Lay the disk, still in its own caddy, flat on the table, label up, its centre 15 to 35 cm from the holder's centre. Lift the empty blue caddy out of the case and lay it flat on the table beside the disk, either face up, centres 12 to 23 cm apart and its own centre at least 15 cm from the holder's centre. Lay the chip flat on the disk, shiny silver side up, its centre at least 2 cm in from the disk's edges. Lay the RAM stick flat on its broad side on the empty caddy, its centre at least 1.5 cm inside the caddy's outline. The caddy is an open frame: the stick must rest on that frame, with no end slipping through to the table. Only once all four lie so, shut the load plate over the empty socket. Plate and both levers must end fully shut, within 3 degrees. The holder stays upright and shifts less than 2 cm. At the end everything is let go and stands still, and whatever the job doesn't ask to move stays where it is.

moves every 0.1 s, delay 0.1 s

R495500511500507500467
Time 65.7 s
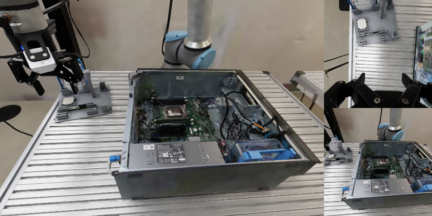C543 R428575343500600501599500510087

R491500522500513500467
R484500540500524500467
R478499554500532500490
R474499565500539501474
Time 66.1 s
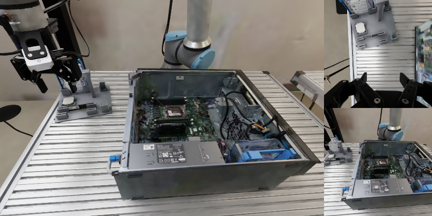C543 R426575348501600501600499501072

R471499572499543501489
R470499575499546501500
R469499577499547501500
R469498578499547500500
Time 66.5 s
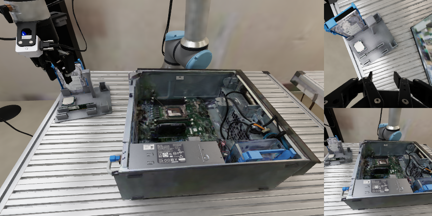C543 R420575362500600501596500472054

R469498578500547500500
R469498578500547500500
R469499578500547500500
R470499577500546500500
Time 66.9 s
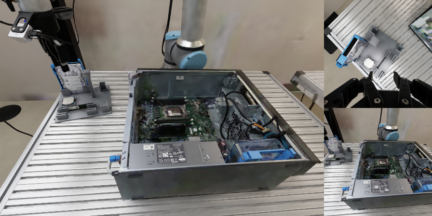C543 R412575383500600500574500433054

R470499576500546501500
R474499566500540501500
R478499557500535501500
R485499540500524500500
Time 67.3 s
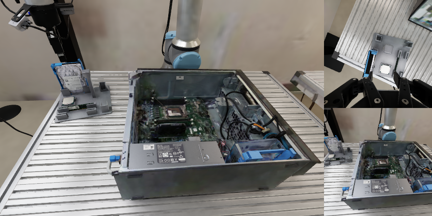C543 R405575398500600500548500412054

R491499526500515500500
R495500514500508500500
R498500507500504500500
R499500503
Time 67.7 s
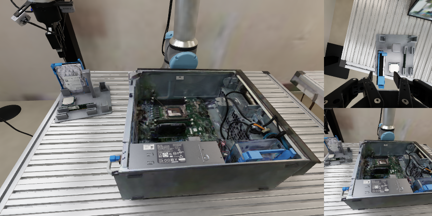C543 R402575408500600500530500405054

hold
hold
hold
hold
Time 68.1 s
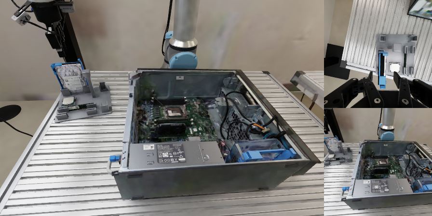C543 R401575408500600500529500404054

hold
R499510499
R498520499
R498533499500501500500
R498544499
R499545499
R500543499
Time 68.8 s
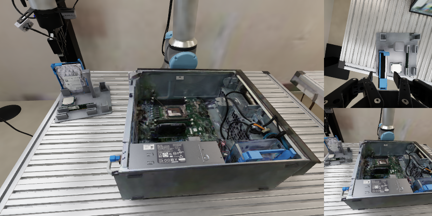C543 R401581408500600500528500404054

R500533499
R501523499
R501514499
R501508499
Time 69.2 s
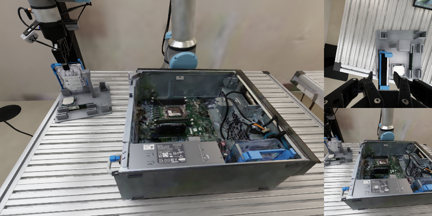C543 R401589408500600500528500404054

R500504499500500500460
R500502499500500500460
R500501499500500500460
hold
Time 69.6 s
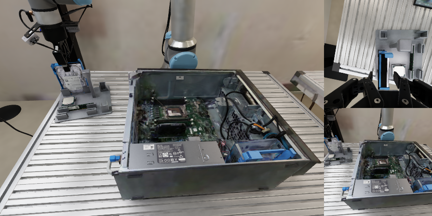C543 R401591408500600500528500404054

R500500500500500500460
R500500500500500500469
R500500500500500500474
R500500500500500500474
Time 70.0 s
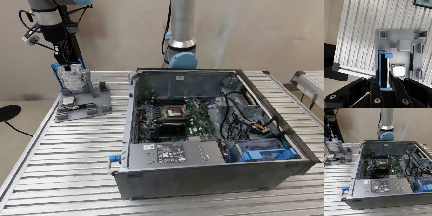C543 R401591408500600500528500404026

R500490500500500500474
R500481500
R500464500
R499448500
R499443500
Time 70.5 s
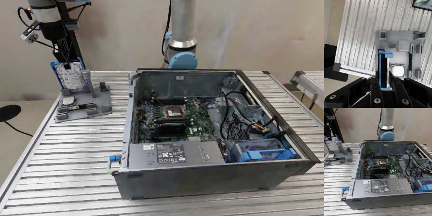C543 R401589408500600500528500404026

R499442500
R495454482495497499490
R490466464491495497490
R490479442484490494490
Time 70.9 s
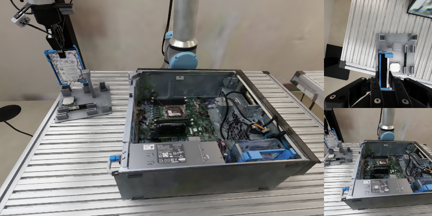C543 R401576408500600500528500404026

R491490426479487492490
R502502419474482488490
R512511416471478486490
R522517417470475484490
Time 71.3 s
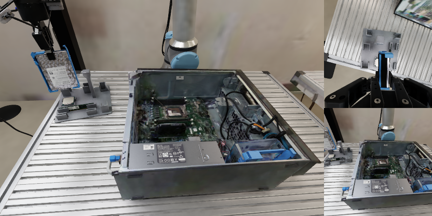C543 R399572391508598484537482409026

R528521418469474483490
R532524418470473481490
R534527417471472480490
R536530416473471478490
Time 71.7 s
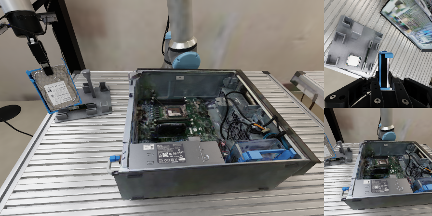C543 R405578371528589464551455427026

R537533415474471476490
R537536415476471476490
R537539416477471475490
R529546434483477481490
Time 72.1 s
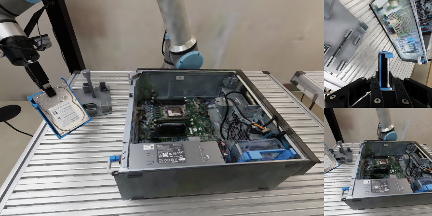C543 R414586351554572457554431452026

R521552452487483486490
R513547471492490491490
R507540484496495495490
R504526492498497498490
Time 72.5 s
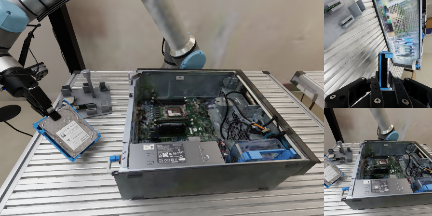C543 R420596338569560459551420469026

R501516496
R500508498
R500503499
R501504499500500500529
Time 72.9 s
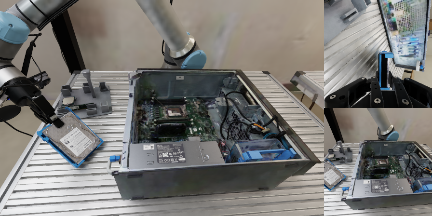C543 R421602336571557460550418472026

R502506498500500500529
R499513500500500500529
R496519502500500500529
R493524504500500500529
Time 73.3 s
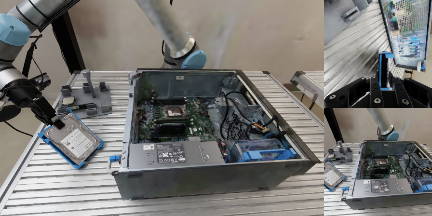C543 R421604336571558460550418472035

R491528505500500500514
R490530506
R491531506
R486524508
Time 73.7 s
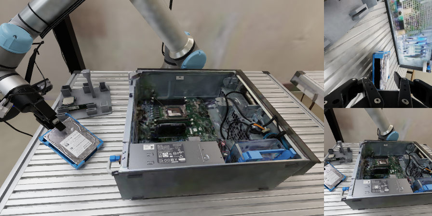C543 R420610337571557460550418472056

R482516510
R478509512
R475504514
R475501515
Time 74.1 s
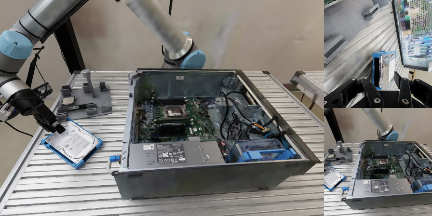C543 R416615339571557460550418472056

R474500515
R480500512
R486500509
R491500506
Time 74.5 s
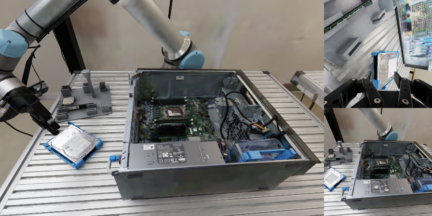C543 R411615342571558460550418472056

R495500503
R497500502
hold
hold
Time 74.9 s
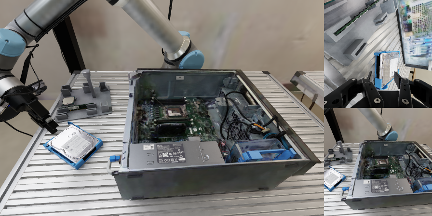C543 R409615343571558460550418472056

hold
R502500499
R502500499
R502500499
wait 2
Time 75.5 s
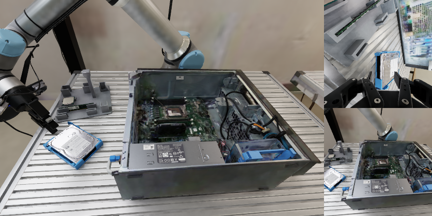C543 R409616344571557460550418472056

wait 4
R499492500
R499486500
R499470500
R499457500
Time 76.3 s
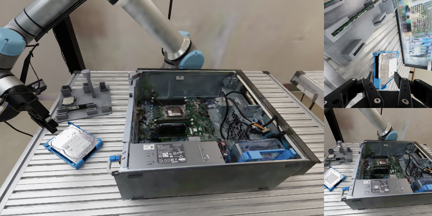C543 R409614343571557460550418472056

R517448497500491504463
R534443493501483508463
R553439490502473512463
R566437487502466515490
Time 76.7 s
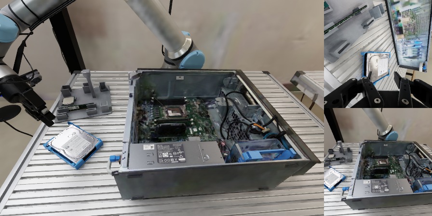C543 R412603342572559464554420474052

R574435486503462517471
R578433485503459518486
R581436484502459518500
R582440484501459518500
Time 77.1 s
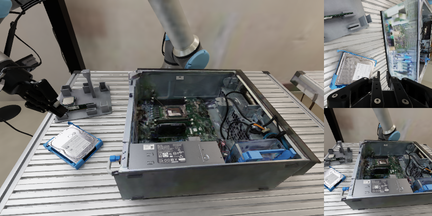C543 R429587339571570487569428491019

R586449482498459518500
R589458481496460517500
R594471480493461515500
R598481479490462514500
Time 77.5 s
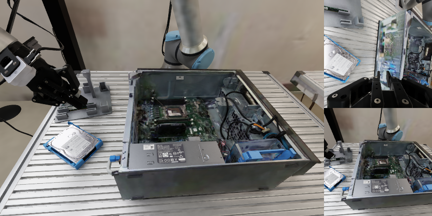C543 R450574334560580509578440517019

R601489478488463512500
R603495477487463512500
R604498477486463511500
R605500477486463511500
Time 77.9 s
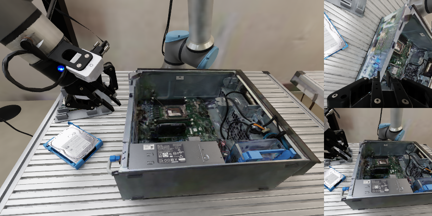C543 R474570329546587518574451547019

R605500476486463511500
R605500476485464511500
R605500476485464511500
R605500476485464510500
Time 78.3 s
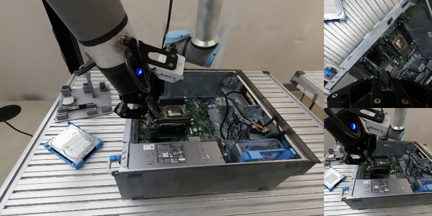C543 R496570323534592519561463569019

R606501476486463510500
R606501475486463510500
R606501475486463511500
R606500475485463511500
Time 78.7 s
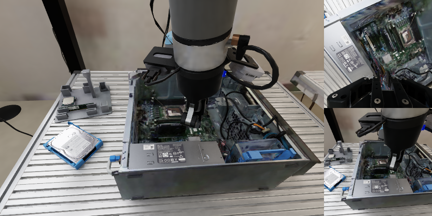C543 R521570317520597516540477589019

R603500475486464511500
R601501476486465510500
R588501478488470509500
R576501481490474508500
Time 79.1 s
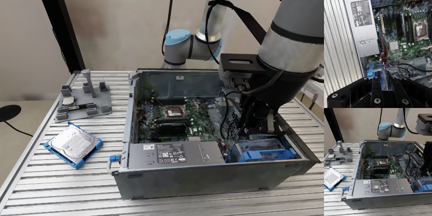C543 R546570311508599508512491599019

R553501487493482505500
R534501491496489503500
R519502495498494502500
R509502497499497501500
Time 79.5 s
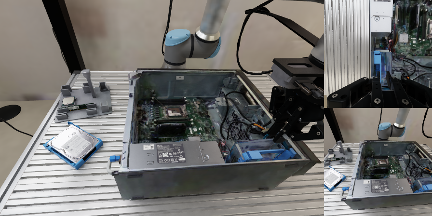C543 R564570307501600501492499600019

R504502498
R501502499
hold
hold
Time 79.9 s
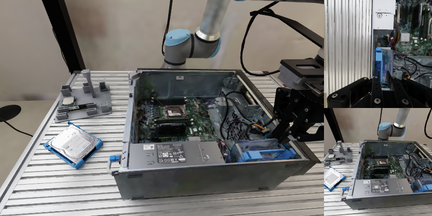C543 R565570307500600500490500600019

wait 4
R498510500
R496521500
R496534500
R496543500
R497544500
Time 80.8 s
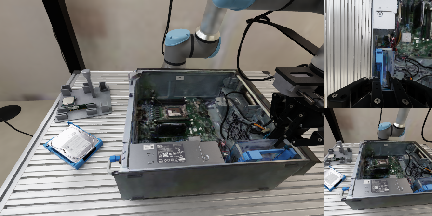C543 R565574307500600500490500600019

R498541500
R499532500
R499522501
R500514501
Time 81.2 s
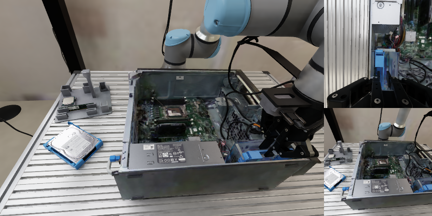C543 R564583306500600500490500600019

R500508501
R500504500500501500481
R500501500500501500481
R500500500500501500481
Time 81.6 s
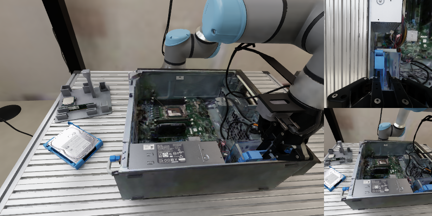C543 R564586307500600500490500600019

hold
R500500500500500500488
R500500500500500500495
R500500500500500500495
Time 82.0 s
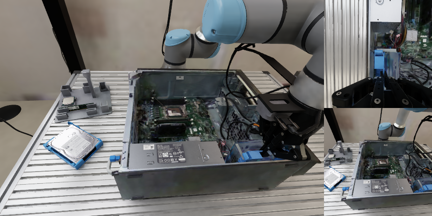C543 R564586307500600500491500600005

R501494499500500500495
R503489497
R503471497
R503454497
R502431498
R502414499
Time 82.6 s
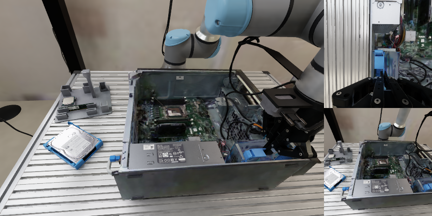C543 R564581306500600501491499600004

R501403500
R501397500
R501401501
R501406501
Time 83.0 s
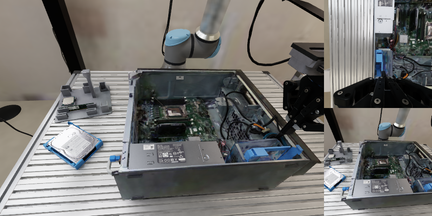C543 R564563306500600501491499600000

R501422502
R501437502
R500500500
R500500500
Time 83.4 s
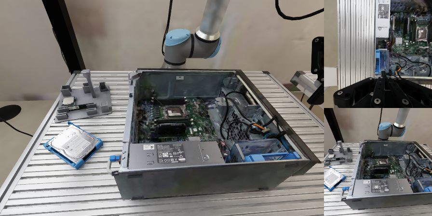C543 R565541306500600501491499600000

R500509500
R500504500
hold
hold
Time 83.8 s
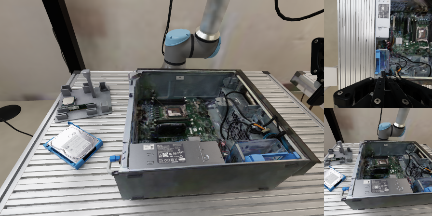C543 R565543305500600500491500600000

hold
R500510500500500500519
R500521500500500500519
R500539501500500500519
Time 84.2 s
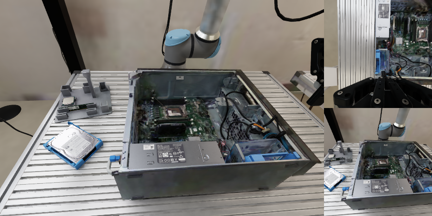C543 R565543305500600500491500600000

R500554501500500500519
R500563501500500500512
R500568501
R500563501
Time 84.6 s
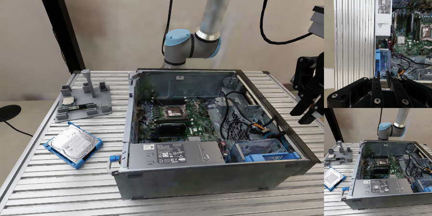C543 R565552305500600500491500600019

R500556501
R500539501
R500525500
R500514500
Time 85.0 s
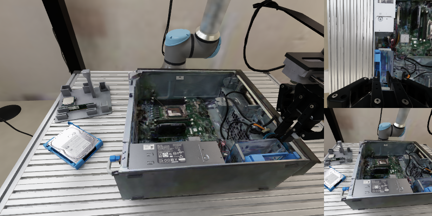C543 R565567306500600500491500600019

R500508500
R500504500
R500503500
hold
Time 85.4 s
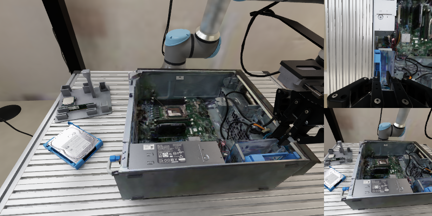C543 R565570306500600500491500600019

hold
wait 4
R500510500
R500520500
R500533500
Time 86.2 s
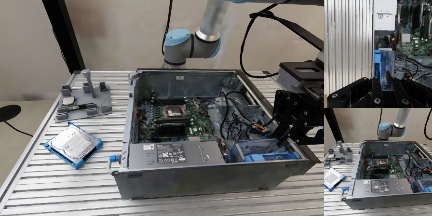C543 R565571306500600500491500600019

R500543500
R500543500
R500541500
R500531500
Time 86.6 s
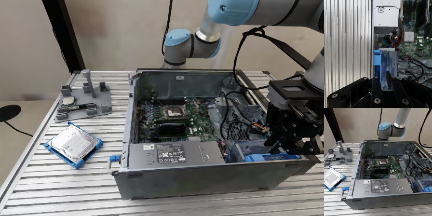C543 R565580306500600500491500600019

R500522500
R500513500
R500507500
R500503500500499500481
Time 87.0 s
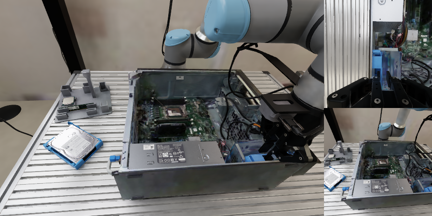C543 R565586306500600500491500600019

R500501500500499500481
R500500500500499500481
hold
R500499500500500500488
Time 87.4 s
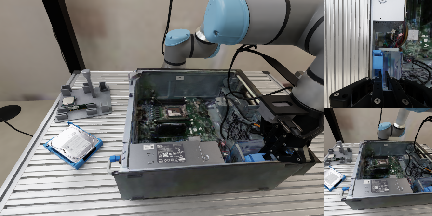C543 R565586306500600500491500600012

R500499500500500500495
R500499500500500500495
R500498501500500500495
R500497501
R500496501
R500495501
R500494500
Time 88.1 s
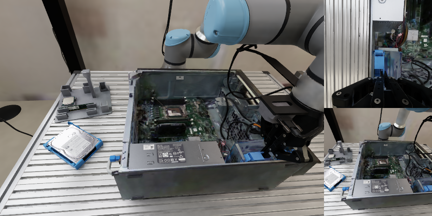C543 R565586306500600501490499600005

R500494500
R500494500
R500495500
R500495500
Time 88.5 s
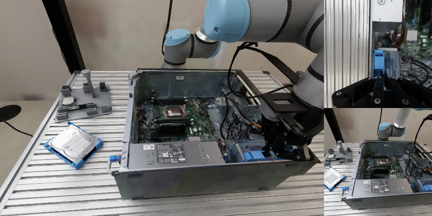C543 R565586306500600501490499600005

R500495499
R500495499
R500494499
R500494499
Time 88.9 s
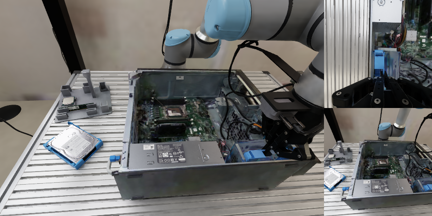C543 R565585306500600501490499600005

R500494499
R500494499
R500494500
R500494500
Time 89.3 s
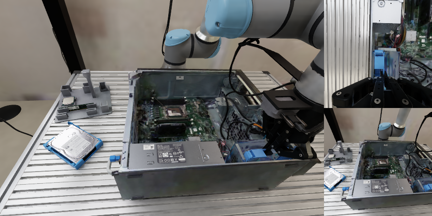C543 R565584306500600501490499600005

R500494500
R500494499
R500494499
R500494499
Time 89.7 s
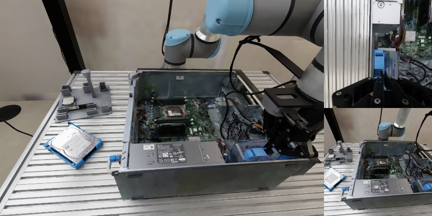C543 R565583306500600501490499600005

R500494499
R500494499
R500494499
R500494499
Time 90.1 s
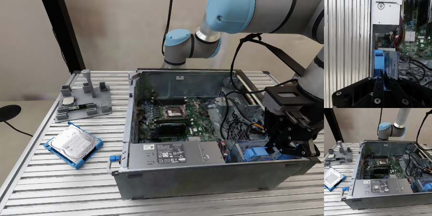C543 R565582306500600501490499600005

R500494499
R500494500
R500494500
R500494500
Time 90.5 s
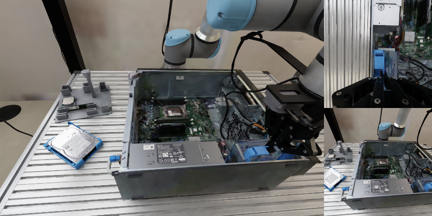C543 R565581306500600501490499600005

R500494499
R500494499
R500494499
R500494499
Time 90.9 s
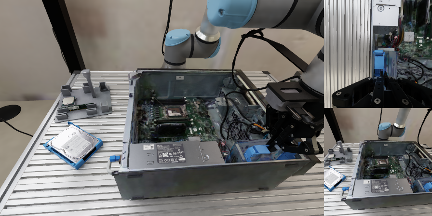C543 R565580306500600501490499600005

R500494499
R500494499
R500494499
R500494500
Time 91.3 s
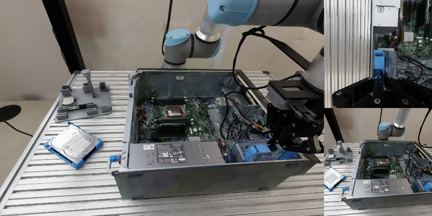C543 R565579306500600501490499600005

R500494500
R500494500
R500494499
R500494499
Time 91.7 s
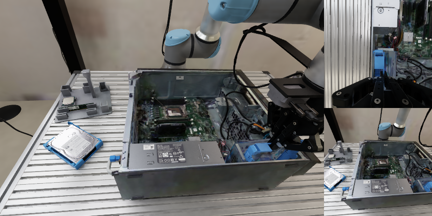C543 R565578306500600501490499600005

R500494499
R500494499
R500494499
R500494499
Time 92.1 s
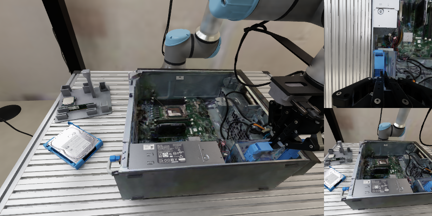C543 R565577306500600501490499600005

R500494499
R500494500
R500494500
R500494500
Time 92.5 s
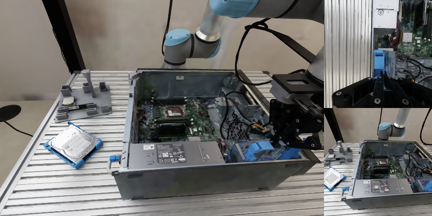C543 R565576306500600501490499600005

R500494499
R500494499
R500494499
R500494499
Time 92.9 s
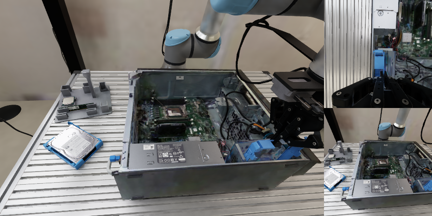C543 R565575306500600501490499600005

R500494499
R500494499
R500494500
R500494500
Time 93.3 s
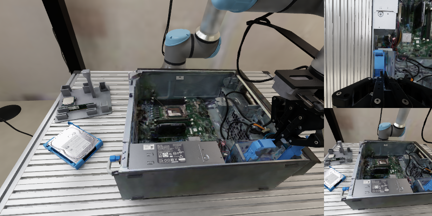C543 R565574306500600501490499600005

R500494500
R500494499
R500494499
R500494499
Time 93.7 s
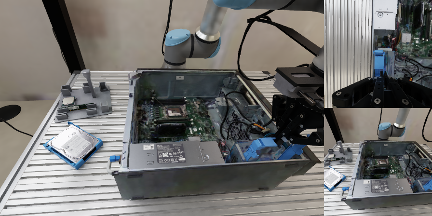C543 R565573306500600501490499600005

R500494499
R500494500
R500494500
R500494500
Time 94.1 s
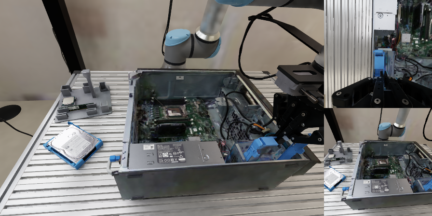C543 R565572306500600501490499600005

R500494499
R500494499
R500494499
R500494499
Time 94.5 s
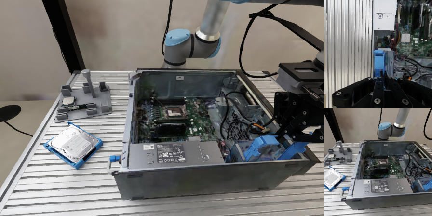C543 R565571306500600501490499600005

R500494499
R500494499
R500494500
R500494500
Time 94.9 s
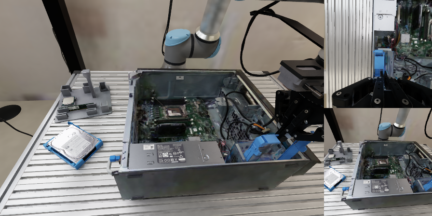C543 R565570306500600501490499600005

R500494500
R500494500
R500494499
R500494499
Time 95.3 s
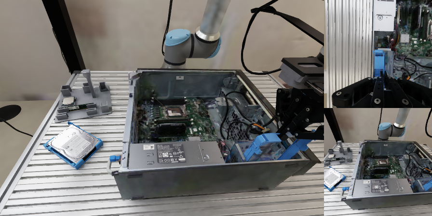C543 R565569306500600501490499600005

R500494499
R500494499
R500494499
R500494500
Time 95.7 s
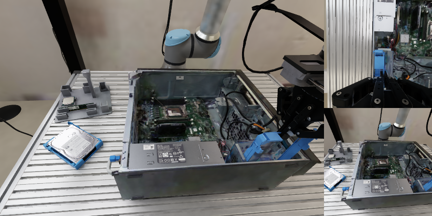C543 R565568306500600501490499600005

R500494500
R500494500
R500494499
R500494499
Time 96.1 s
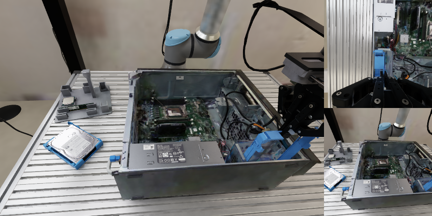C543 R565567306500600501490499600005

R500494499
R500494499
R500494500
R500494500
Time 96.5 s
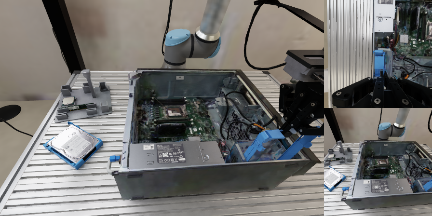C543 R565566306500600501490499600005

R500494500
R500494500
R500494499
R500494499
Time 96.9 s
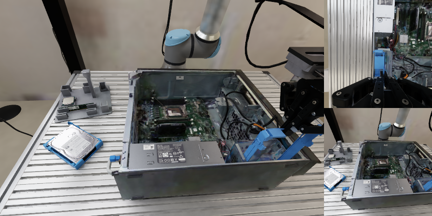C543 R565565306500600501490499600005

R500494499
R500494499
R500494500
R500494500
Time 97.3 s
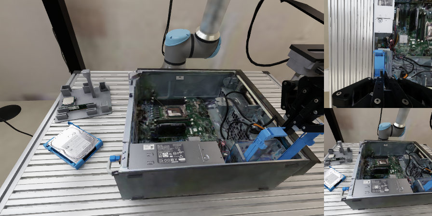C543 R565564306500600501490499600005

R500494500
R500494499
R500494499
R500494499
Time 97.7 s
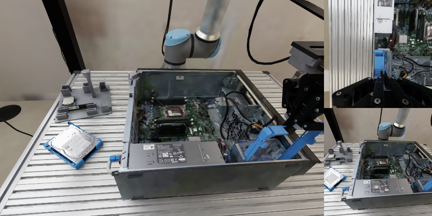C543 R565563306500600501490499600005

R500494499
R500494500
R500494500
R500494500
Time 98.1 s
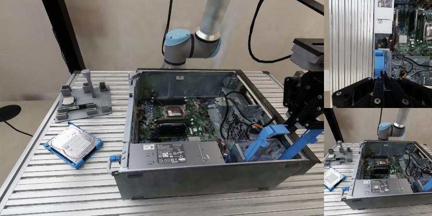C543 R565562306500600501490499600005

R500494500
R500494499
R500494499
R500494499
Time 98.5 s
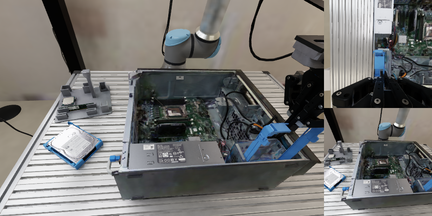C543 R565561306500600501490499600005

R500494499
R500494500
R500494500
R500494500
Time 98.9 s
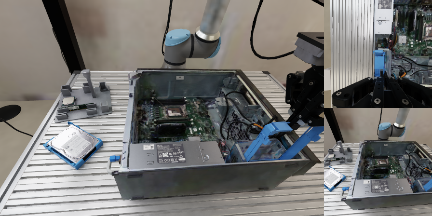C543 R565560306500600501490499600005

R500494500
R500494499
R500494499
R500494499
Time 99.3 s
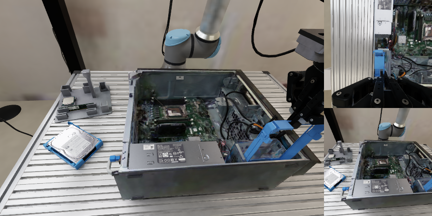C543 R565559306500600501490499600005

R500494500
R500494500
R500494500
R500494500
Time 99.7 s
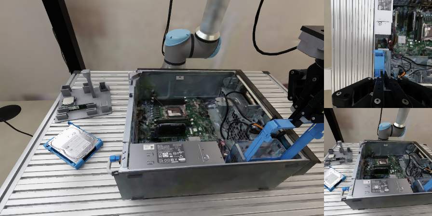C543 R565558306500600501490499600005

R500494499
R500494499
R500494499
R500494499
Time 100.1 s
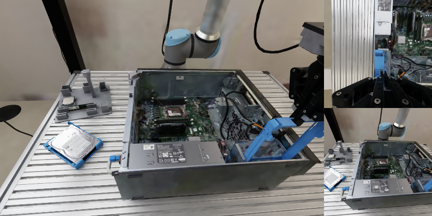C543 R565557306500600501490499600005

R500494500
R500494500
R500494500
R500494500
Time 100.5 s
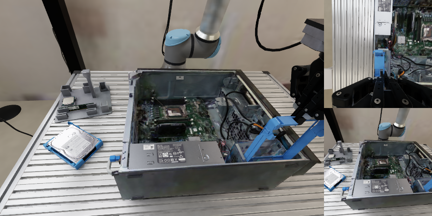C543 R565556306500600501490499600005

R500494500
R500494499
R500494499
R500494499
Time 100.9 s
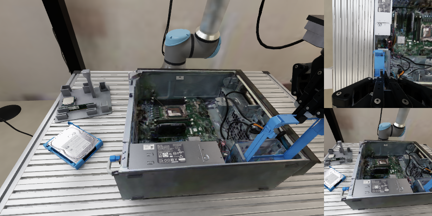C543 R565555306500600501490499600005

R500494500
R500494500
R500494500
R500494500
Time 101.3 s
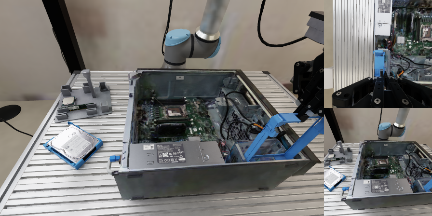C543 R565554306500600501490499600005

R500494499
R500494499
R501494499
R500494500
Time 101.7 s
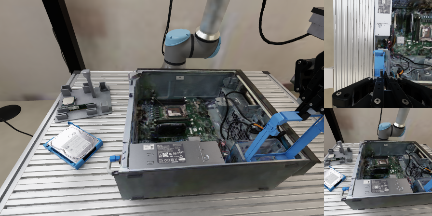C543 R565553306500600501490499600005

R500494500
R500495500
R500494500
R500494500
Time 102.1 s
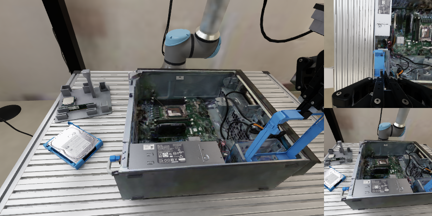C543 R565552306500600501490499600005

R501494499
R501494499
R500494499
R500494500
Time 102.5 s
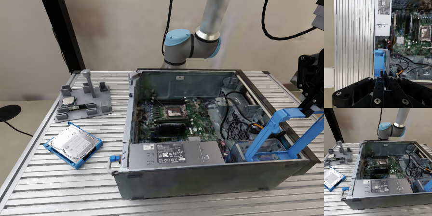C543 R565551306500600501490499600005

R500495500
R500495500
R500494500
R500494500
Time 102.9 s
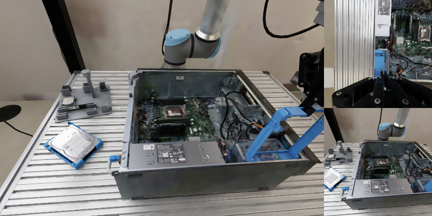C543 R565550306500600501490499600005

R501494500
R501494500
R501494499
R500494499
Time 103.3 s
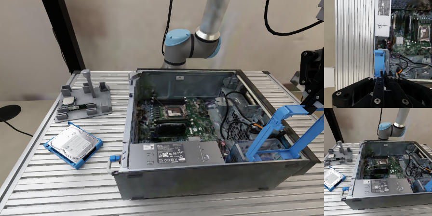C543 R564549306500600501490499600005

R500494499
R500494500
R500494500
R500496500
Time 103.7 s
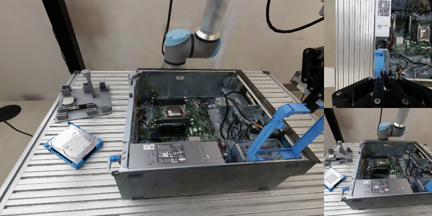C543 R565548306500600501490499600005

R500496500
R501497500
R501498500
R501498500
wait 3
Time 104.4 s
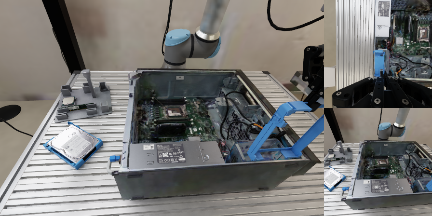C543 R564547306500600501490499600005

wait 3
R499492499
R499483500
R499472500
R499463500
R483469500501508500495
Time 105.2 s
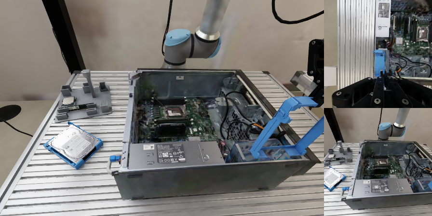C543 R565543306500600500490500600005

R467478499502515499495
R444489498503526499495
R427497498503534498495
R414501498504539498495
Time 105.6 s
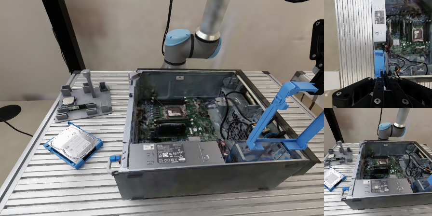C543 R560537306500600501498499600005

R407504498504543498495
R403506499505544498495
R401507499505545498495
R400507499505546498495
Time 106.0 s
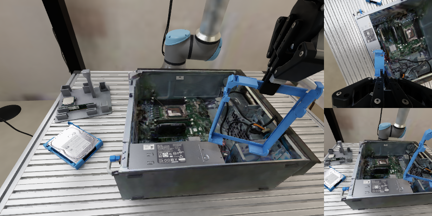C543 R537537305503600504534496594005

R399507499505546497495
R398508498505546495495
R397507497505545494495
R396507497505545492495
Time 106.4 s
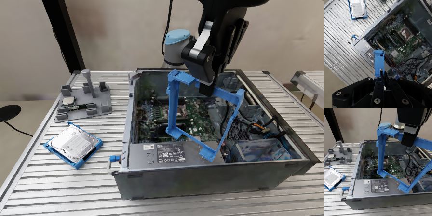C543 R513538304507600505567491574005

R395507497505545490495
R394507497504544488495
R393507497503544487495
R392507497503544486495
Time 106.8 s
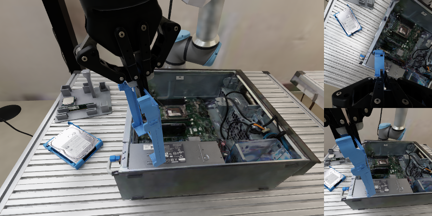C543 R488539303517599505588483544005

R391507497503544486495
R391507497503544486495
R392508497503544486495
R397515497502541484495
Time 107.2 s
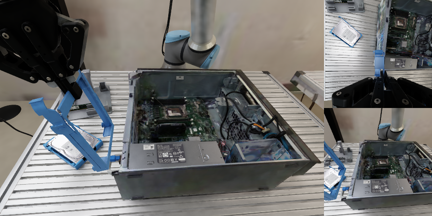C543 R462541302528596498596472510005

R402523497501538482495
R413538498498533479495
R422551498496528476495
R434567498493522472495
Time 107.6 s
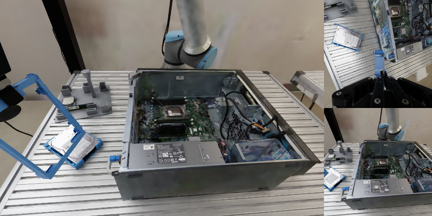C543 R439545301539591488589459480005

R443579498490518470495
R450589498488515468495
R454595499486513467495
R457598499486511467495
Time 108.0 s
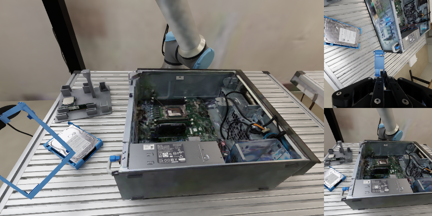C543 R425562300557578474572438470005

R460599499486510468495
R469592500489508475495
R477584500492506482495
R486566501495504489495
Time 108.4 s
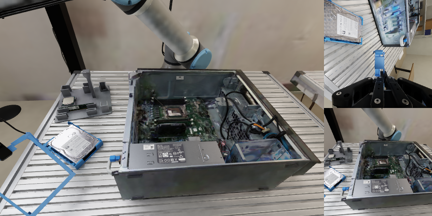C543 R416585299572558461551419473005

R492551501497502494495
R496534501499501497495
R498522501
R499513501
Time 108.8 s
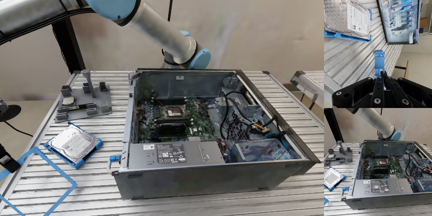C543 R413598299574552458545415475005

R500508501
R500509504500501499521
R500512507500501499521
R497517509500501499521
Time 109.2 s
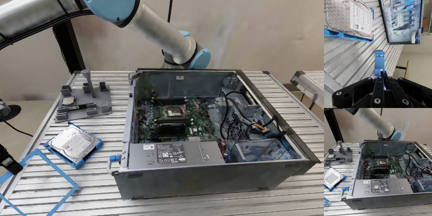C543 R413600299574552458545414475005

R493520509500500500521
R490524509500500500517
R488526509
R488527508
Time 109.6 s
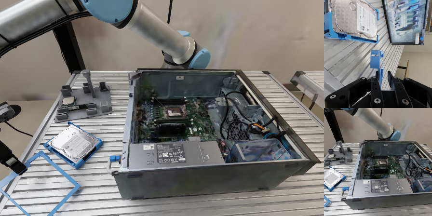C543 R412605301575551457544414475025

R488528507
R490528506
R491529506
R486522508
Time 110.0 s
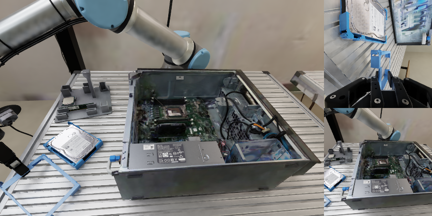C543 R409612303575551457545414475026

R480515511
R475508514
R472504516
R478501513
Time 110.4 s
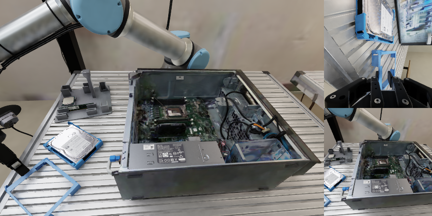C543 R405616305574551457545414475026

R485500510
R491500506
R495499503
R497499502
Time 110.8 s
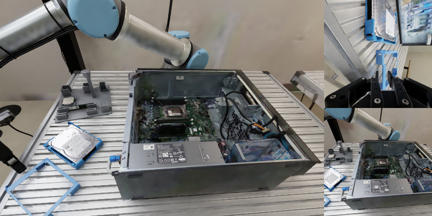C543 R401617308574551457545414475026

hold
hold
hold
hold
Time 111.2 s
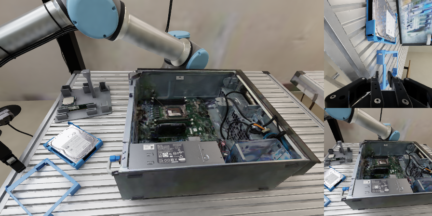C543 R400616308574551457545414475026

R501493500
R501486499
R501473511502496505525
R500460522505491511525
R500451540507485518525
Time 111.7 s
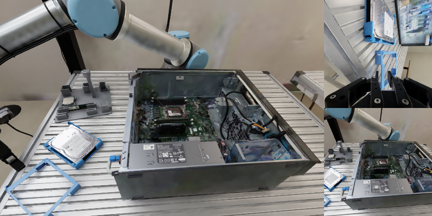C543 R400614309574552458545415474026

R500448555509481523525
R500459570507478528517
R500471581506476532500
R499485590504476534500
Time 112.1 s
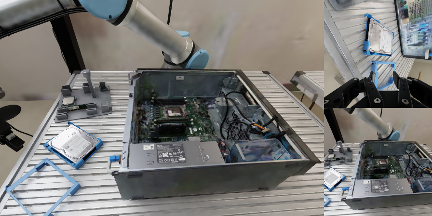C543 R400603321569567472563426477051

R499495596503475535500
R499501599502475536500
R499504600502474536500
R500505600502474536500
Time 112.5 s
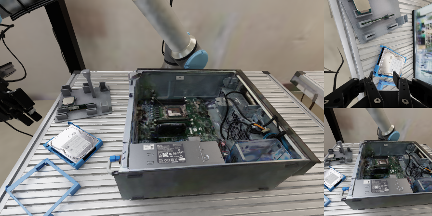C543 R400601340554583485582444489051

R500506600502474536500
R500506598502475535500
R500505595502476534500
R500504583502479530500
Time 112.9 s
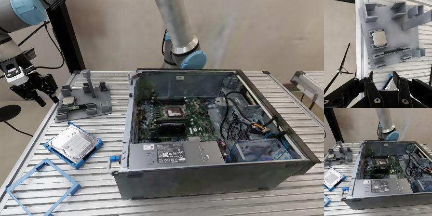C543 R399603367526597496596475511051

R500503571501482526500
R501502549501488518500
R501501531501492511500
R501500517501496506500
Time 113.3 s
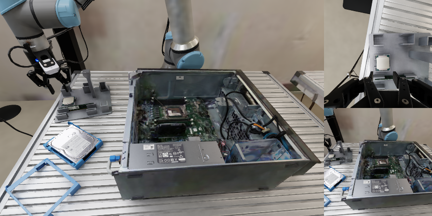C543 R399604385504600500597496526051

R501499508500498503500
R501499504
R501499501
hold
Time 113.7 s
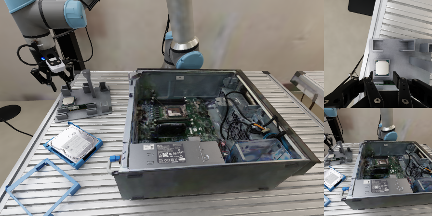C543 R399604388501600500596499528051

hold
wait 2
R500510499
R500520499
R501532499500499500500
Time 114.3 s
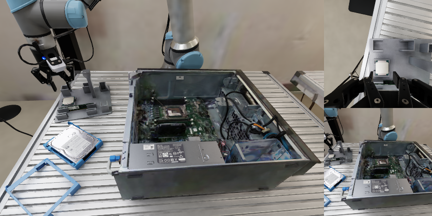C543 R399604388500600500596500528051

R501543500
R501543500
R501541500
R501531500
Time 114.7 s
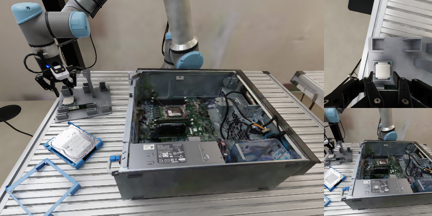C543 R399611388500600500596500529051

R501522500
R501514500
R501509500
R501505499501500499460
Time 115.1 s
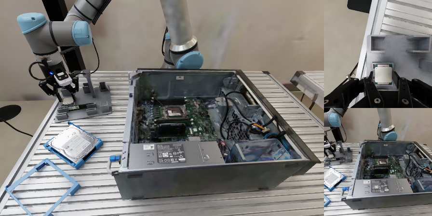C543 R399618388500600500596500529051

R501503499501500499460
R501502499501500500460
R500501500
R500501500500500500460
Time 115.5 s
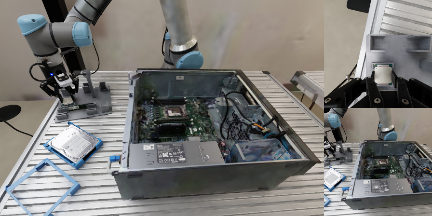C543 R399619388500600500596500529043

R500498500500500500460
R500498500500500500460
R500498500
R500498500
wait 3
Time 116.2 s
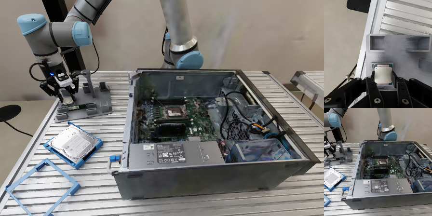C543 R399619388500600500596500529043

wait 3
R500496500
R500492500
R500482500
R500473500
R508473486500507500490
R515476471500513500490
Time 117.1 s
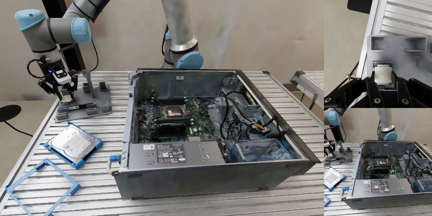C543 R399615388500600500596500529043

R525481450500523500490
R533484434500530500490
R539488422500535500490
R542490415500537500490
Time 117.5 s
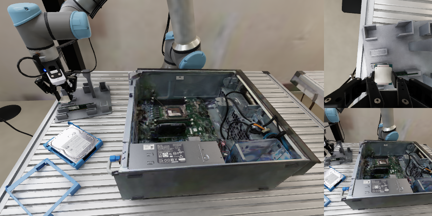C543 R403610380500600500599500516043

R544496412500537500490
R546502410500537499490
R546506411500535499490
R545509411500534499490
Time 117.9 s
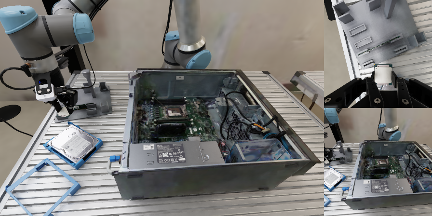C543 R414608357500600500598500482043

R538517426500528500490
R531524440500523500490
R521526461500515500490
R513525476500509500490
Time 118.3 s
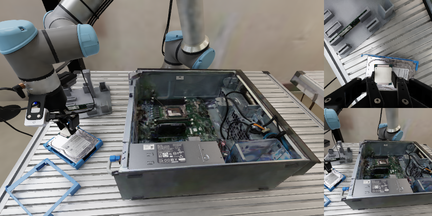C543 R423611338500600500591500458043

R507519488500505500490
R504513494
R502508497
R502506499
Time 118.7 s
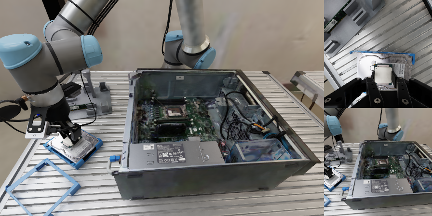C543 R426615334500600499588500453043

R501504500501500499517
R501503500501500499517
R501501501501500499517
R500500500500500500517
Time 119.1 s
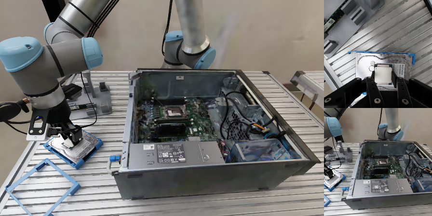C543 R426616334500600500588500453043

R500499500500500500517
hold
hold
hold
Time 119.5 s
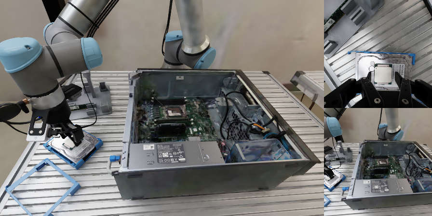C543 R426617334501600500588500453060

R499494500
R499489500
R499479500
R499470500
R495468515500508500465
R490469531500516500465
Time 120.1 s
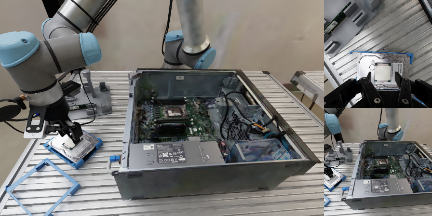C543 R426613334501600500588500453060

R484472552500526500465
R480476568500534500490
R477482579500540500473
R475488585500543500488
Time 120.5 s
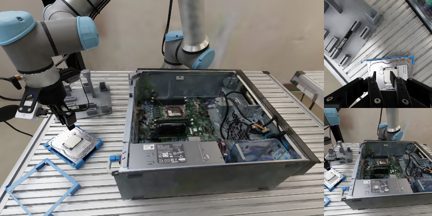C543 R423606344500600500578500438030

R475492586500544500500
R475495586500544500500
R478497575500539500500
R481498565500534500500
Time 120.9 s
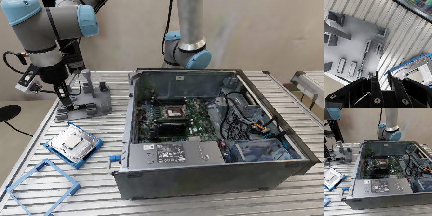C543 R416603364500600500551500414025

R487499546500524500500
R492499529500515500500
R495500516500508500500
R498500508500504500500
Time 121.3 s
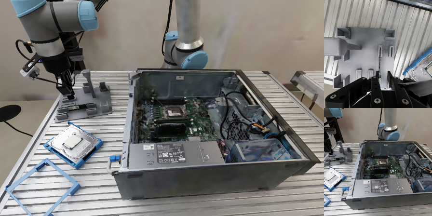C543 R413603376501600500531500405025

R499500504
R499500502
hold
hold
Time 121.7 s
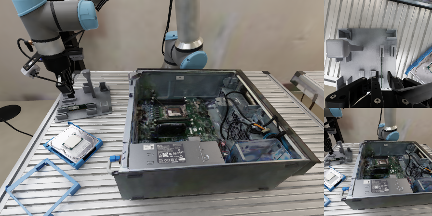C543 R412603378501600500528500404025

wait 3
R501510500
R502521500
R502534500
R502544500
R502544499
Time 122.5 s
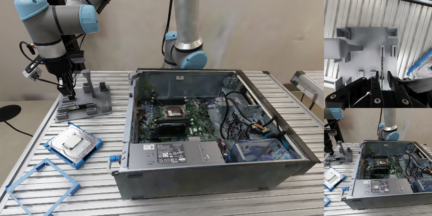C543 R412607378500600500528500404025

R502542499
R502532499
R501523499
R501514500
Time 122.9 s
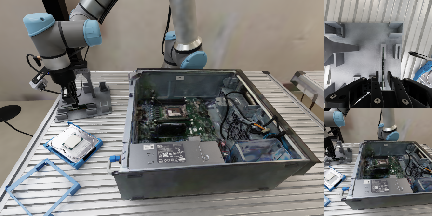C543 R412616378500600500528500404025

R501508500
R501504500500500500475
R501502500500500500475
R501501500500500500475
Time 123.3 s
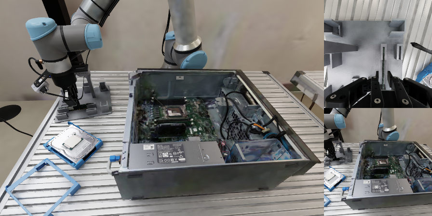C543 R412618378500600500528500404025

hold
R501501500500500500483
hold
hold
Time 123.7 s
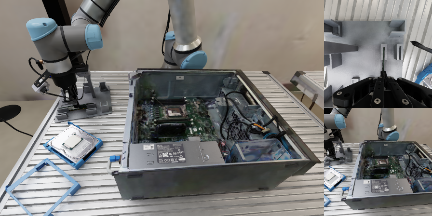C543 R413619378500600500528500404003

R501495500
R501489500
R501476500
R500464499
R498459499
R498458499
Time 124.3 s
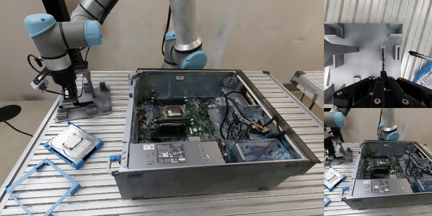C543 R413615378501600500528500404003

R500466483495495498497
R501473466490490495497
R504478443483483492497
R505480425478478490497
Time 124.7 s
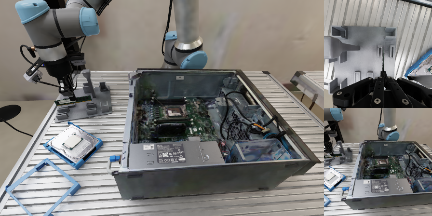C543 R413607376502600498530498405003

R507483413475475487497
R507484406474473486497
R508488402474473484497
R508491400474473483497
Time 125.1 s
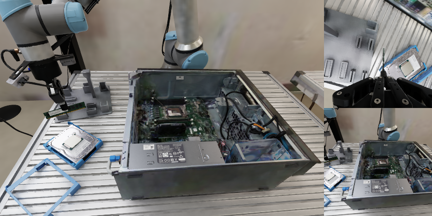C543 R415603355515597479547475416003

R508496398476474482497
R509499397477474481497
R509503397479475481497
R509505397480475480497
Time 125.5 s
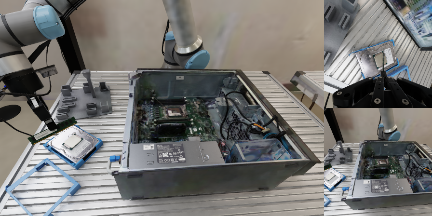C543 R417602331535587466559451435003

R509509399481476480497
R509512402482476480497
R507524424486482485497
R505535446490487489497
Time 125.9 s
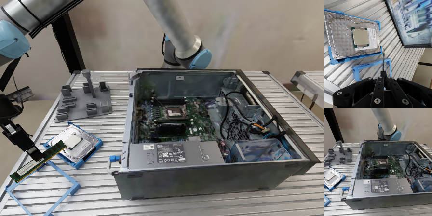C543 R419604307556574463560433457003

R504535468494493494497
R502532482497496497497
R501522491498498498497
R500513495
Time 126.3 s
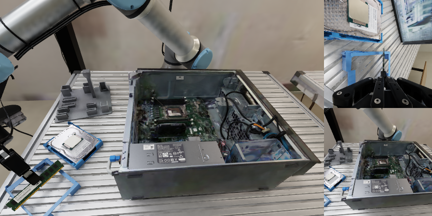C543 R420611297564568463558426466003

R499506498
R499502499
R499501500500500500521
R499501500500500500521
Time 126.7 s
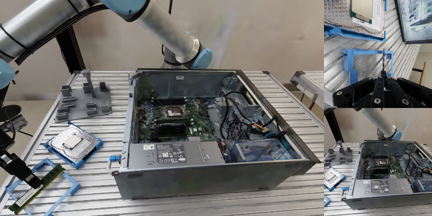C543 R420614296565567463558425467003

R495503502500500500521
R492506504500500500521
R486505508500500500515
R480504512
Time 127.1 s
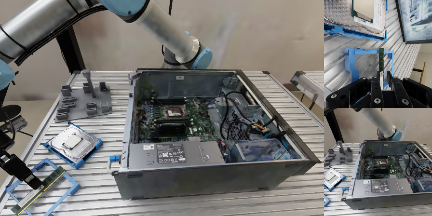C543 R420615296565566463558425467023

R483502510
R487501508
R492500505
R496500503
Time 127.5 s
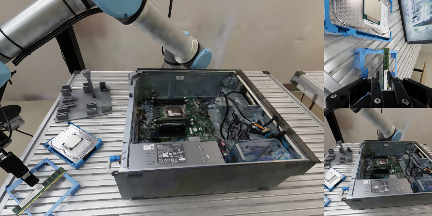C543 R415616298565566463558425467023

R498500502
hold
hold
hold
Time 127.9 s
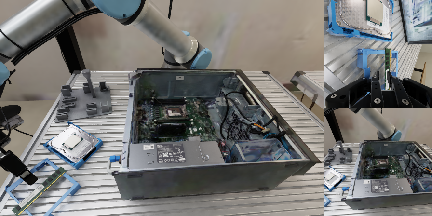C543 R414616299565566463558425467023

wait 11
R500495500
R500490500
R499477500
R499466500
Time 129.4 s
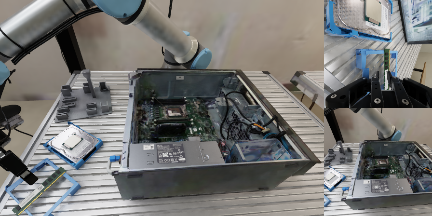C543 R415615299565566463558425467023

R512456508501498504540
R525450516503495507540
R541443525505492510540
R554439532506490513540
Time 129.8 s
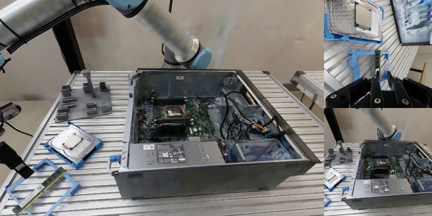C543 R417605301564568464560427467027

R561435537507489514540
R565432540507488515540
R568434542507487516526
R569436543507487517524
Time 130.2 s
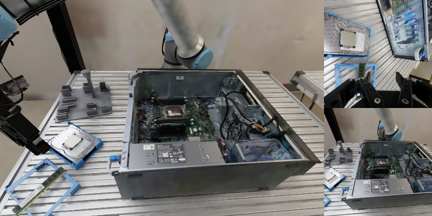C543 R431590309558577474571436470065

R572445544506487518520
R575453546506487518510
R579466548505486519500
R583478551504486520500
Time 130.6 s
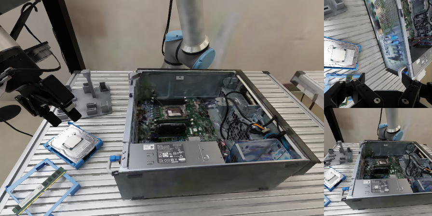C543 R448575319549586484582449475087

R586488553504485521500
R588496554503485521500
R589501555503485521500
R589504555503485521500
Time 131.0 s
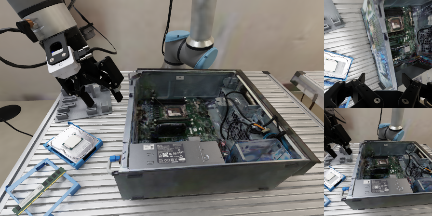C543 R468571331535593492592464484087

R589508555503485521500
R588511555503486520500
R586519553502487518500
R584526552502488516500
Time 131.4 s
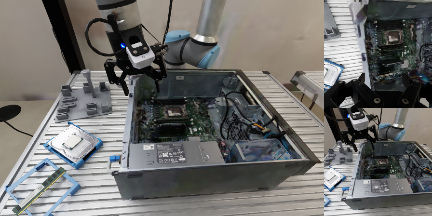C543 R490572344519598498598481496087

R582536550501490513500
R580544549501492511500
R576550547500494509500
R573553545500495508500
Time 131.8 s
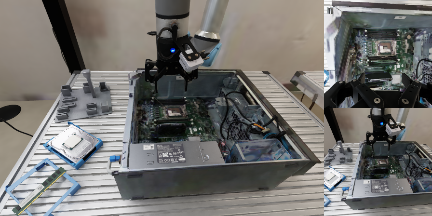C543 R510580356507600500600493504087

R563548539500496506500
R554543534500497505500
R537530524500498504500
R523519516
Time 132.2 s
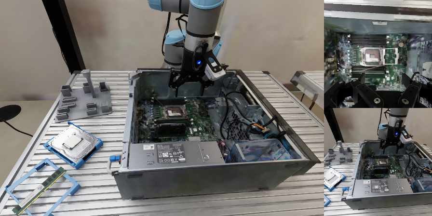C543 R526591365502600500600498508087

R512511509
R506506504
R502503502
R501502501
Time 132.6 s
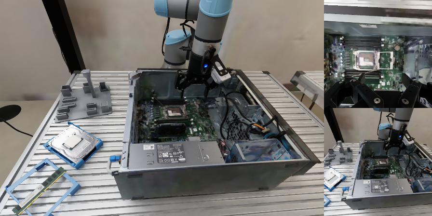C543 R530594368500600500600500509087

hold
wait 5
R500512509499500505500
R500524517499500511500
R500538524499500515500
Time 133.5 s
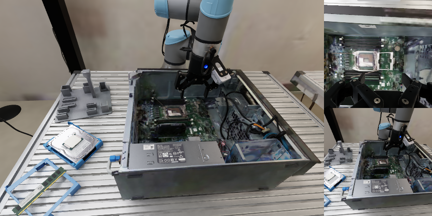C543 R530596369499600500600501509087

R500548528498500517500
R499550522499500514500
R498548516499500509500
R498536509499500505500
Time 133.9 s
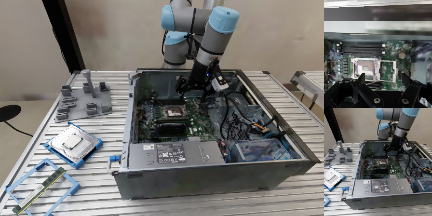C543 R530604374488599499599513509087

R499523505
R500513503
R500506502
R500503501
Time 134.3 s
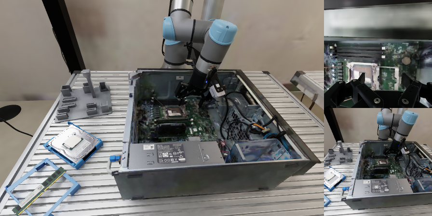C543 R530613376483599499598517509087

hold
hold
R497500500
R494499499
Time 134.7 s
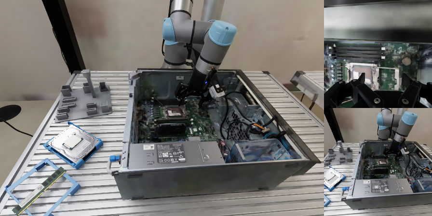C543 R530613376483599498598517509087

R493494499
R493490499
R492485499
R492482498
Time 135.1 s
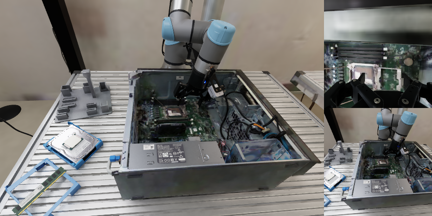C543 R529613377483599499598517509087

R490480498
R488480498
R486480498
R485481498
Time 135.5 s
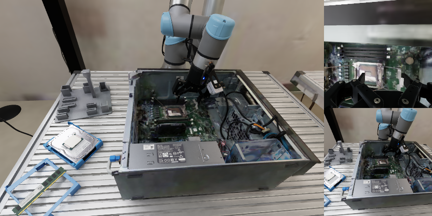C543 R526609376483599498598517509087

R482480498
R479479497
R472480497
R467481496
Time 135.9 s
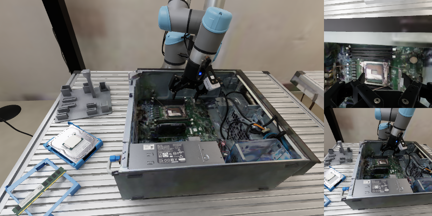C543 R522604376483599499598517509087

R462486496
R459492496
R458500496
R459507496
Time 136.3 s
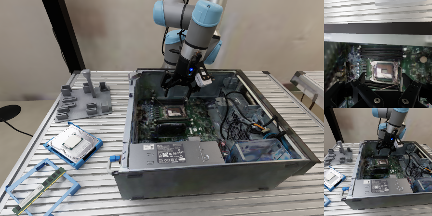C543 R514601375483599499598517509087

R462515496
R466522497
R472527498
R478529498
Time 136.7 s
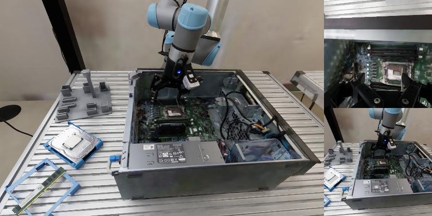C543 R505604374483599498598517509087

R485527499
R491525500
R496517500
R500510500
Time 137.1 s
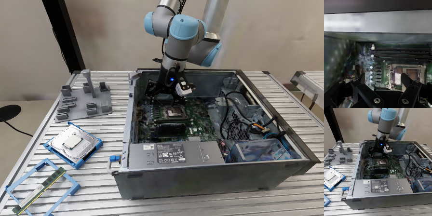C543 R500611374483599498598517509087

R501507500
R501506500
R501505500
R501504500
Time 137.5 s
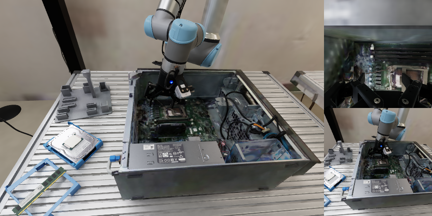C543 R500613374483599498598517509087

R501502500
hold
hold
hold
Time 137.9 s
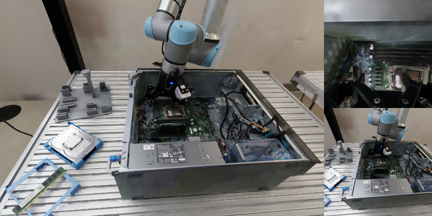C543 R500614374483599498598517509087

R501488505502500497500
R502475510503500494500
R505475517507500491500
R507478522510500488500
R511484520512501488500
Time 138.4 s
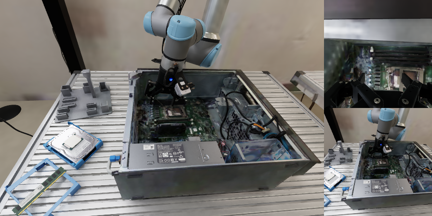C543 R501610376487599501599513509087

R513488516513501488500
R517489509510501491500
R520489503507501494500
R525488501504501496500
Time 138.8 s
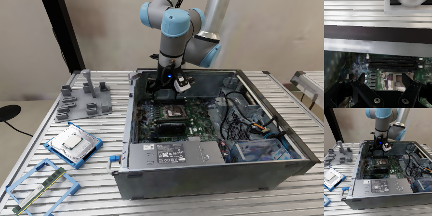C543 R504607380496599511600503509087

R529487500502500498500
R534488501
R538490502
R540496502500500499500
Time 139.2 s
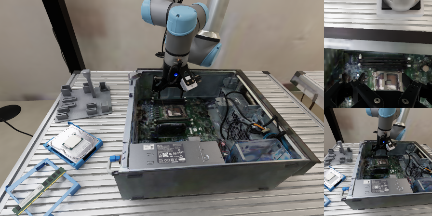C543 R511605381499599514600500509087

R541501503500500498500
R538508502501501495500
R536514503501501492500
R532518502501502489500
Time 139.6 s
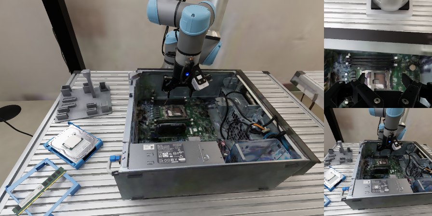C543 R520605381500599514600498509087

R527520502501502487500
R522520501501502487500
R518519501501502488500
R511513501501501491500
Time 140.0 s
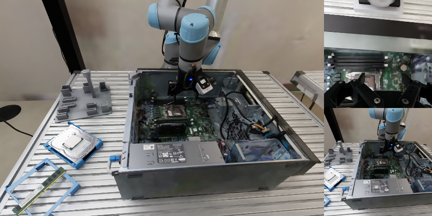C543 R527609382510598515599489508087

R506508500501501494500
R503505500500501497500
R501505500
R501504500
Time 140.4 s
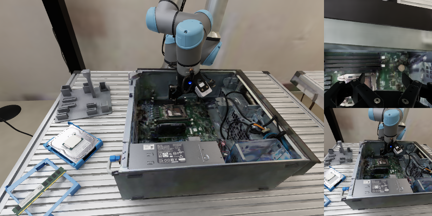C543 R529612382516598515598483507087

R500503500
R500502500
hold
hold
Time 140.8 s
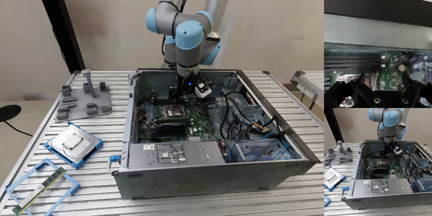C543 R529613382516598515598483506087

hold
R500485492
R500470484499500499500
R500463471497500499500
R500460460494500499500
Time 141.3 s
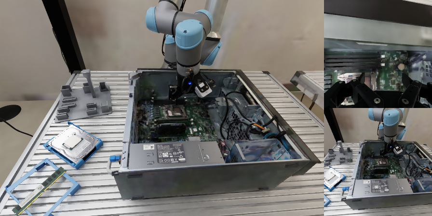C543 R529612381516598515598483506087

R498471455492500499500
R496483452490500499500
R491499460490500499500
R487511468490500499500
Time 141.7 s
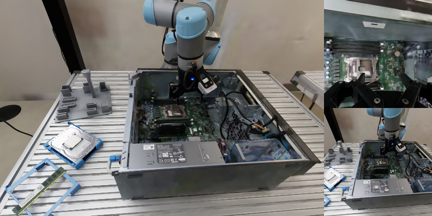C543 R529604371517598509598482507087

R483521481492500500500
R480528493495500500500
R480529499
R482528501
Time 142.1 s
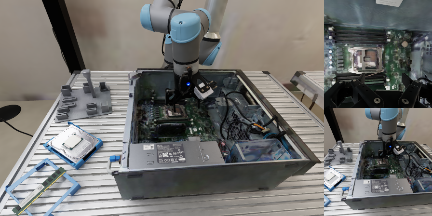C543 R525608365517598502598483509087

R488520502
R493513501
R497509501
R499508500
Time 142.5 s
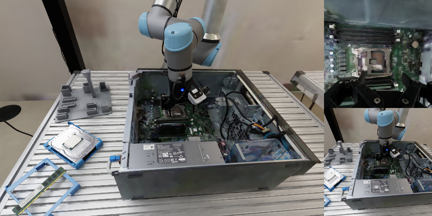C543 R522613365517598502598483509087

R499506500
R499505500
R499503500
hold
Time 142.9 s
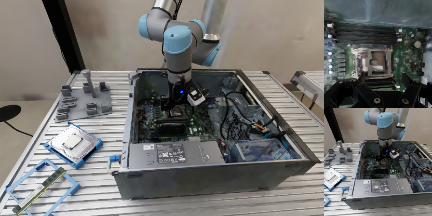C543 R522615365517598502598483509087

hold
hold
R500486500
R500472500
R497452500500500506500
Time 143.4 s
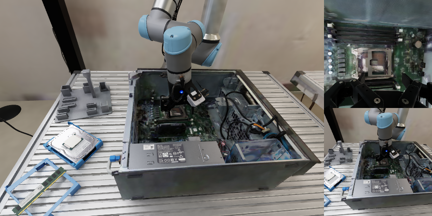C543 R522615365517598502598483509087

R493436499499500512500
R491434499498500515500
R490435499498500517500
R493452500498500513500
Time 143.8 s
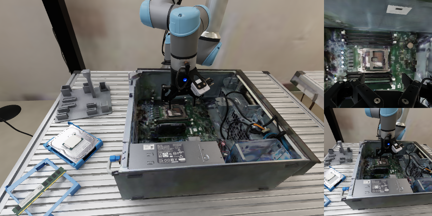C543 R521604365512599502599488509087

R495468500499500509500
R497481500499500505500
R499490500
R500494499
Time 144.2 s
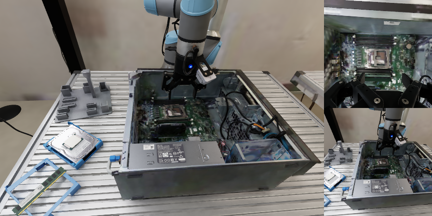C543 R519593365501600500600499509087

R500496499
R500497499
hold
hold
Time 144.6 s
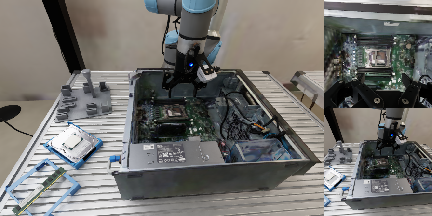C543 R519592365500600500600500509087

hold
hold
hold
hold
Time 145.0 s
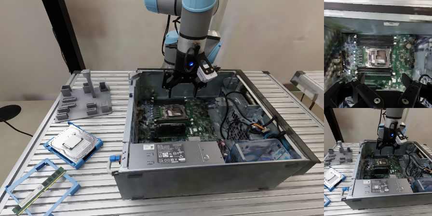C543 R519592365500600500600500509087

hold
hold
hold
hold
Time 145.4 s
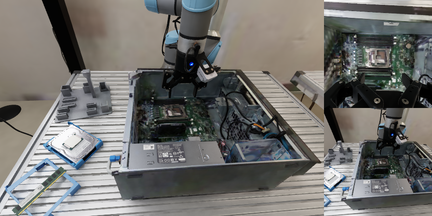C543 R519592365500600500600500509087

hold
hold
hold
hold
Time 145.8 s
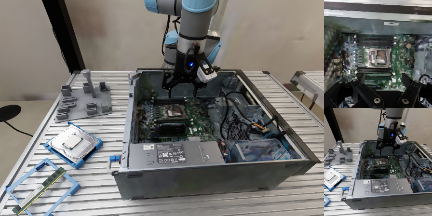C543 R519592365500600500600500509087

done
